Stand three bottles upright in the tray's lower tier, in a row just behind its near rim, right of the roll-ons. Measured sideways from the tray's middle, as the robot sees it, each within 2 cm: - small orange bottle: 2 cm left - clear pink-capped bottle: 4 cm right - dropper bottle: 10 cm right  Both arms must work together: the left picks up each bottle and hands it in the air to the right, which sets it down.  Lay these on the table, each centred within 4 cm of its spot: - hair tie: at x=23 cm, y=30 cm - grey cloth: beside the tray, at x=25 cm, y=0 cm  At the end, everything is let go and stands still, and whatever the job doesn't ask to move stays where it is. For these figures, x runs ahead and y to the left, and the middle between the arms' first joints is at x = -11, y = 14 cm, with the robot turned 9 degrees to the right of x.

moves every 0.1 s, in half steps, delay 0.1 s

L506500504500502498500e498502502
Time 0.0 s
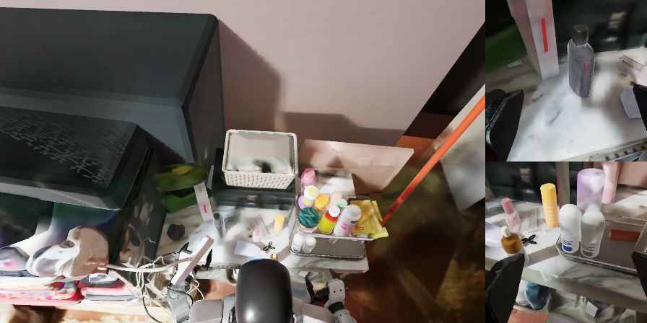C556 R566756310473530592596505527083e556730230 L463758332528527592596493473082e470746247

L521496514502506494500e495504510
L546492529503512488500e492510523
L573488543503518482500e485512535
L600488547498526478500e481514546
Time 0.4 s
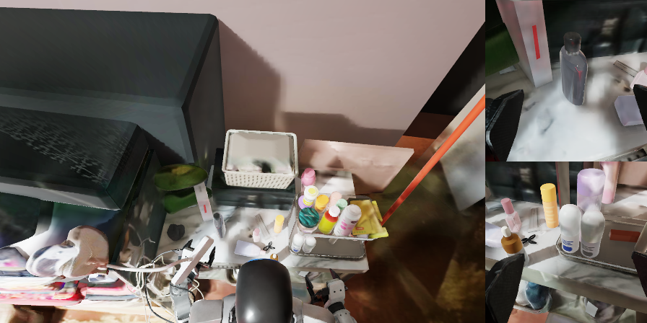C556 R566756310473530592596505527083e556730230 L472756337536522591593488466082e469748252

L624488545494534478500e478514556
L641492535491540481500e479512564
L656496520487544487500e477508570
L661506502482548495500e478504574
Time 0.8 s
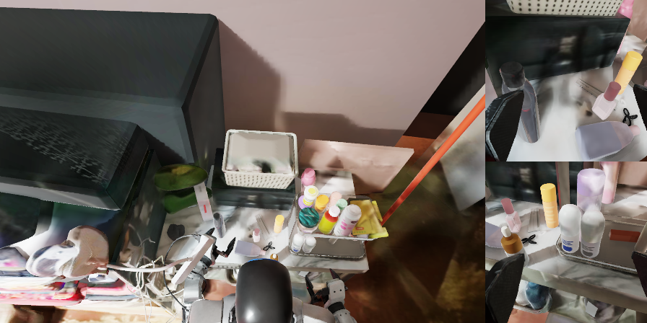C556 R566756310473530592596505527083e556730230 L491754344554521581584479449082e465749261

L659516480478552506500e480500578
L645530461477552518500e482494578
L624544444478550528500e482488574
L597556436481548538500e483484569
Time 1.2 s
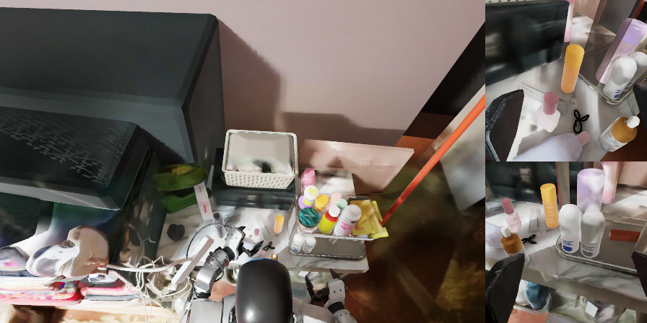C556 R566756310473530592596505527083e556730230 L516756340573533560567480429082e462749274

L569564433483542541500e485482565
L543566437487536545500e488480557
L520564444489530545500e490480551
L505556458493524541500e493480543
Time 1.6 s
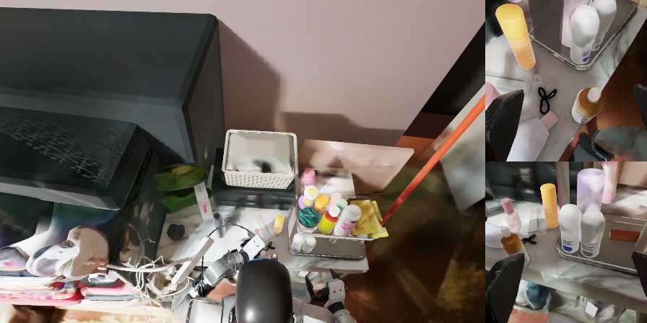C556 R566756310473530592596505527083e556730230 L526767329572558537551491415082e459746285

L494546470496518532500e494484531
L493530483498510522500e495490518
L494514494501504510500e499494510
L496502502
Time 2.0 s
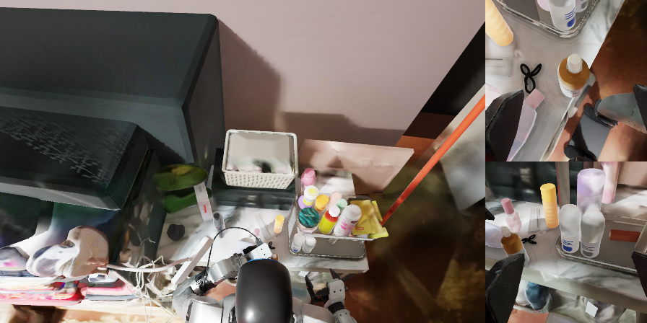C556 R566756310473530592596505527083e556730230 L525773325567567531546495412082e458744289

L499496508
L499494510
L499494510
L499494510
L499496508
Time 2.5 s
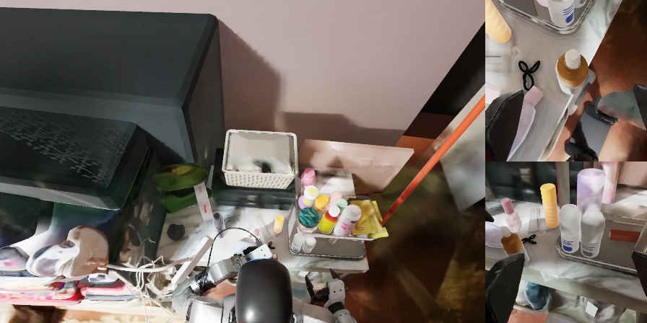C556 R566756310473530592596505527083e556730230 L525772325567567532546496411082e458744289

L498498506
L498498506
L500498504
hold
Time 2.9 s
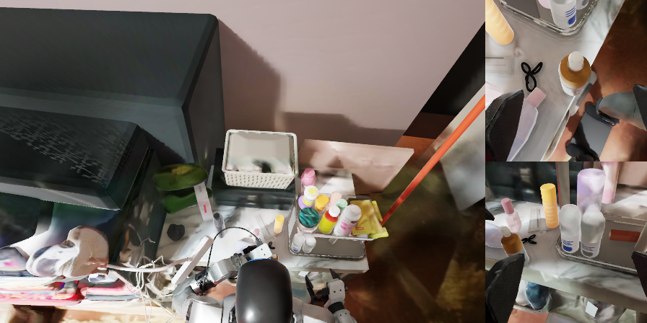C556 R566756310473530592596505527083e556730230 L525772326567567532547496412082e458744289

hold
hold
L517518509498500502472
L533536518498500502472
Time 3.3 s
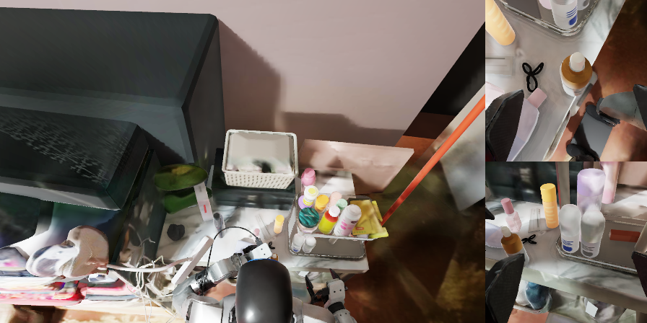C556 R566756310473530592596505527083e556730230 L526773327567567532547495412065e460744290

L540544519498500502483
L531542518
L521528510
L512516505
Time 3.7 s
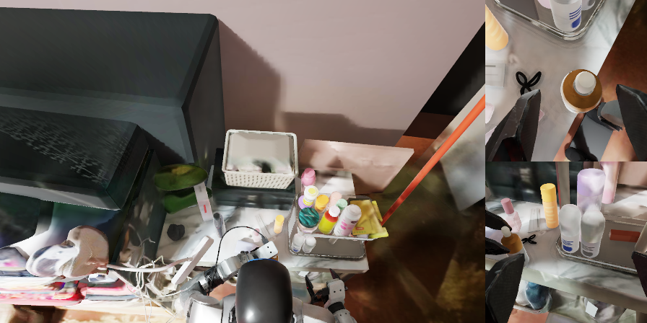C556 R566756310473530592596505527083e556730230 L531780330566568532548495412055e464745292

L506508502502502500464
L506502500502502500464
L506498500502502500477
L504498498502502500487
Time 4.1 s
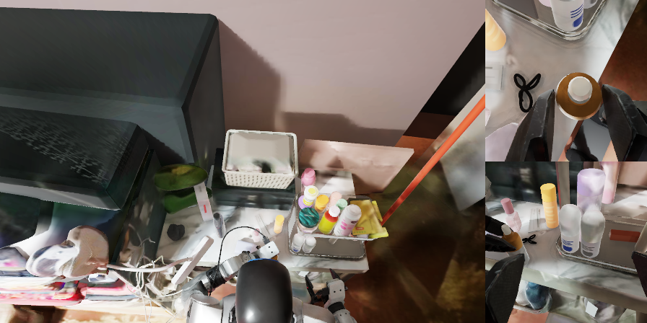C556 R566756310473530592596505527083e556730230 L531780330566568532548495412033e464745292

L504498498500502500487
L504498498500502500487
L509476491504504496490
L515454483505508492490
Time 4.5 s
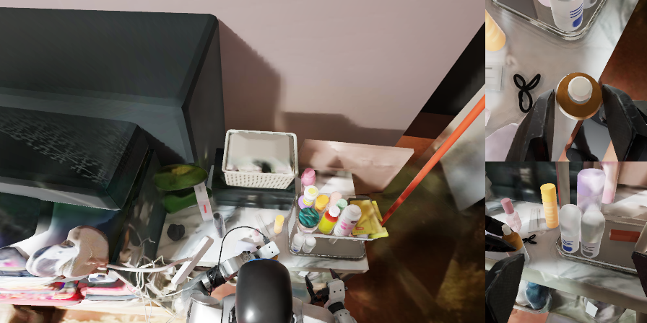C556 R566756310473530592596505527083e556730230 L532780329566568532547496412033e465745293

R484520505494494496473 L541448479503514492490
R469536508489490493473 L555458480500518498490
R463548509485488491484 L561470479496518502490
R470542504487490493500 L546486478494516504490
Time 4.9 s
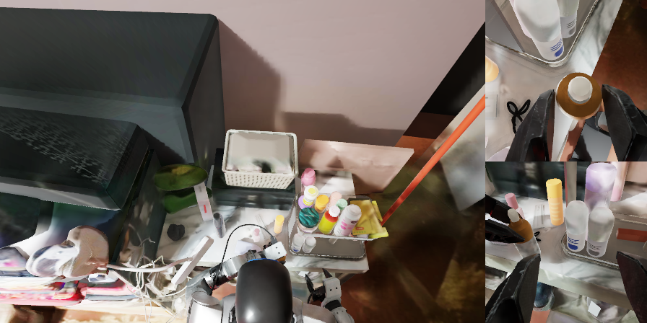C556 R561761312469535589595503532056e556732231 L542770326571565526537497407033e470744296

R474536504489492493500 L535494481494512504490
R478532504491492493500 L529496486496510504490
R480528504492492495500 L529494488496508502490
R482524503492494497500 L523496490498508502490
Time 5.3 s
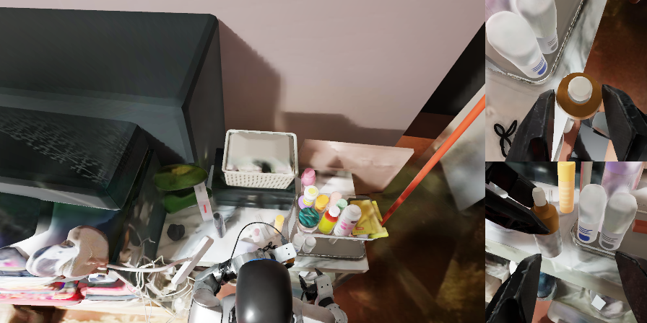C556 R557765312467539586594502535056e556733232 L546769325571567522532497405033e475743299

R486520501494496496500 L519496491498506502490
R488518501494496496500 L517496491498506500490
R488516503496496496500 L517494491498506500490
R488514503496496496500 L517494493498506500490
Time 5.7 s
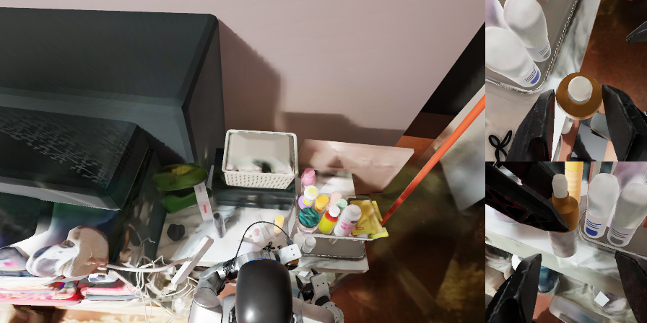C556 R555768313466542584593501537056e556734233 L549769324571568520529497404033e478742301

R490514501496496496500 L517494493498506500490
R494510500 L512498493
R496506500 L504500496
L504498496
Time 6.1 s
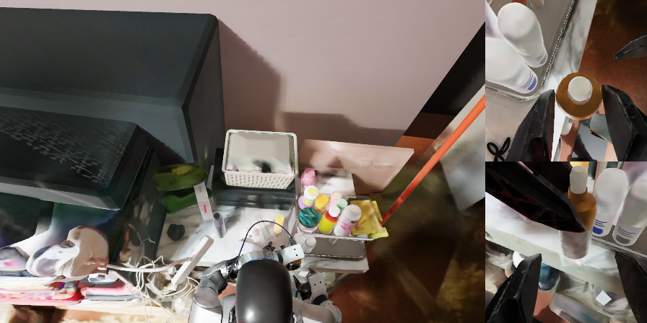C556 R554769313465544583592501539056e556734234 L551768324571568518527497404033e480741301

L504498496
L504498498
hold
hold
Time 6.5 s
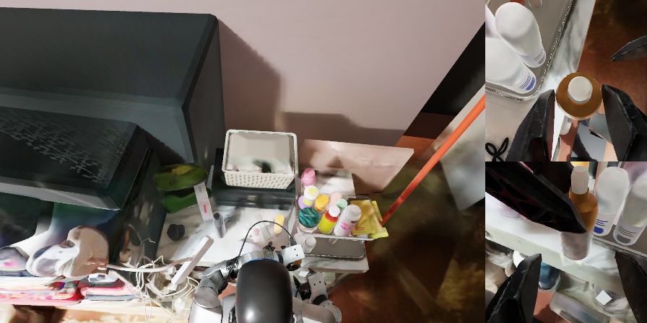C556 R554769313465544583592501539056e556735234 L551768323571568518527497404033e480741302

hold
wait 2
R490514525
R480530548498500498500
R476538552
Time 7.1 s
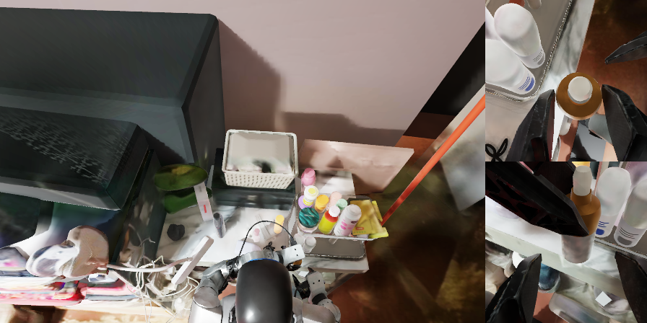C556 R553771318465543583592499539056e557736237 L551768323571568517527496404033e480741302

R477538544
R486526525
R489516513
R494508502498500502464
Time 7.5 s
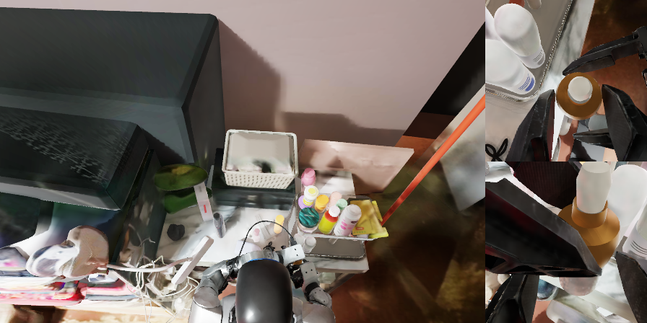C556 R550776323465546582592500539056e557741243 L551768323571568517527496404033e480741302

R496504502500500502464
R496500502500500502477
R492498501500498502489
R492498501500498502489
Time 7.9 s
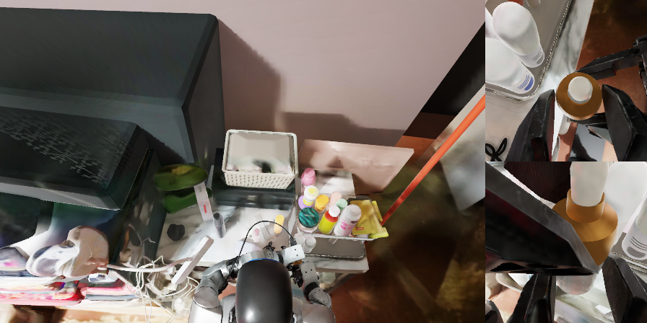C556 R551776323467546582593499538031e557741243 L551768323571568517527496404033e480741302

R494498502502498502489
R494498500 L500498500500500500519
R494498500 L500498500500500500519
L500500500500500500514
R504498502 L498504498
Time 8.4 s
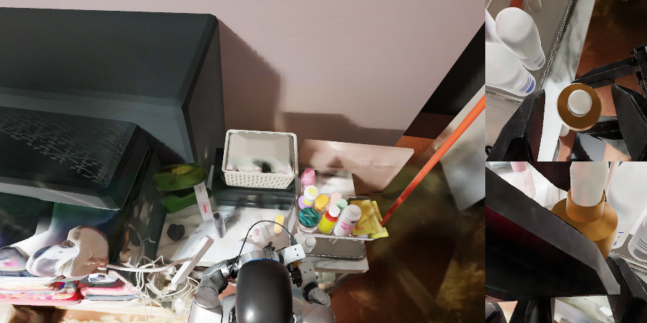C556 R549776323465546582592501539031e556741243 L552768323572567518527497404050e480741302

R504498502 L498504498
L498504498
L498504498
R533500508500504500490 L475486494
R561500513500508500490 L453468492500498500500
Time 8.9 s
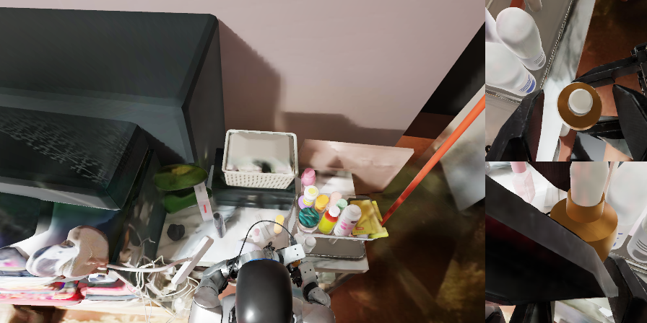C556 R552776324466546582592499538031e558741244 L549766323572568517526496404050e478741301

R571498515498510502490 L445458490
R575496514500516502490 L442468506502488496500
R581496514500522502490 L437482521504480494500
R589498513498526502490 L430490531504476494500
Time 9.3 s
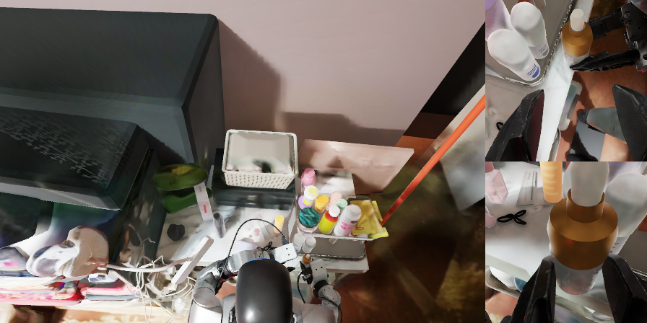C556 R565776327474545585596499530031e561742246 L539762324572566523533496406050e472742300

R567498509498518502490 L452490524504482496500e453498490
R567496509498520502490 L460498527506482494492e455496487
R575496512500524502490 L460506529503480492492
R589496515500528500490 L453510538505474490495
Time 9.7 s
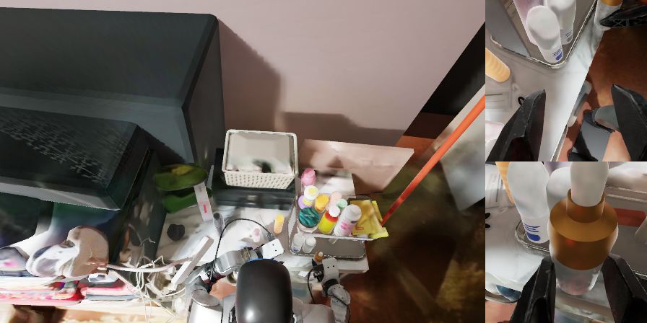C556 R576775329484545588598500518031e563742249 L531763327571563531544496410044e464743296

R571498509500522500490 L466504531506480494500
R571498509500522500490 L465504537508478493500
R577496512500526500490 L461510541508476493500
R594496517500530500490 L451516546508472493500
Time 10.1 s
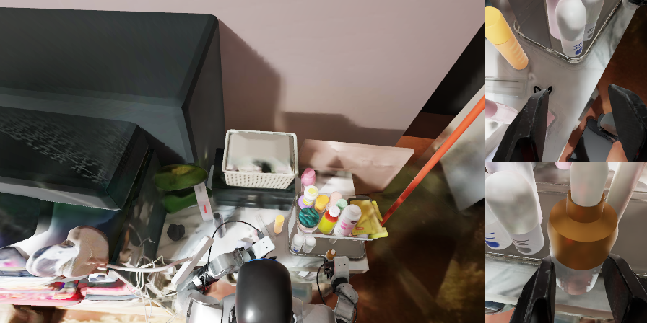C556 R585775331494545589600500507031e565743252 L526764332569560540553495415043e460743291

R571498509498524500490 L463512537506478498500
R573502508498524502490 L463510537508478495500
R577502514500526502490 L457516541508476495500
R592502521502530500490 L449520546508472495500
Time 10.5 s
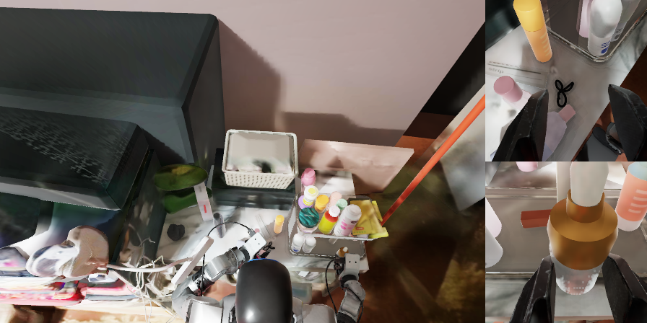C556 R597776333506546589600500493031e568743257 L520767337566556550564495423043e457744287

R571502511500524500490 L461512537506478498500
R559510516500520500490 L459514537506478498500
R550514522502516500490 L455518540506474496500
R550518526502516498490 L453522540506474496500
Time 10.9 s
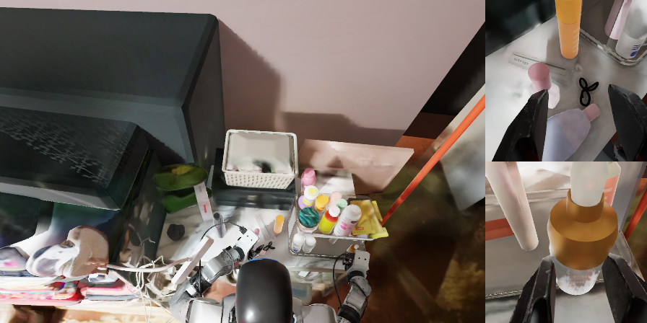C556 R606778337516546587598502481031e570743263 L514770343560553560573494432043e456745283

R539512513500510496490 L464514531506482498500
R525514512500506496490 L479504518506490500500
R515512515 L488502507
R511512519 L492502503
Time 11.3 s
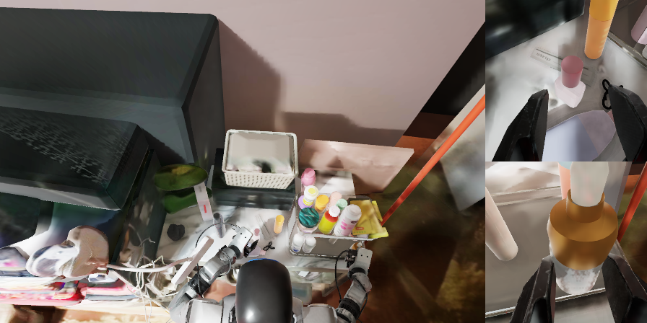C556 R609782340520546586597502477031e571743269 L511771346557550565578494437043e456745281

R513508515 L492502503
R513506509 L494502502
R511506507 L494502502
R508506505 L494502502
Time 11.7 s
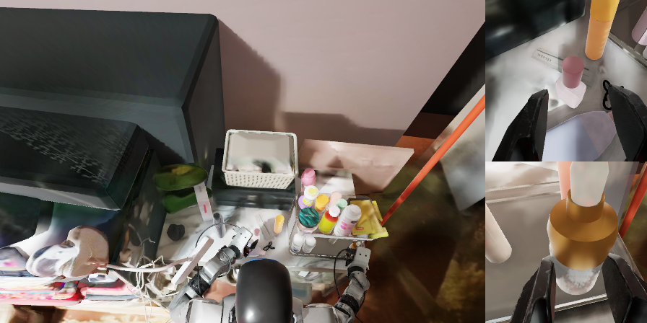C556 R610786341521547586597501476031e572742273 L510771347556550566578495438043e456745281

R509506507 L496502500
R509502507
R508498505
R508496503
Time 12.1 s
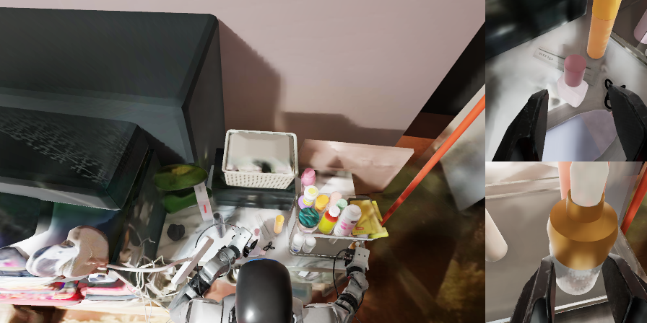C556 R610787341521545587597500476031e572742275 L510772347556550566578495438043e456745281

R508496501
R508496501
R506496504
R506496504
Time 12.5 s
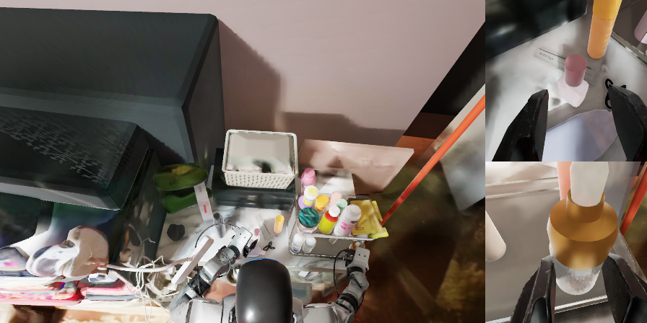C556 R610787341521546587597500477031e572742276 L510772347556550566578495438043e456745281

R504496504
R502496502
R502496502
R500496502
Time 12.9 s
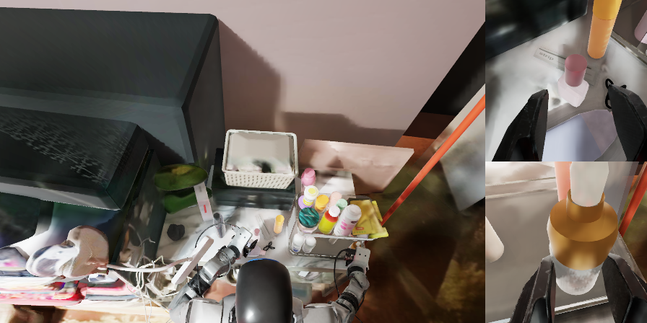C556 R611787341521546586597500476031e573742276 L510772347556550566578495438043e456745281

hold
hold
hold
hold
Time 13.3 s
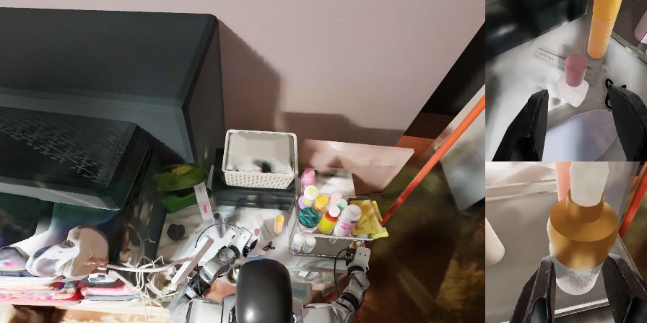C556 R611786342521545587597500477031e573742276 L510772347556550566578495438043e456745281

hold
R500502498500500500514
R500502498500500500513
R500502500500500500509
hold
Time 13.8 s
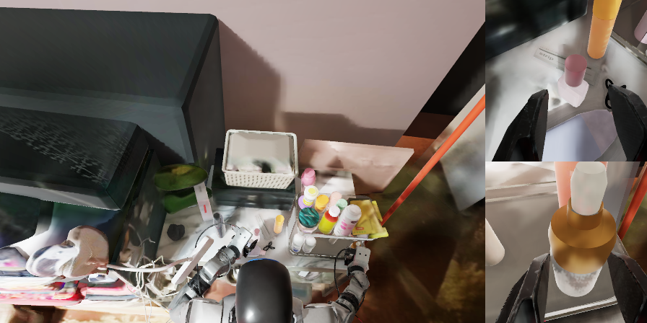C556 R611787342521545587597500476043e573742276 L510771347556550566578495438043e456745281

hold
hold
L513512515498516500500
L527522532498532502500
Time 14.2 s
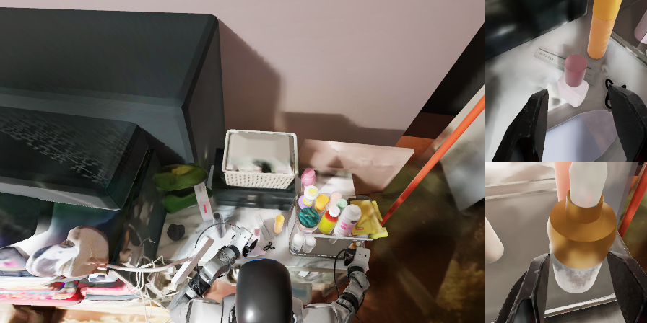C556 R611787342521546587597500476043e573742276 L511772348559550563575495434043e457744285

L533532538498544502500
L531538534498546502500
L520530521498530500500
L511520511498512500500
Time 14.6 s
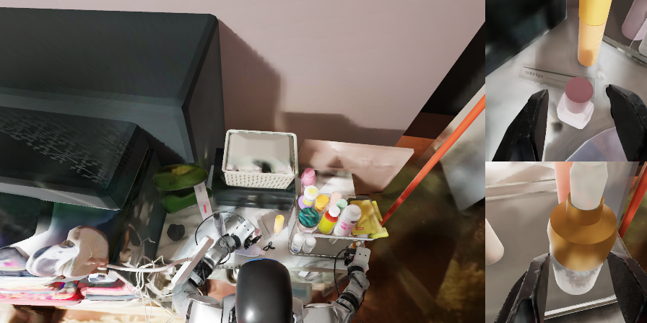C556 R611787342521545587597500476043e573742276 L516776354571550549559496420043e458742291

L504508502498502500465
L504500504500500500465
L502496504500502500478
L502496504500500500484
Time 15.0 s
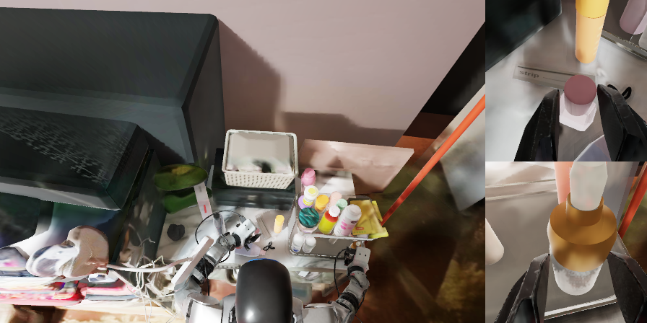C556 R611787342521545587597500476043e573742276 L516777354571551548559495419026e459742293

L502496504500500500484
L502496504500500500484
R498496494 L500466506505502492490
R497494488 L497436508511502483490
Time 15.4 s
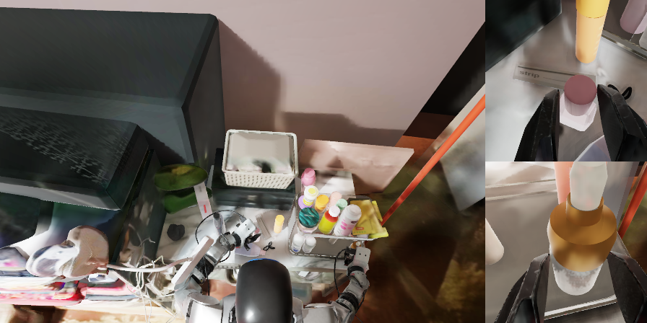C556 R611787341521545587597500476043e572742275 L516777354571551548558496419026e459742293

R493490481 L512424503511502485490
R488492477 L532430498507504489490
R487484467 L550452478500506498490
R487476459 L556464468496508502490
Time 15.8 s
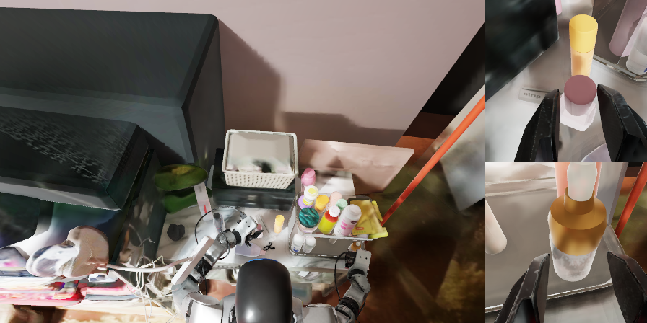C556 R610785337521546586597498477043e571743268 L520766354575545549556496417026e458741294

R464472453502492504500 L562478451494512504490
R446468454504484504500 L562490445494514506490
R439468461506480504500 L558494445494514506490
R429470469506476504517 L558496443496514504490
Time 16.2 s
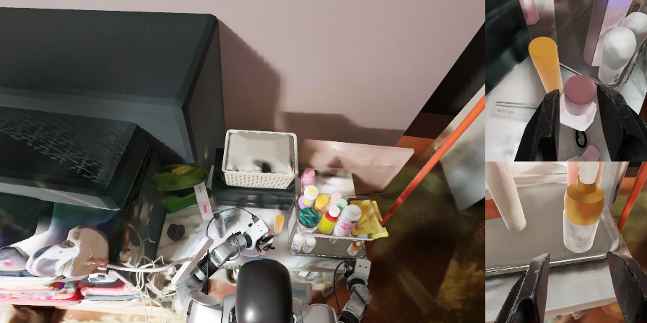C556 R604780328515545588599499484043e568743257 L530763345576549542550496413026e462742296

R424474472506474504517 L560498441496514502490
R422476472506472504510 L560498439498516502490
R422478474506472506500 L560500439498516502490
R422478476506470504500 L559502437498516500490
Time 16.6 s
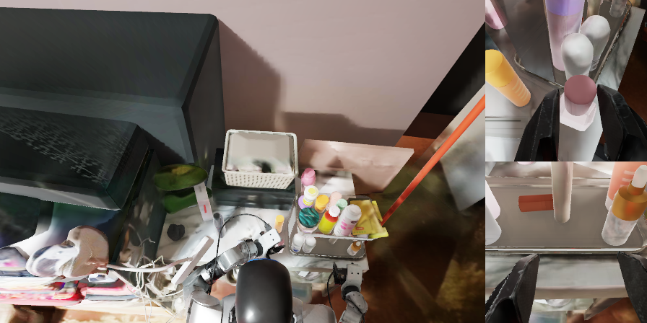C556 R592776323500543590600500500060e564742249 L540763336579551535543496410026e467743296

R424480478506472504500 L560502439498514500490
R422480476506472504500 L554502444500514500490
R418482474504470504500 L550504446500512500490
R424484476504472504500 L541504455502510500490
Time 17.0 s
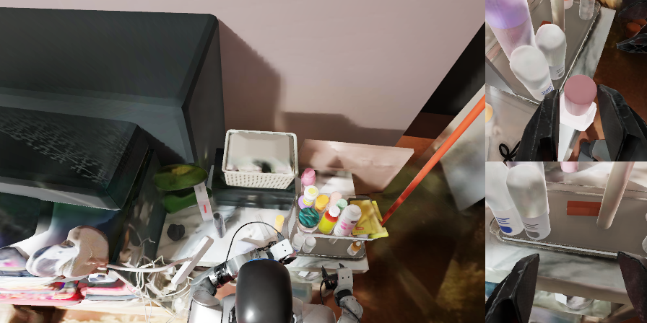C556 R579773320483540590598501518060e562740243 L549763326581551527535495406026e472745296

R424484476504472502500 L526502472502506500490
R428486475504474502500 L511504485
R432488475504476502500 L506502494
R450492482502484504500 L506500496
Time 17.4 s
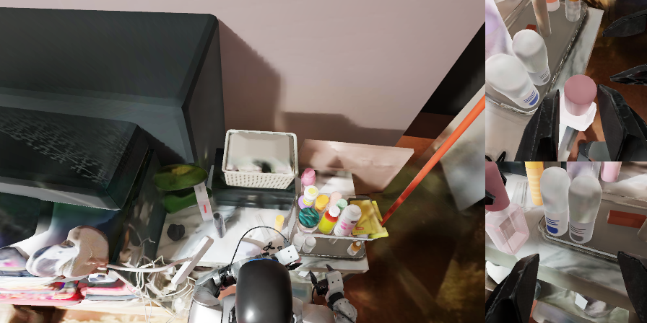C556 R567770317468537587594500535060e560738240 L552764323582551526533496406026e474745295

R459494485500486504500 L504500496
R465494485500488502500 L504500496
R469496484500490502500 L504500496
R473496486500492502500
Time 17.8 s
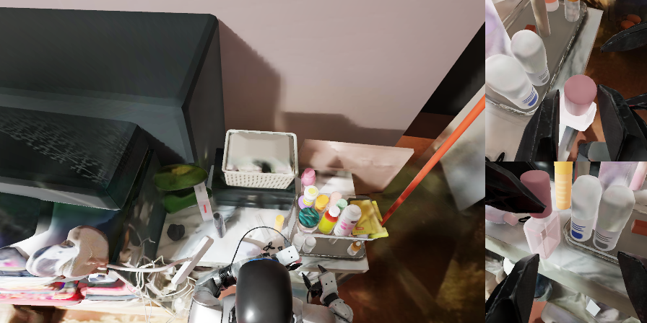C556 R561769315460536584590500543060e560737238 L552764323582551526533496406026e474745295

R477498488500494502500
R479498486500494502500
R479498486498494502500
R479498488
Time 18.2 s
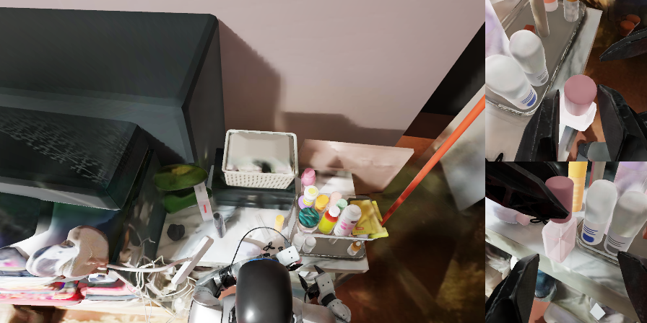C556 R558768315456536583588499547060e559737238 L552764323582551526533496406026e474745295

R483500489498496502500
R489502491
R493502490
R497504492
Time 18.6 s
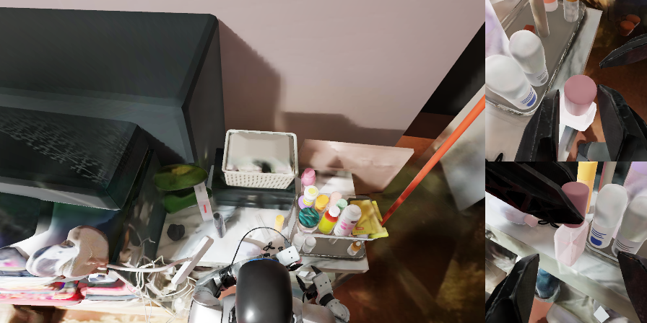C556 R556768314454535582587499549060e559736237 L552764323582551526533496406026e474745295

R497502492
R497502492
R497504492
R498502494
R500502496
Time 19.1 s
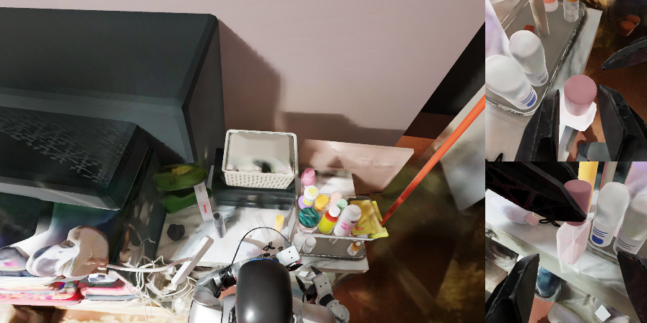C556 R556768313454536582587500549060e559736237 L552764323582551526533496406026e474745295

hold
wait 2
R488508523
R473518546502502502500
R468524555
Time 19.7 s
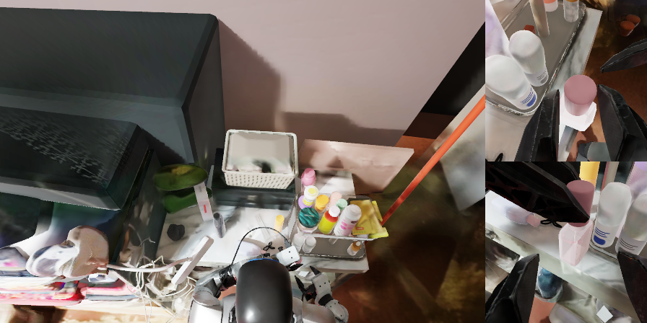C556 R554768317454534582587500549060e558738238 L552764323582551526533496406026e474745295

R471528544
R482522525
R489514517
R496508506498500500460
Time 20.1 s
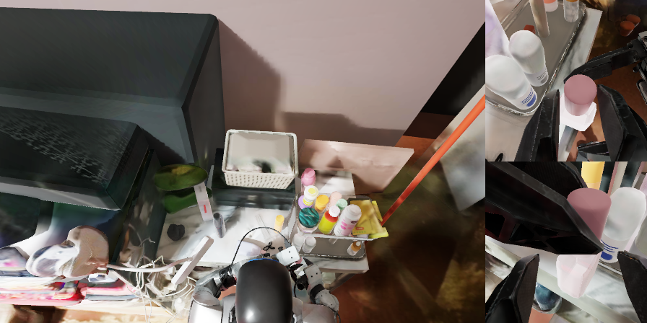C556 R551772322455535582588500548053e557741243 L552764323582551526533496406026e474745295

R496504504498500500460
R498502504500500500462
R496500502500498500476
R496500502500498502476
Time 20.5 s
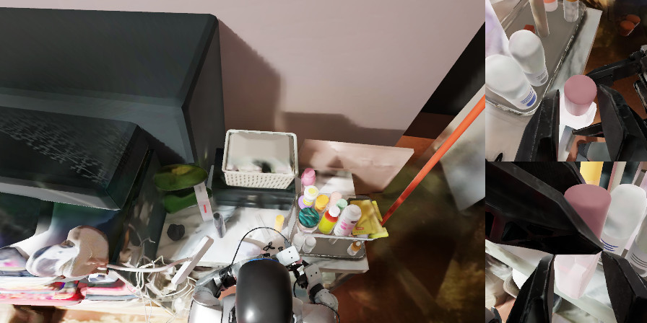C556 R551772323455535582588500548034e557741244 L552764323582551526533496406026e474745295

R496500502500498502476
R496500502 L500498500500500500514
L500498500500502500514
L500498500498502500511
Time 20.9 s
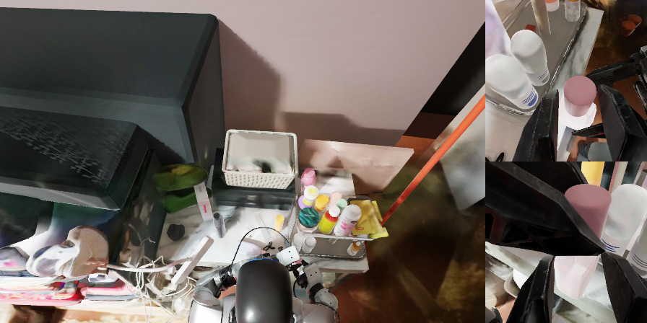C556 R550772323454535582587501548034e557741244 L552764323582551526533496406037e474745295

hold
hold
L498502500
hold
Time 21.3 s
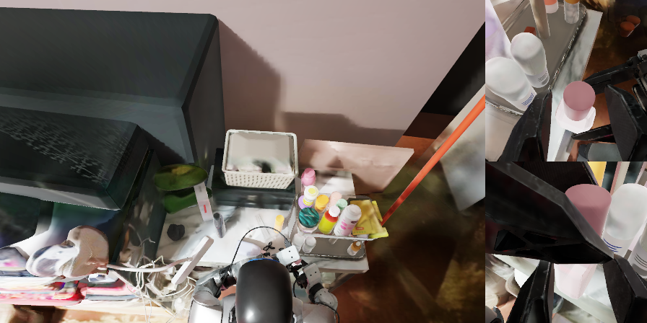C556 R550772323454535582587501549034e558742244 L552763323582551526533496406038e474745295

R531498510500504500490 L475488494
R560500518500508500490 L451474490500498500500
R570500519500510500490 L447466486
R575504516498518500490 L453478512500488498500
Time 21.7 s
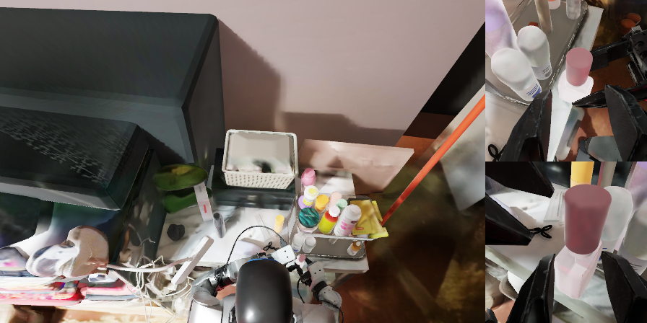C556 R558772326457535583589501545034e561742247 L545760322581551527534496406038e470745295

R582502518498524500490 L455490540500480500500
R590502521498528500490 L452500560498474502500
R592502521498532500490 L457510571498470502512
R592502519498534500490 L466520577498468502512
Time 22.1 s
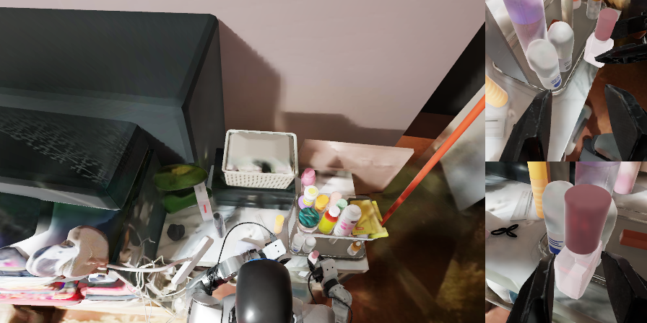C556 R569772329468535588594501534034e563743250 L539759330577552536545496411042e468745294

R588502517500534500490 L470522581498468502508
R586506520500534498490 L476522582500470502500
R586508522498534498490 L476522586500470502500
R584510520498532498490 L478524584500470502500
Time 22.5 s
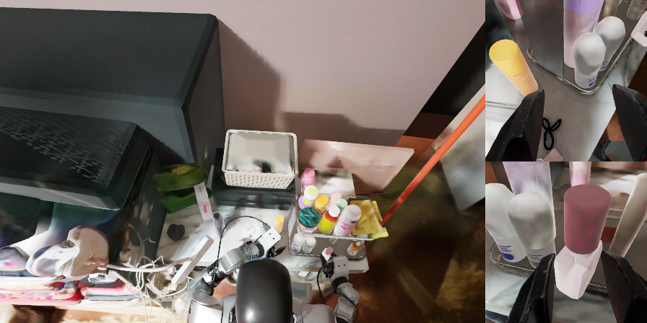C556 R582773333485535593599501516034e565744255 L535763343570553548559494420050e469744295

R580518524498530500490 L478524582500470502500
R570524527500526500490 L480522574502472504500
R560524526500524498490 L483518563502476504500
R543518515498516496490 L487510541502486502500
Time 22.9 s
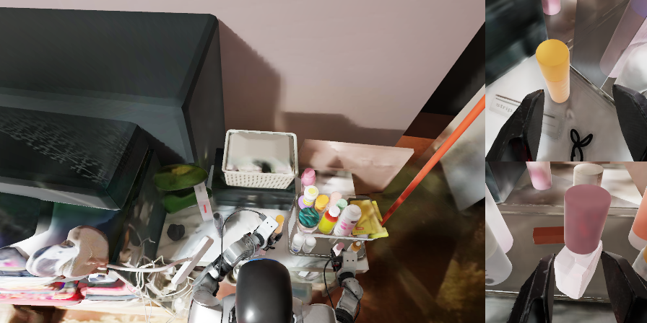C556 R593777338499535594600503500034e566745261 L532767355561555558571494430050e473744297

R527520512498508496490 L492504523502492502500
R515518515 L495498510
R511520517 L496496506
R509516511 L498496504
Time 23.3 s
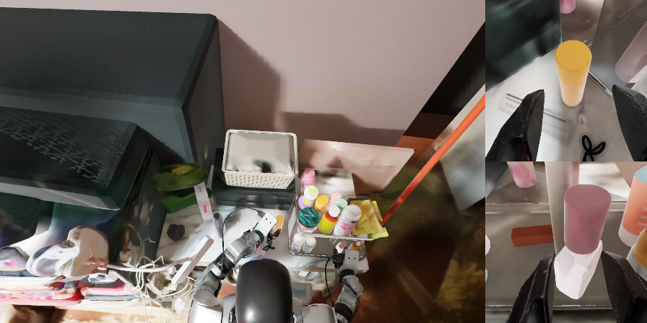C556 R595781341502536593600503497034e567745266 L532768357559555560574494433050e474744298

R509514507 L498496504
R508512503 L498496504
R508510503
R508510503
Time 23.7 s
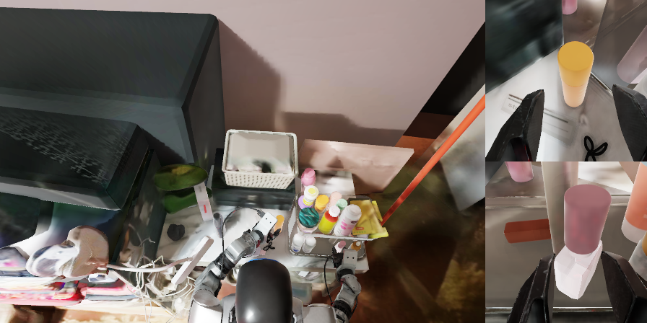C556 R595784341502536593600503496034e568745270 L531768358558555560574495433050e474743298

R506510504
R506506504
R504504500
R504504500
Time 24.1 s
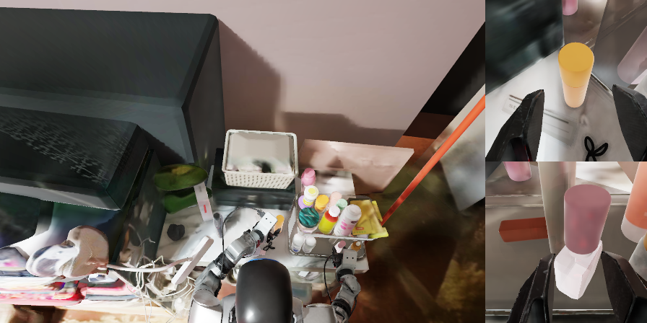C556 R596785342503534594600502497034e568744271 L531768358558554560574495433050e474743298

R504502500
R504502500
R504502500
R504502500
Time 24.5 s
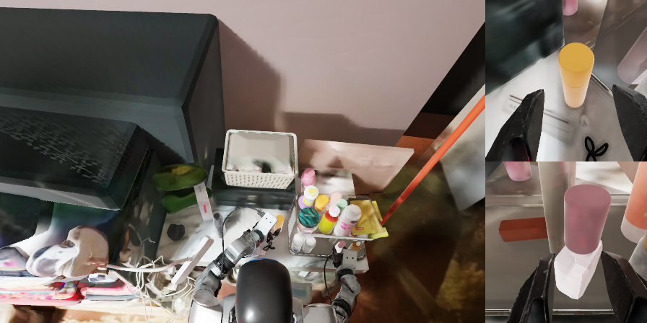C556 R596785342502535594600501497034e568744271 L531768358558554560574496433050e474743298

R502502500
hold
hold
R500502498500500500514
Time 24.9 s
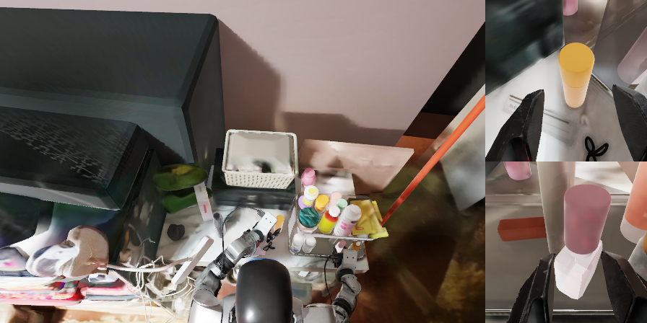C556 R596785342502535594600501497034e568744272 L531768358558554560574496433050e474743298

R500502498500500500513
R500502498500500500510
R500496502
R500496502
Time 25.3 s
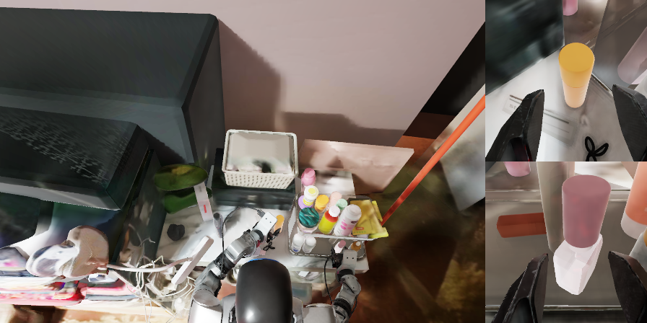C556 R596785342502536593600502497045e569744272 L531768358558554560574496433050e474743298

R500496502
R500496502 L517512519
L533524538
L539536541
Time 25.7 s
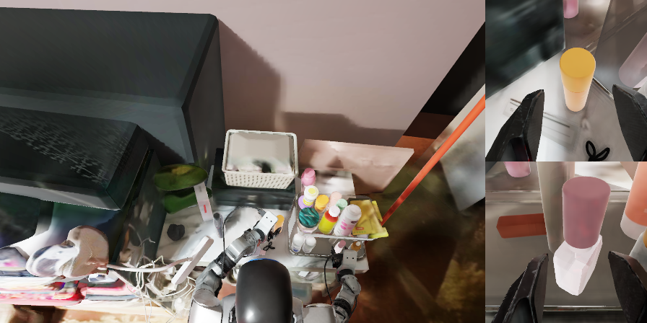C556 R596785342502536593600501497045e569744272 L534768361558553561574496433050e476742300

L530542532
L517530519
L509520509
L504510502500502500470
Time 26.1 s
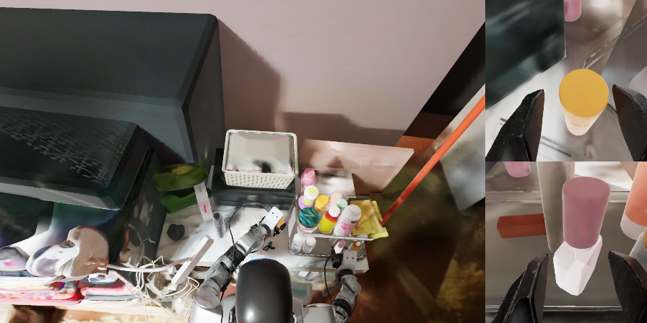C556 R596785342502536593600501497045e569744272 L537774366557554561575496434044e482740303

L506504500500502500470
L506500498500502500481
L504500498500502500487
L504500498500502500487
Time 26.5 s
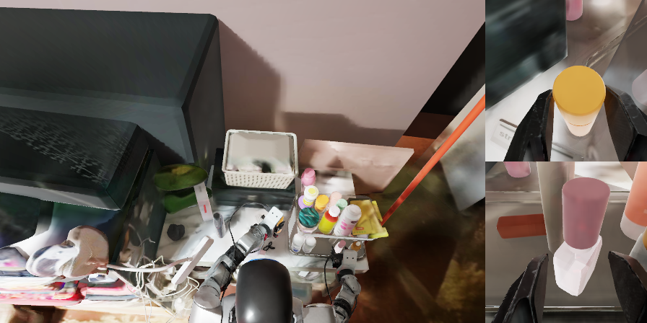C556 R596785342502536593600501497045e568744270 L538774366558554561574496433034e481740303

L504500498500502500487
R498492480 L499484492504502496490
R499486460 L495468486506502494490
R485476441500498502500 L498460470506508494490
R475470436500494504500 L501464460502514496490
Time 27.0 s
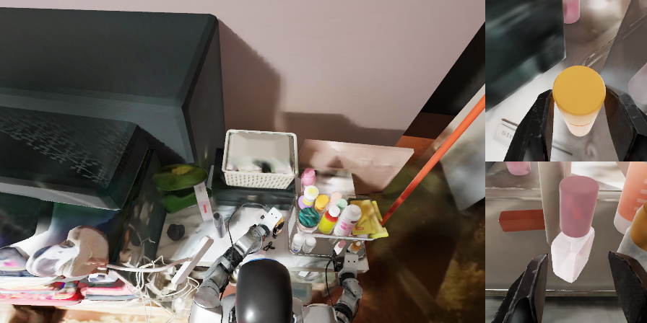C556 R596783334502537593600499498045e567744263 L537770363560551561572497431034e479741302

R474470448502492504500 L503472460500514498490
R457468461504486504500 L508478449498518500490
R439472465502480504500 L511482439496522500490
R427470459500476504500 L513484431494524500490
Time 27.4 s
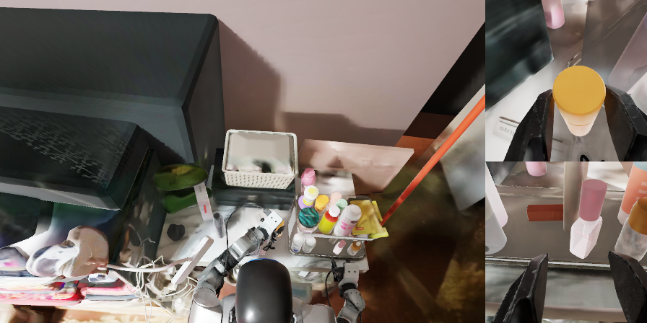C556 R590778327495536593600499506045e565744254 L537766356565552555566498425034e475742300

R450480474500484504500 L510490451494516500490
R446480478502482504511 L516490447496520500490
R438480475500480504511 L517492437496524500490
R423476466498474504506 L522490422496530500490
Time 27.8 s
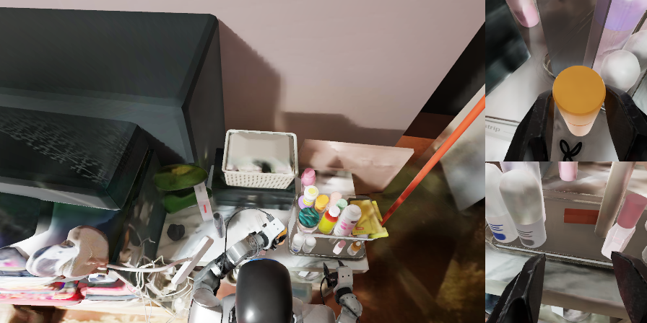C556 R579773322481535592598499521055e562741246 L540763345572553544554498416034e473742299

R446484476498482504500 L516492445496520500490
R444484478498482504500 L522494446496520500490
R440484474498480504500 L528496444496522498490
R434482471498478504500 L533494437498524498490
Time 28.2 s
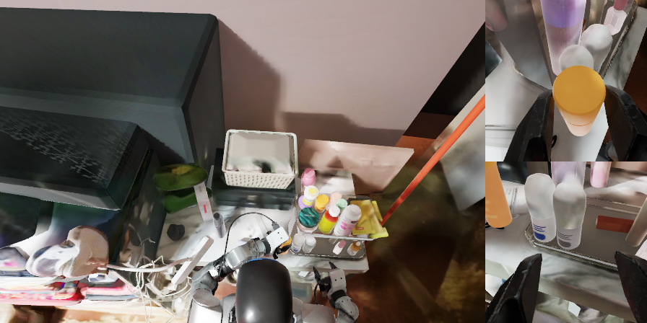C556 R570770319471535589595500531055e561739242 L543763337576554535544497410034e472742299

R446486476498482502500 L528492448498522498490
R456490479498486502500 L525492458498518498490
R464494481496488502500 L521494464498514498490
R469496482496490502500 L520496468496512498490
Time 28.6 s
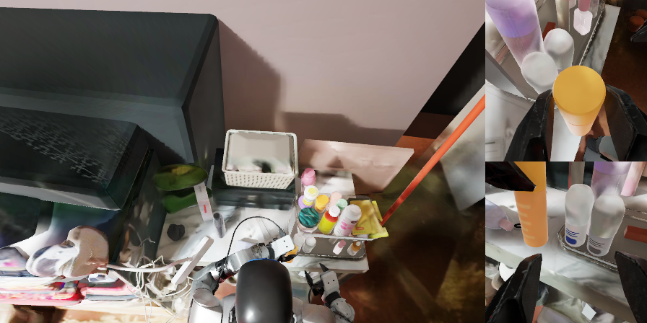C556 R562766316460534585591499542055e559737238 L548761329580554526532497405034e473742300

R475498484496492502500 L518494473496510498490
R479500486496494502500 L514496479498508498490
R483502487 L513496481498508498490
R483502487496496502500 L511496483498508498490
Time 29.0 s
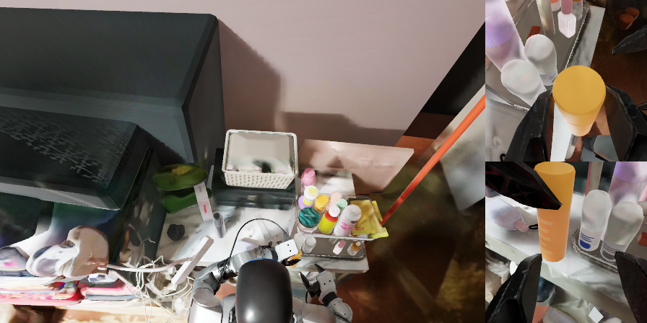C556 R559765316457534584589499546055e559737237 L550761326581554522528497404034e474742300

R485502487 L513494483498508498490
R485502485496496502500 L513496481498506498490
R489504487 L509498487
R493504490 L505498492
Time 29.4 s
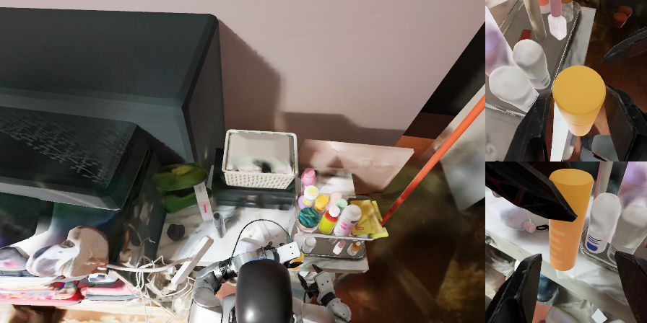C556 R557765315454534582587499549055e559736237 L552761324582554519524498403034e475742300

R497506492 L502498496
R499506492
R499506492
R499506492
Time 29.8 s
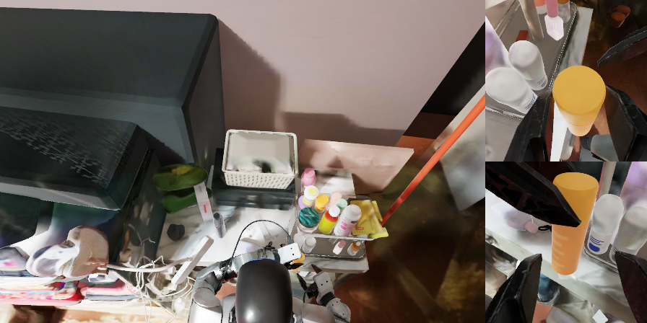C556 R556765314454534582587499549055e559736237 L552760323582554518523497403034e475742300

R500506494
R500502496
hold
hold
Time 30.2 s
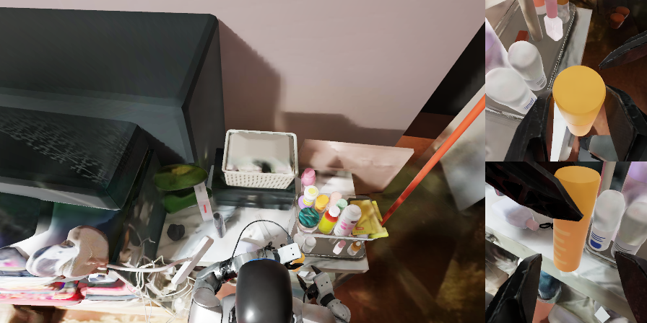C556 R556765314454535582587500549055e558736236 L552760323582554518524496403034e475742300

hold
hold
R481510519
R465518537
R461524547
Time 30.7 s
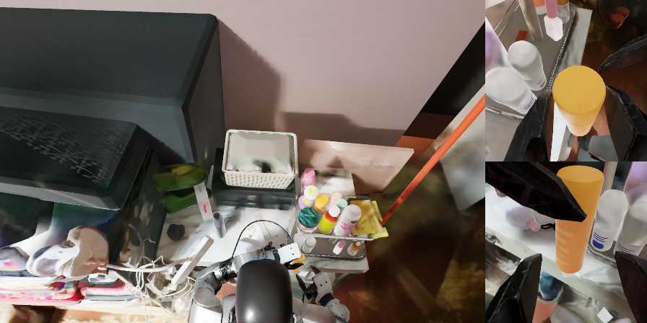C556 R554766317454534582588501548055e558737238 L552760323582554518524496403034e475742300

R467526545
R482522529
R489514517
R496508506500500500464
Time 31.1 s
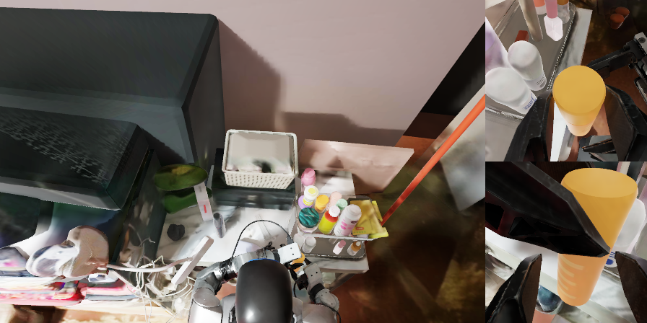C556 R550769322454535582588501548055e557740242 L552760323582554518524496403034e475742300

R496504504500500500464
R496500504500500500477
R494498502502498500489
R494498502502498500489
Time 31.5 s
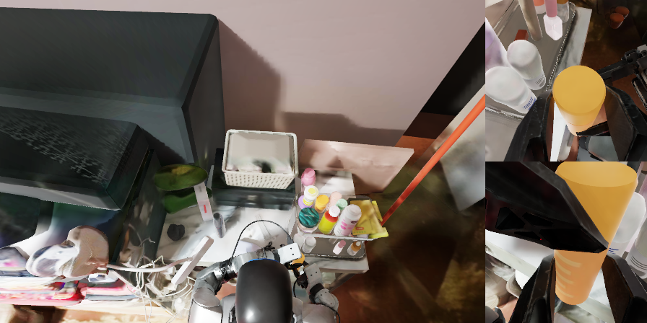C556 R550770322455536582588501547032e557741242 L552760323582554518524496403034e475742300

R494498502502498500489
R494498502 L500500502500500498519
R496498502 L500500502500500498519
L500502502500500500514
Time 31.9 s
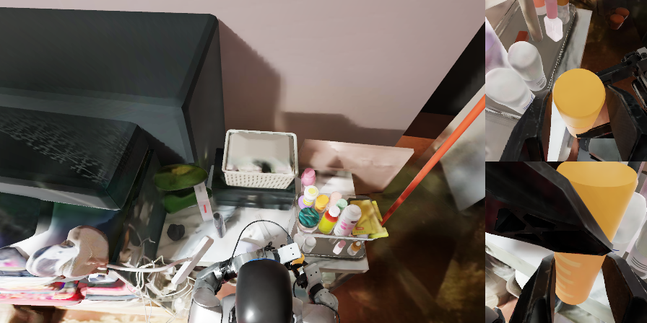C556 R549770322454536582588501548032e557741243 L553759323583552518524496403050e475742300

R502498502 L496508500
L496506500
L498504500
hold
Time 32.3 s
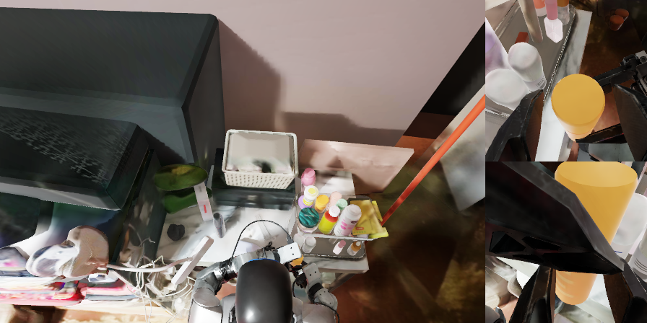C556 R549770322454535582587501548032e557741243 L553760323583553518524496403051e474742300

R531500510500504500490 L474488496
R561500515500508500490 L449474492
R567500517500510502490 L447468486
R574500518498520502490 L448484498496490504500
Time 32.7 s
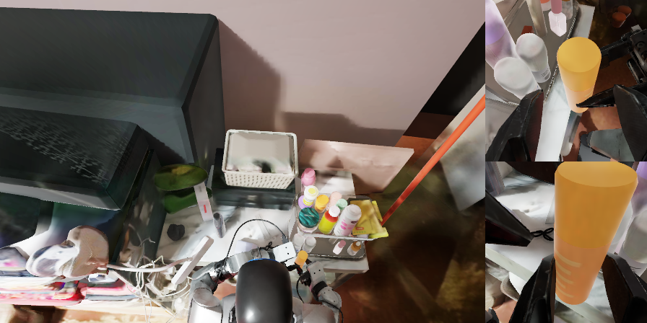C556 R556770325457535583589500546032e559742245 L546758323582554519525497403051e471742299

R578500524498528502490 L445506510493480509500
R574502522498530500490 L445518518493478513500
R576506526498534500490 L452532528491476515500
R579506530498538500490 L458546533491472517500
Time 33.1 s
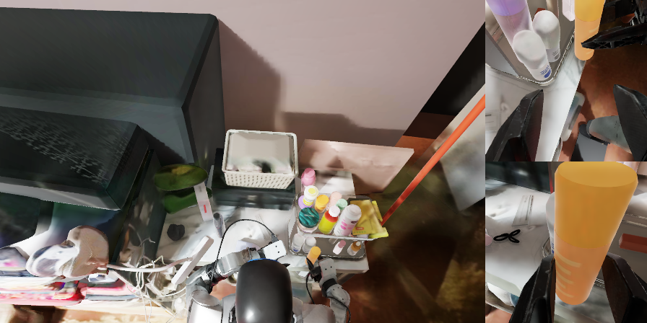C556 R567770329470535589595500532032e561743248 L537759325576559526536495407051e467743297

R562506525498530502490 L468544529491476513500
R556514530498530502490 L472548530493476513500
R557522542498534502490 L471554538493472515500
R549520536498530500490 L476546532495476512500
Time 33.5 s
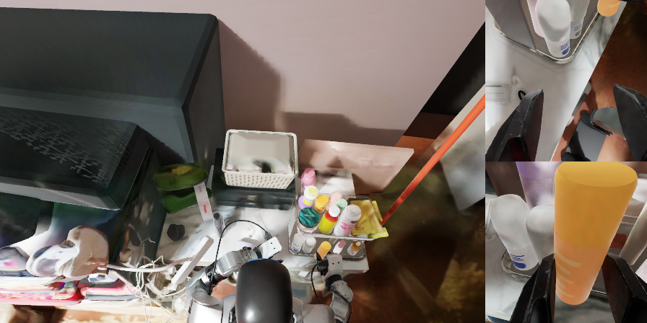C556 R578771337489534593599502511032e561745254 L531769330565568533551493415051e468745295

R532530530496520498490 L478546532495478512500
R516534527498510498490 L480546532495478512500
R510534531 L480548530493478513500
R507524519 L485534519495484508500
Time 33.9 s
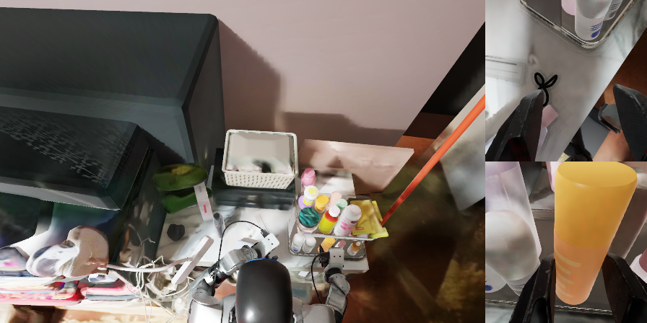C556 R580777342495535593600502504032e561746260 L528777335556574538562493422051e470745294

R507520508 L487526517497486508500
R506514504 L489524515498488506500e502498506
R506510506 L491522515498490506500e502496506
R506508506 L495520510498492504500
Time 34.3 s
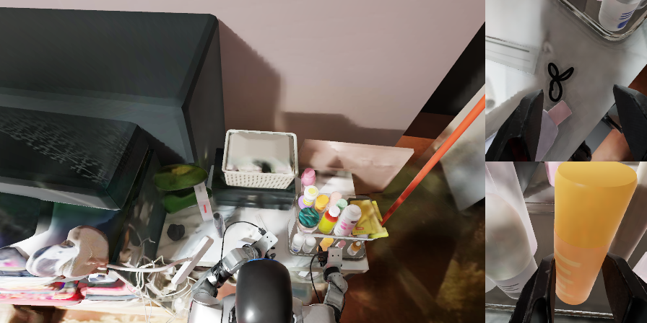C556 R580780342495536593600502504032e561747262 L525780338550576542568496427051e471746294

R506506506 L500516506496494504500
R506506504 L499514508498494504500
R506504506 L497514508498494504500
R506504506 L495512510500494504500
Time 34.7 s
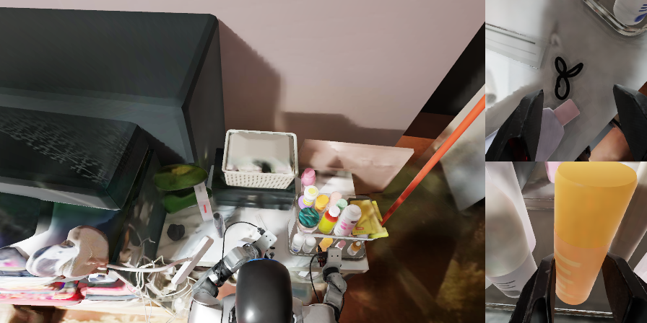C556 R580782342495536593600503504032e561747264 L525783339547578541571495430051e472746294

R504502506 L499506508
R506502504 L498502506
R506500502 L500498504
R506500502
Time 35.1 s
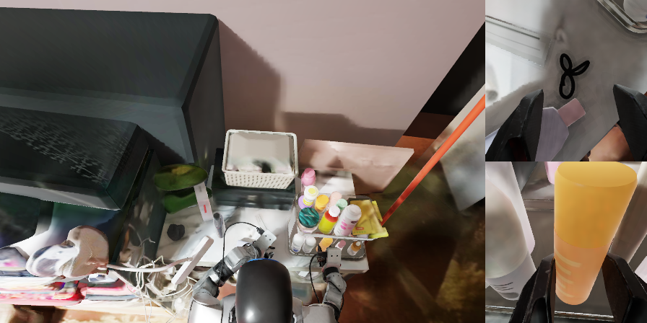C556 R580782343495534594600502504032e561747264 L525784339545579542572495431051e472746294

R504500502
R506500500
R504500500
hold
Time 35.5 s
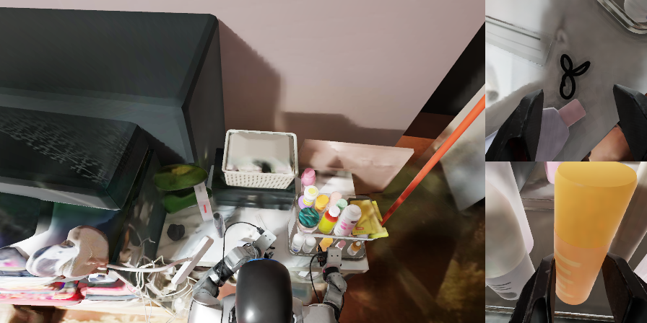C556 R581782343496535594600501504032e561747264 L525784340545579542572496431051e472746294

hold
hold
R502500500500500500514
R500500500500500500513
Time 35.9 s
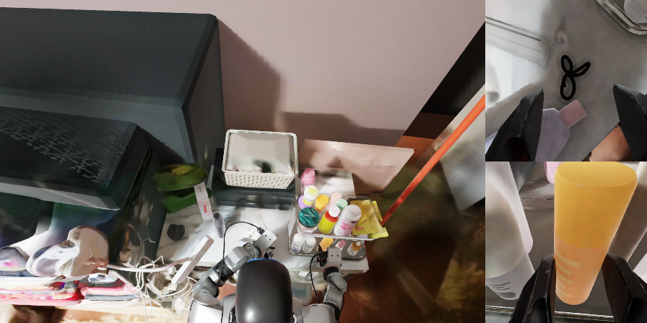C556 R581782343496535593600501504034e561747264 L525784340545579542572496431051e472746294

R500500502500500500509
hold
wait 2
R500492474 L509514509492504507496
R500482450 L517526517487508515500
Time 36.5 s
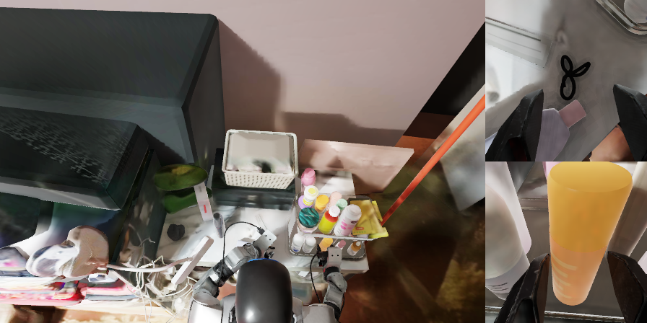C556 R582782340497537593600500504043e561746261 L526784341544580541571497430049e475744297

R499464434 L517536517483510517500
R497452440 L511538507483508515500
R498452448 L504532506487506513500
R497464466 L504522504491504509500
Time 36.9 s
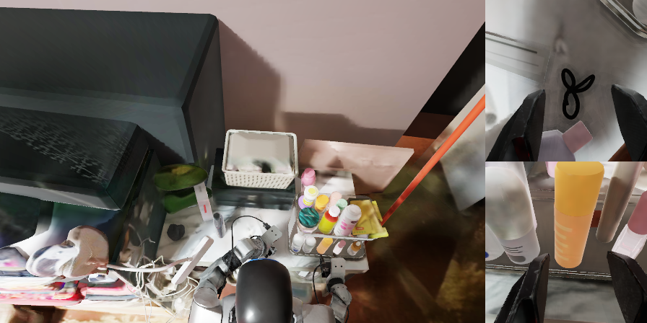C556 R582777330496537593600500504043e560745253 L528789344540585534568497427048e479741302

R498470474 L502520502494502504500
R500474474 L502518502
R502474472 L504514504
R502480476 L504512504
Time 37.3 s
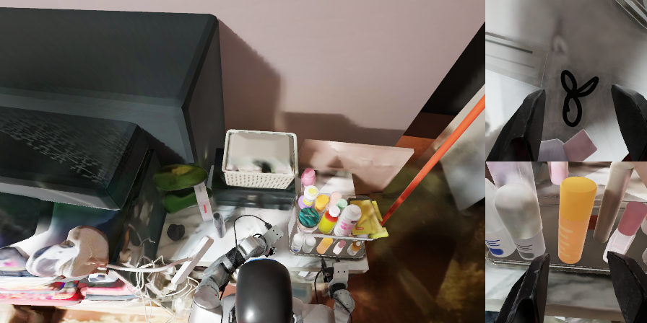C556 R581772326496536593600500505043e559743247 L529792344538587531567497426048e481740303

R500484480 L504510504
R501486482 L504508502
R501486482 L504506502
R503490486 L502504502
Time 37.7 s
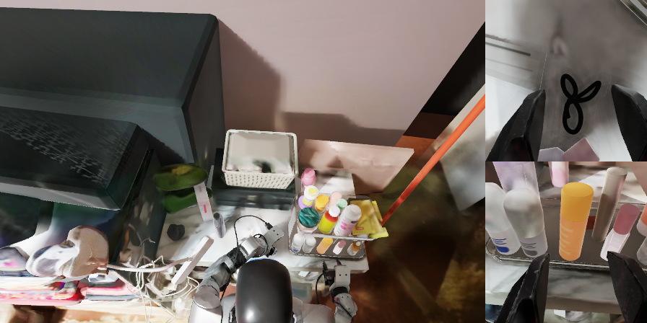C556 R581770324495535593600500505043e558742245 L529793345538587531568497426048e482740303

R503494490 L502508502
R502498494 L502510502
R502500494 L500510500
R501500492 L498510496
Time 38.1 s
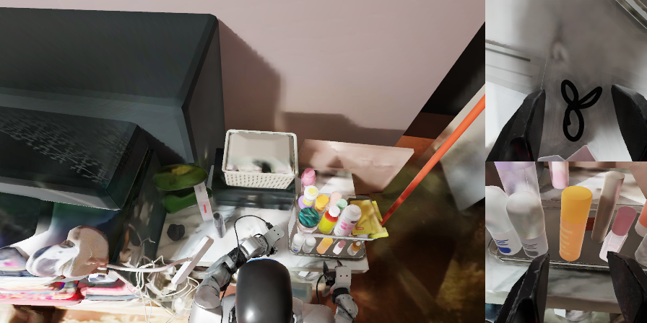C556 R581769323495535594600500505043e558741244 L530793346540586532567497426048e482739303

R501500492 L496510494496500504494
R502500496 L494510494496498504494
L493510492496498504488
L491510493496498502488
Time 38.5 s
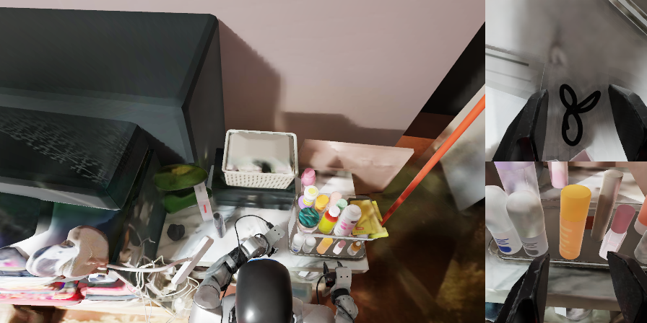C556 R582769322496535594600501504043e558741243 L531793346540586532567497426037e483739304

L492510495496498502488
L492508497498498502488
L490510497498498504488
L490508497498498504488
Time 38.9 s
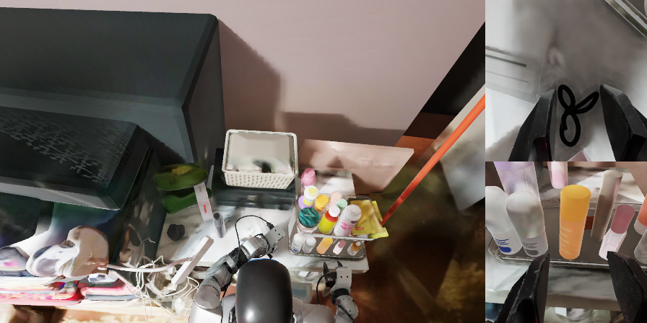C556 R582769322496535594600501504043e558741243 L531793345540586532567497426030e483739303

L490510495496498504488
L490508497496498504494
L492508497498500502494
L492508497498500502494
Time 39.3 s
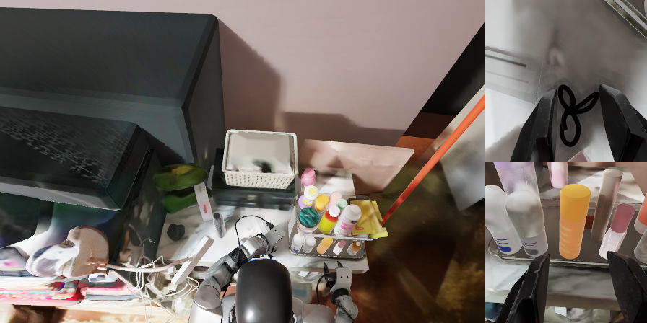C556 R582769322496535594600501504043e558741243 L531793346540586532567497426029e482740303

L496506496498500502504
L494506494
L494506494
L496506496
L496506496
L496506496
L496506496
L494506496
L494506496
L496506496
L496506496
L496506496
L496506496
L499480508506500494500
L500454520511500487500
L484420525519496481500
L480388532524492472500
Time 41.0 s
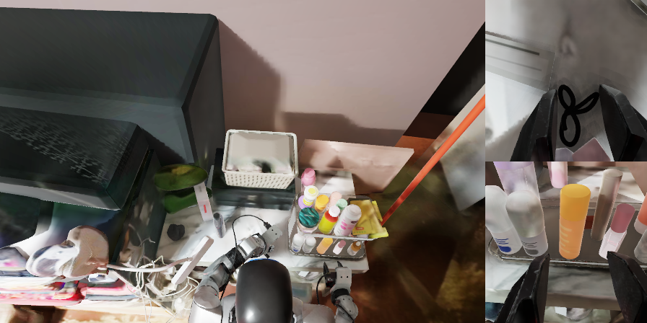C556 R582769322496535594600501504043e558741243 L526791347539585536569499427029e478741302

L471400516520486472500
L452428506516482479500
L442448498513478485500
L464454507513486487500
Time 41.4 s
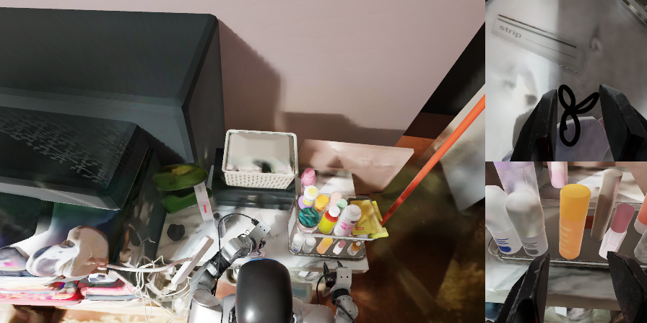C556 R582769322496535594600501504043e558741243 L514781347541578547577498437029e468743296

L464464503511484489500
L452476498509482489500
L433480493509478491500
L456474501509484491500
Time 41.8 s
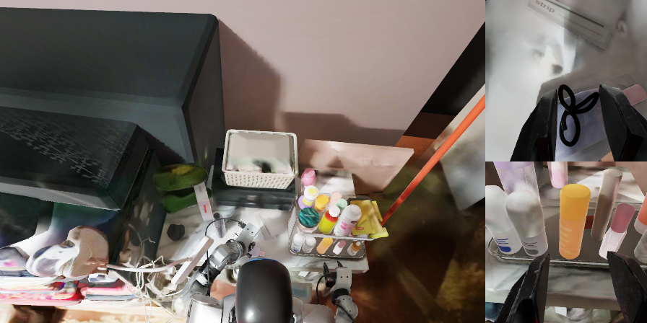C556 R582769322496535594600501504043e558741243 L503781344535577553584498446029e462745289

L458476503511484491500
L450482500509482491500
L432488497509478491500
L456480505509484491500
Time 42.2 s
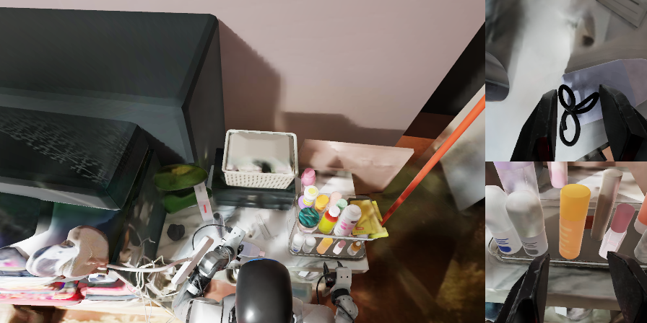C556 R582769322496535594600501504043e558741243 L493782342530577557589499455029e457746282

L457482509509482491500
L448486508510480493500
L428492503508476493500
L451484510510484493500
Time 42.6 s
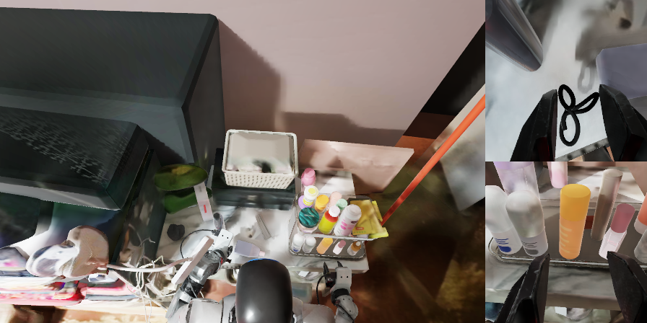C556 R582769322496535594600501504043e558741243 L482783340522577560594499467029e454745276

L450482524510482493500
L442484532508480493500
L424490534506476496500
L448490526506482496500
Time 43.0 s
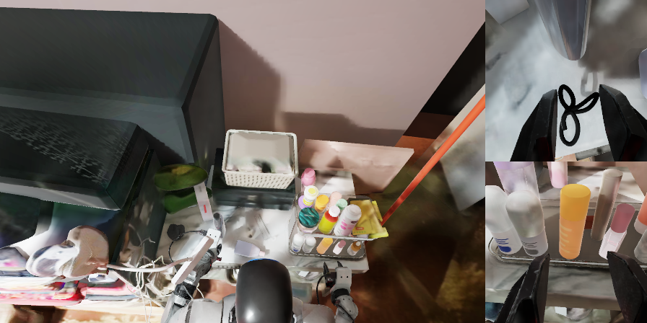C556 R582769322496535594600501504043e558741243 L471783343516576563598498478029e452744274

L459504537506484496500
L462518551504486496500
L464520551504488496500
L481524538504492498500
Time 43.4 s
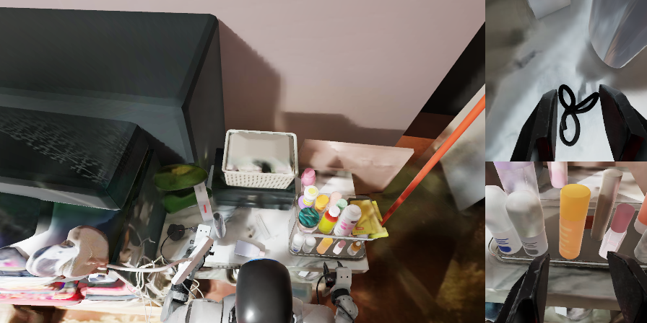C556 R582769322496535594600501504043e558741243 L463788349510577563599497488029e452743277

L498526526506498498500
L506518522508500497500
L504506520508502499500
L505494518508502499500
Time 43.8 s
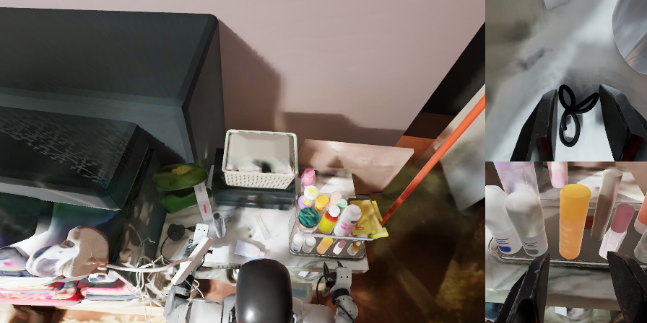C556 R582769322496535594600501504043e558741243 L463793350510577564599497489029e453744279

L505490514506502498500
L505490512506500498500
L505490510506500498500
L505490510506500498514
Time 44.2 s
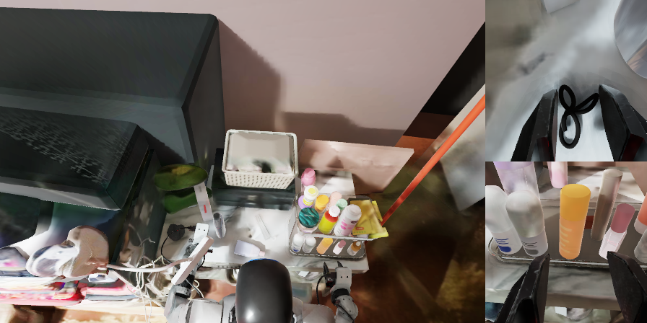C556 R582769322496535594600501504043e558741243 L463793351510576564599497489030e453744279

L505490510506500498512
L505490508504500498508
L502492506
L500494504
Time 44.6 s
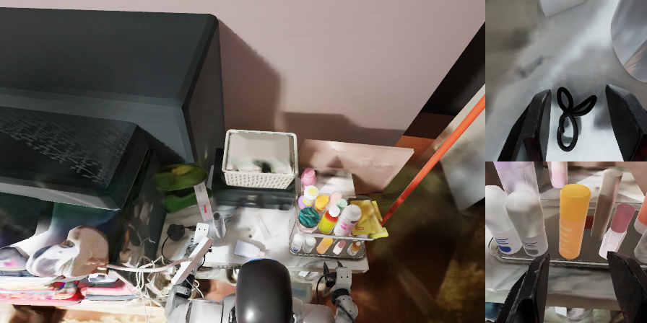C556 R582769322496535594600501504043e558741243 L464792351510575565599497488039e453744279

L500496504
L498472496
L493448490502498500500
L457434483510484501500
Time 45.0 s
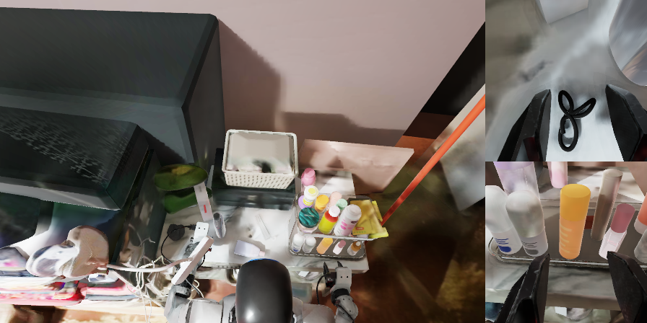C556 R582769322496535594600501504043e558741243 L463788351510574566599497488039e452744278

L422436478514470501500
L404446483518464501540
L415456492518468501540
L427470495516472501530
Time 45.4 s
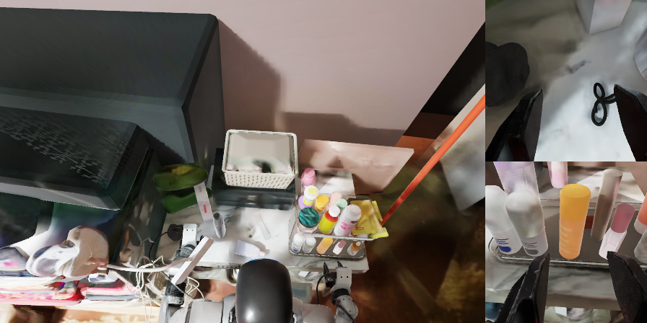C556 R582769322496535594600501504043e558741243 L450780348498569572600497506071e450743272

L450480496512480501511
L460486495508484499500
L465490495506486500500
L465492495506486500500
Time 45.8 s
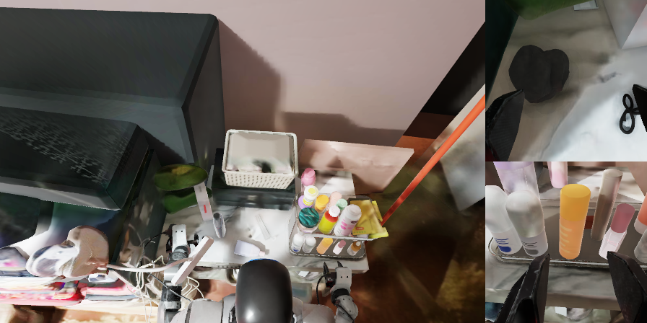C556 R582769322496535594600501504043e558741243 L442776348489564576599497517081e449743269

L469496492506488500500
L473500492504490500500
L477500494502492500500
L477500494502492502500
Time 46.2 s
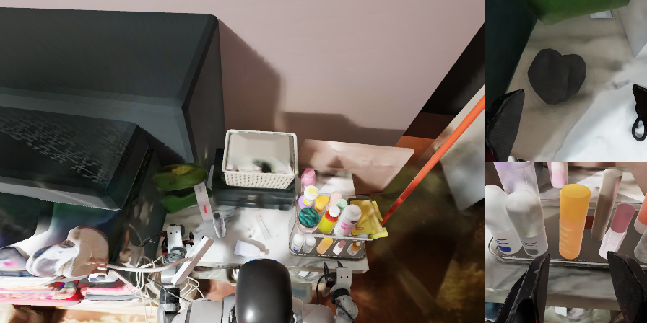C556 R582769322496535594600501504043e558741243 L439775347486562577598496521081e449743268

L477500492502492502500
L477500494502492500500
L483500493500494500500
L490504495
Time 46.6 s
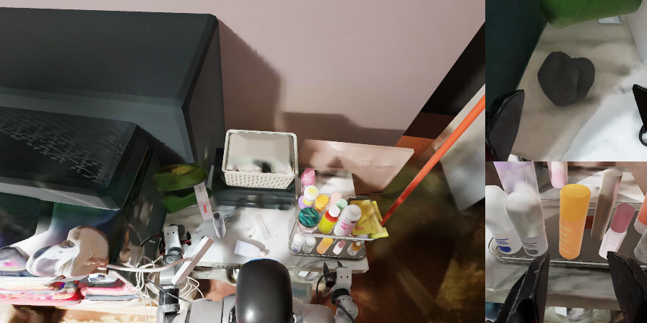C556 R582769322496535594600501504043e558741243 L436775347483560578597496525081e449743267

L496504494
L496504494
L496504494
L496504494
L496502496
hold
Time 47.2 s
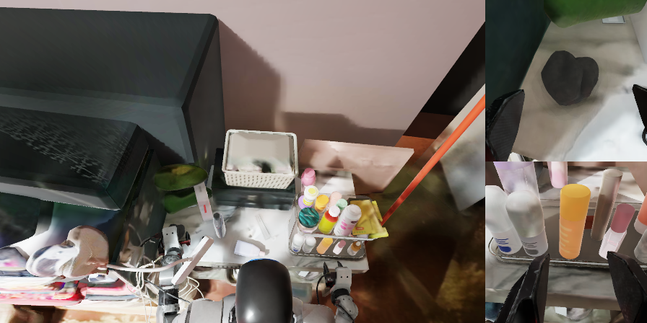C556 R582769322496535594600501504043e558741243 L436775347483561578597496525081e450743268

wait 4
L493520513498500500500
L488538527496498498500
L487550535494500498500
L486552533494500500500
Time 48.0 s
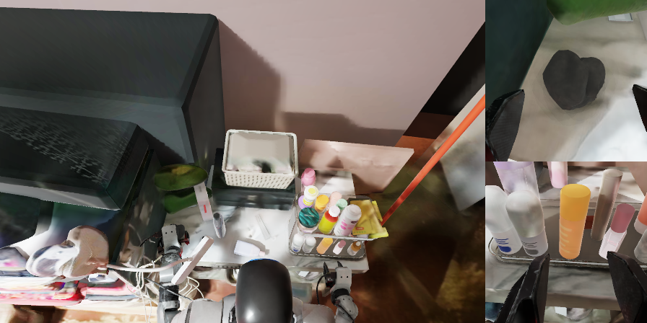C556 R582769322496535594600501504043e558741243 L433781351482563576596495527081e450743272

L488554533
L489552537
L495550537
L496546532
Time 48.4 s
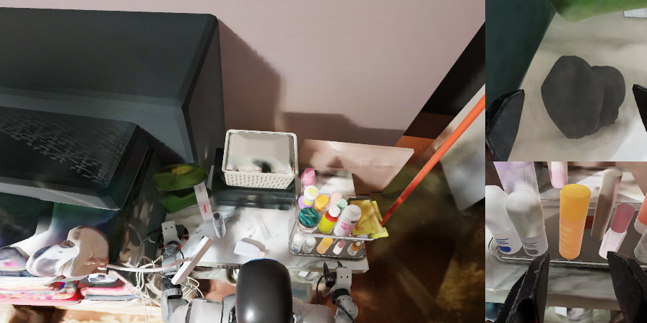C556 R582769322496535594600501504043e558741243 L431788356481563575596496528081e451743279

L502530520
L505518510
L507508508
L511502511500504500495
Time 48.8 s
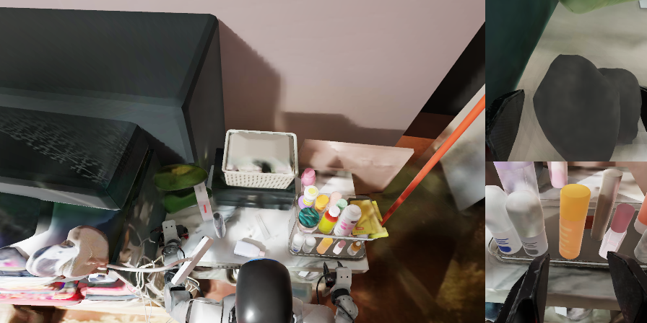C556 R582769322496535594600501504043e558741243 L430792358481564574596496528081e453743284

L511500511502504500495
L511498509502504500490
L511498509502504500490
L511498509502504500490
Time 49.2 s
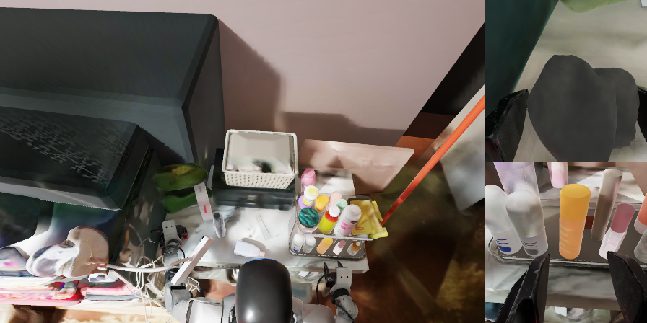C556 R582769322496535594600501504043e558741243 L430792358481564574596496528069e453743284

L511498509502504500490
L509498507500504500490
L506498504500502500490
L502498502500500500490
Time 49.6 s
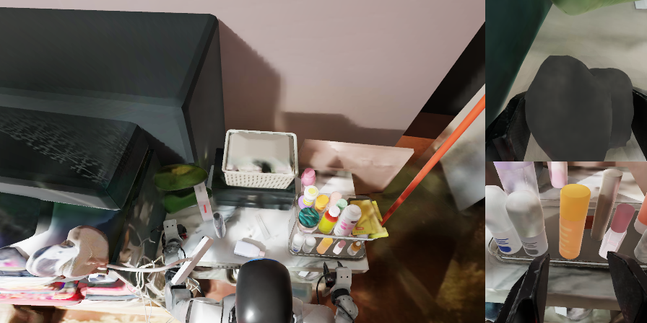C556 R582769322496535594600501504043e558741243 L431792359482564575596496526062e453743285

L500498502500500500490
L500500500500500500490
L500500500500500500495
L500500500500500500495
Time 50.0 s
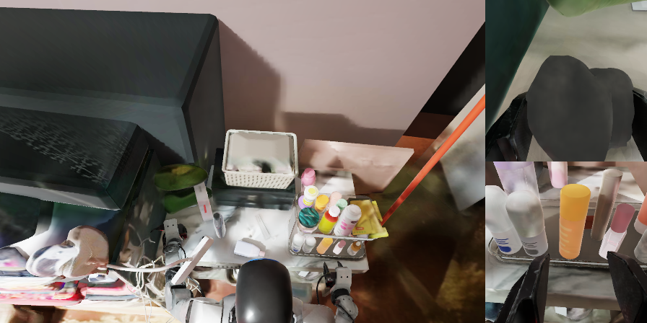C556 R582769322496535594600501504043e558741243 L431792359483564575596496526061e453743284

L502488494504500502495
L501478490508500503505
L503460488514500503500
L505450490518498503500
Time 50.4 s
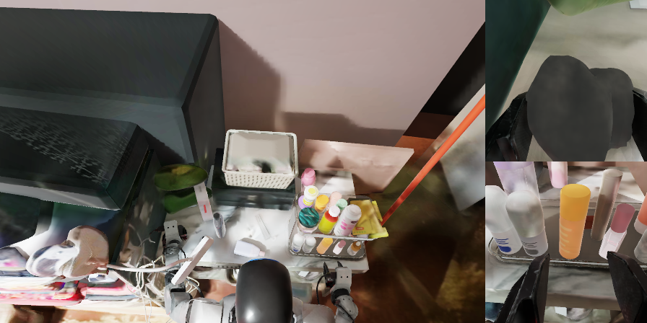C556 R582769322496535594600501504043e558741243 L431790357481561577597498525061e453743281

L504460494514498501500
L500474502510498499500
L498490502
L498498498
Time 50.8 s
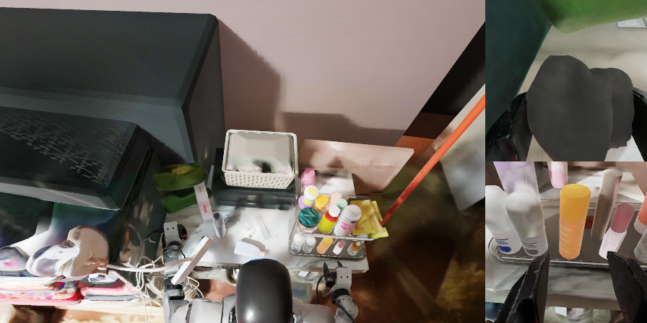C556 R582769322496535594600501504043e558741243 L432785357481557580597497525061e452744277

hold
hold
hold
hold
hold
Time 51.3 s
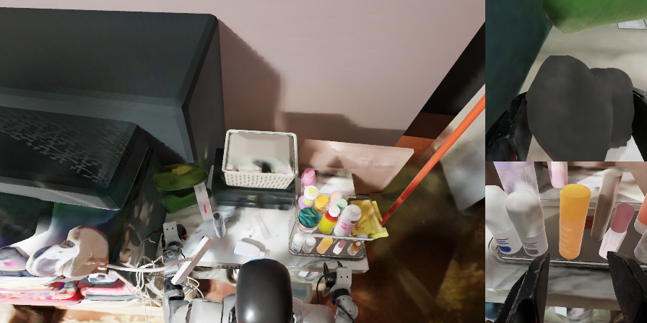C556 R582769322496535594600501504043e558741243 L432785357481556580597496526061e452744276

hold
L527496488500512500500
L554492474500524500500
L564490475500526500500
L570486477500530500500
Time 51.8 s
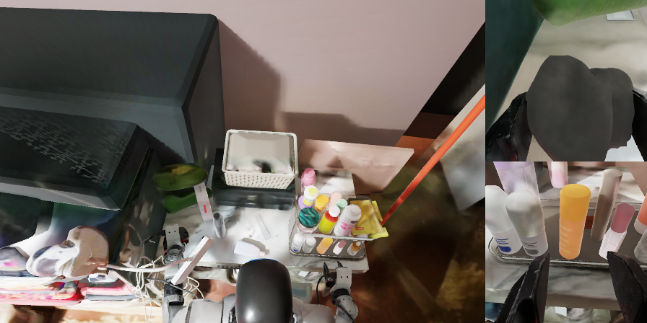C556 R582769322496535594600501504043e558741243 L438785353488556582598496518061e452744272

L574484474500530500500
L576488470500532500500
L580488472500532500500
L580488472500532500500
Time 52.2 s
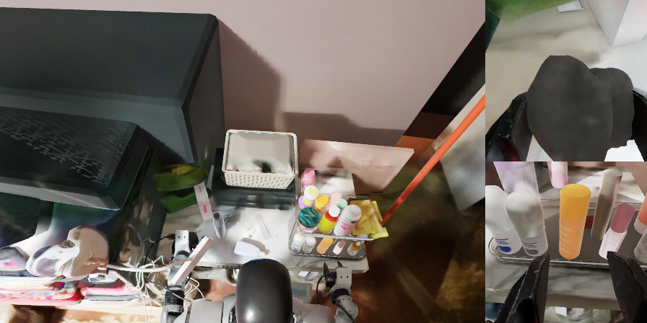C556 R582769322496535594600501504043e558741243 L451782347504556583600496498061e451743265

L580488470498532500500
L582490472498530500500
L584490472498530500500
L586492471498530500500
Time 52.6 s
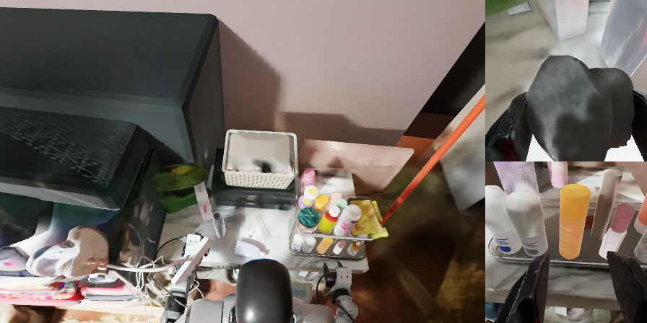C556 R582769322496535594600501504043e558741243 L464779343517555581598494483061e450743262

L557496480498520502500
L557498488498520502500
L566500493496522504500
L584498494496526504500
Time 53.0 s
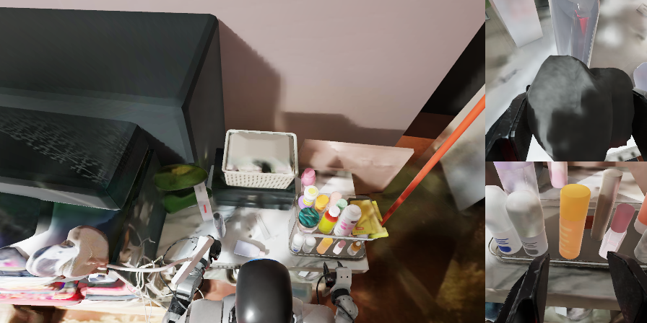C556 R582769322496535594600501504043e558741243 L477777342529555578595494468061e451743262

L558502492496518502500
L558506498494516502500
L565506507494518502500
L583504512494522504500
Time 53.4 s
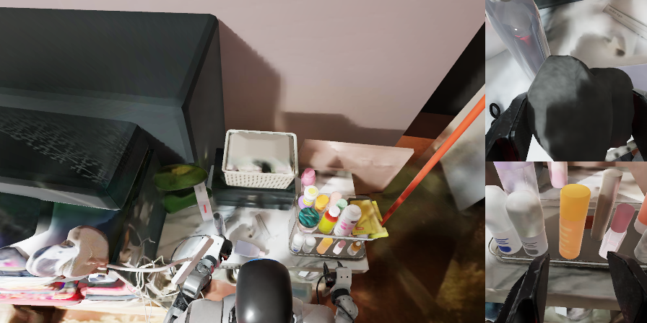C556 R582769322496535594600501504043e558741243 L488776343538556574591494458061e453745267

L556510502494516504500
L554516504492514505500
L561514511492514505500
L580510518492518507500
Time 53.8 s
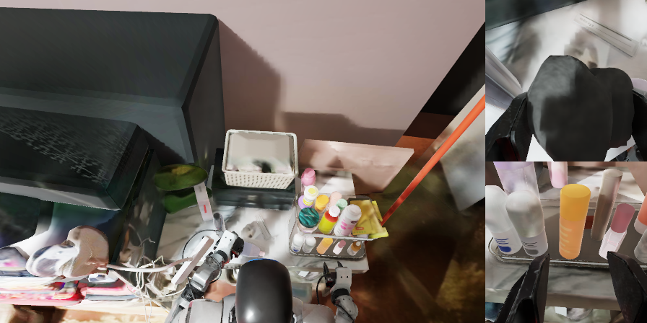C556 R582769322496535594600501504043e558741243 L500776346544557569586494450061e456746275

L553514506492514507500
L551518508492512507500
L559514516492514507500
L576512524493516509500
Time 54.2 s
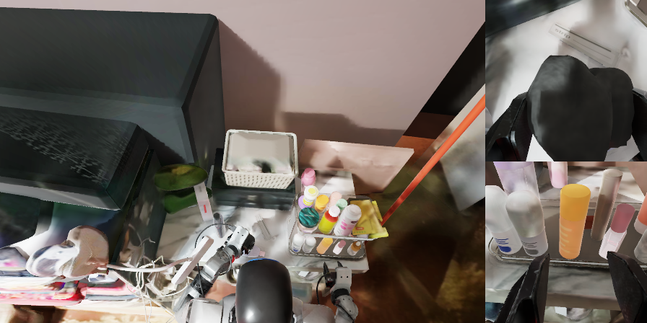C556 R582769322496535594600501504043e558741243 L509776349547560565583494444061e461747283

L553514510495512508500
L549520510493510509500
L560516518493512509500
L576514528491516509500
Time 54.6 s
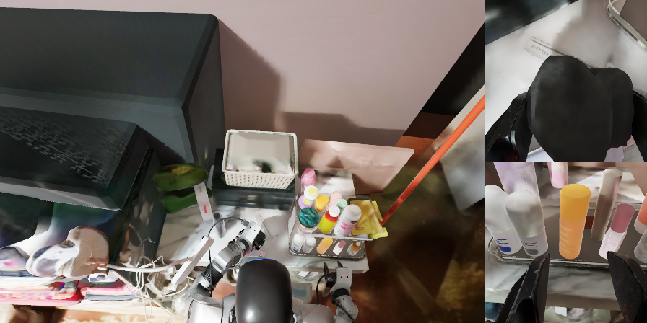C556 R582769322496535594600501504043e558741243 L521777354550564559579495438061e469746292

L549516514493512509500
L545526515493510511500
L554528520493512509500
L564526527493512509500
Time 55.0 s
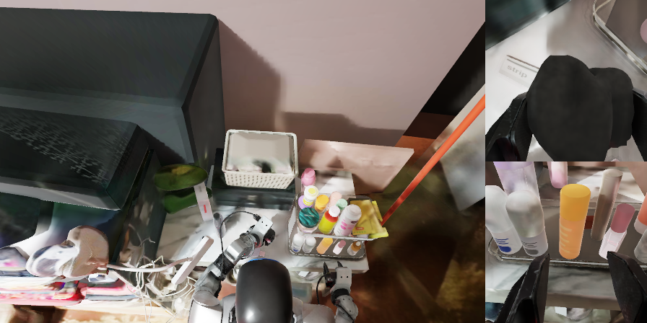C556 R582769322496535594600501504043e558741243 L530781357551568552575495434061e477743299

L539522515497508508500
L527526510499506508500
L525524512500506506500
L525518512500506504500
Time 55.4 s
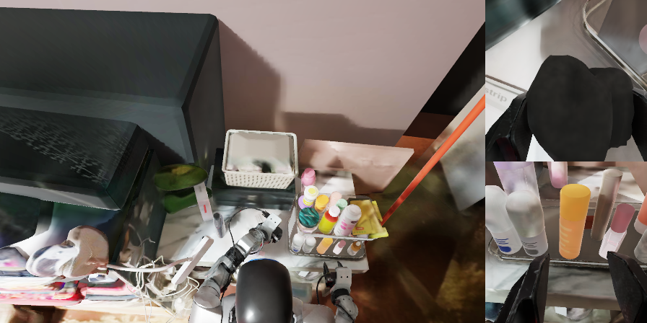C556 R582769322496535594600501504043e558741243 L534785359550571549574495433061e483740303

L519518509
L515518507
L517514507
L513512507504504502500
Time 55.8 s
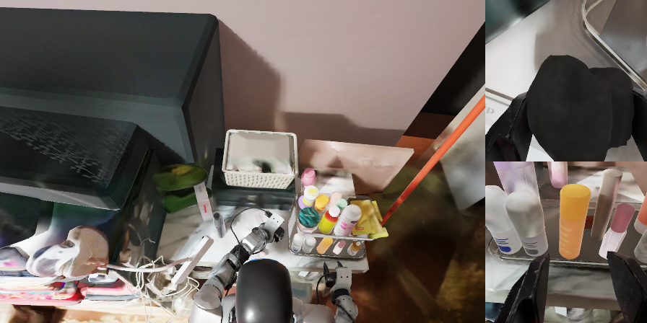C556 R582769322496535594600501504043e558741243 L536789361550572549574494433061e487738304

L510512505504504502500
L510508505504504502500
L510506503502506504500
L510504505502506504500
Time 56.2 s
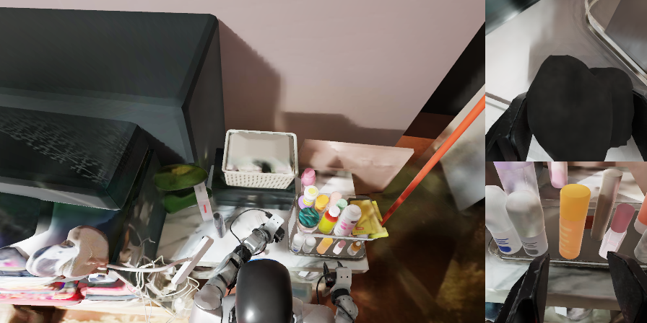C556 R582769322496535594600501504043e558741243 L536792361550572549574494433061e490736305

L508502503504506504500
L508498501504504502500
L508494501
L506494502
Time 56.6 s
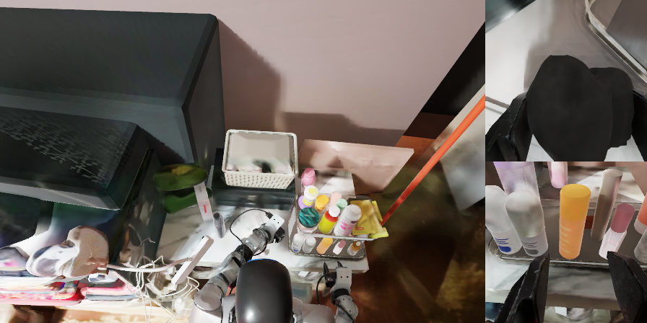C556 R582769322496535594600501504043e558741243 L537792361550571549574494433061e491736305

L506494502
L506494502
L506496502
L506496502
hold
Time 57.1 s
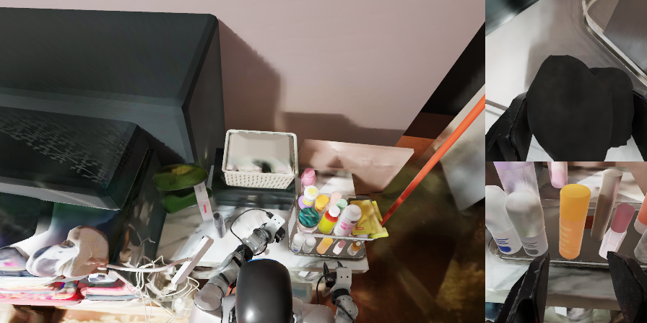C556 R582769322496535594600501504043e558741243 L537792362550571549573496432061e491735305

hold
hold
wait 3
L500500500500500500514
L500500500500500500513
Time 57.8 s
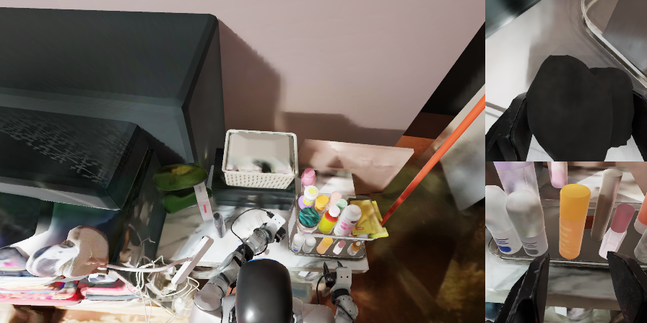C556 R582769322496535594600501504043e558741243 L537792362550571549573496432065e491735306

L500500500500500500508
hold
hold
hold
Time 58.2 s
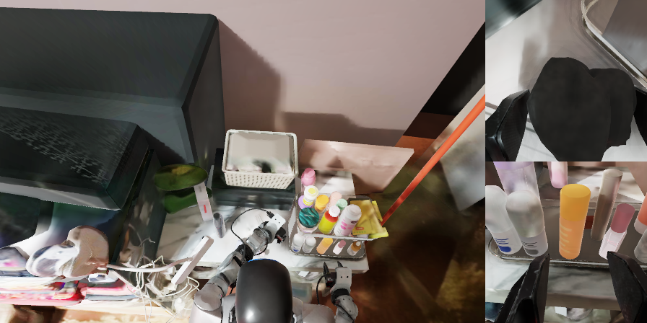C556 R582769322496535594600501504043e558741243 L537792361550571549573496431072e488737304

L487482487
L474466474
L467436460
L466418454
L469412456
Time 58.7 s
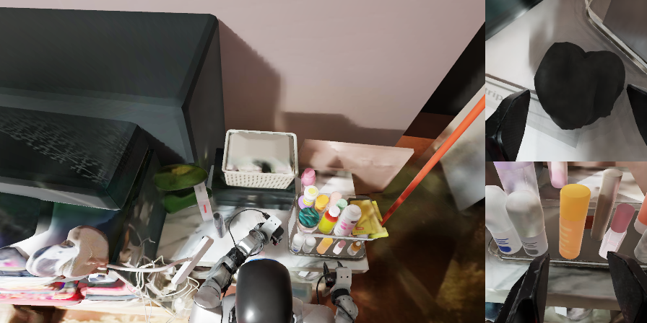C556 R582769322496535594600501504043e558741243 L530782356549571550572498431072e480741302

L471418460
L480450473
L487478487
L494498496
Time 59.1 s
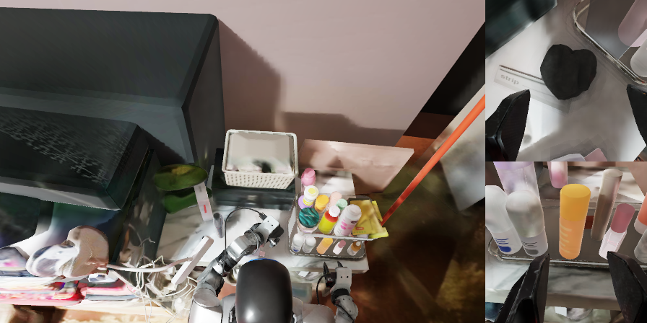C556 R582769322496535594600501504043e558741243 L528773352551571549571498430072e476742300

L492502499
L494502498
L494502498
L494502500
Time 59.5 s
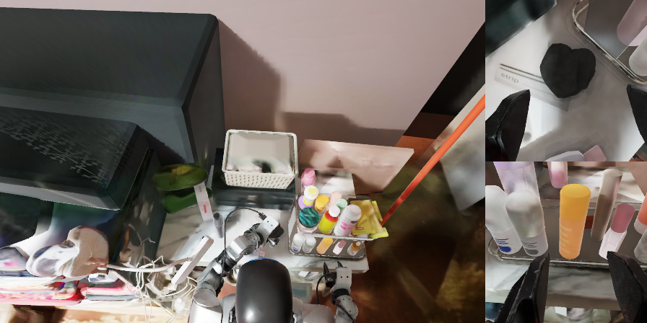C556 R582769322496535594600501504043e558741243 L528773352550571549572497431072e476742300

hold
hold
hold
hold
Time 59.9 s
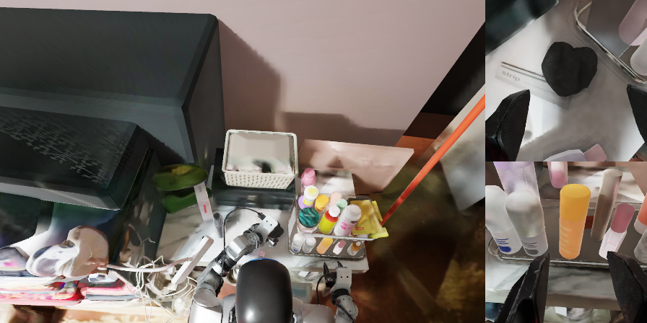C556 R582769322496535594600501504043e558741243 L527774352550571549572496431072e475742300

hold
hold
hold
hold
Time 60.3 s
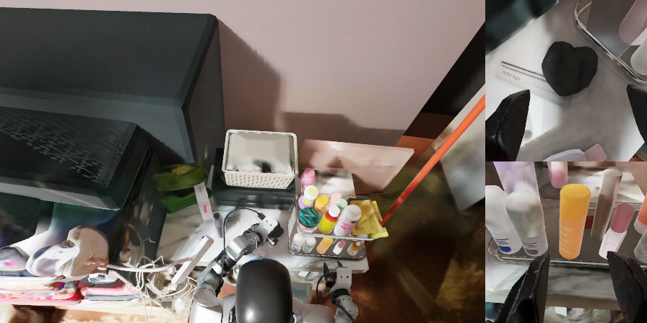C556 R582769322496535594600501504043e558741243 L527774352550571549572496431072e475742300

hold
hold
hold
hold
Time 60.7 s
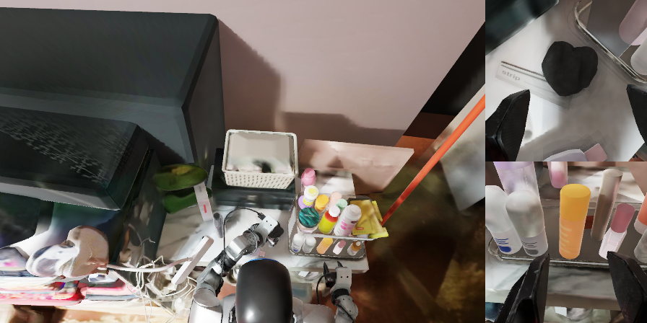C556 R582769322496535594600501504043e558741243 L527774352550571549572496431072e475742300

hold
hold
hold
hold
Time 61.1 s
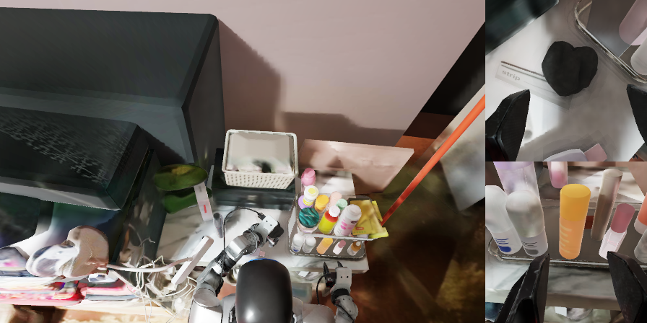C556 R582769322496535594600501504043e558741243 L527774352550571549572496431072e475742300

done
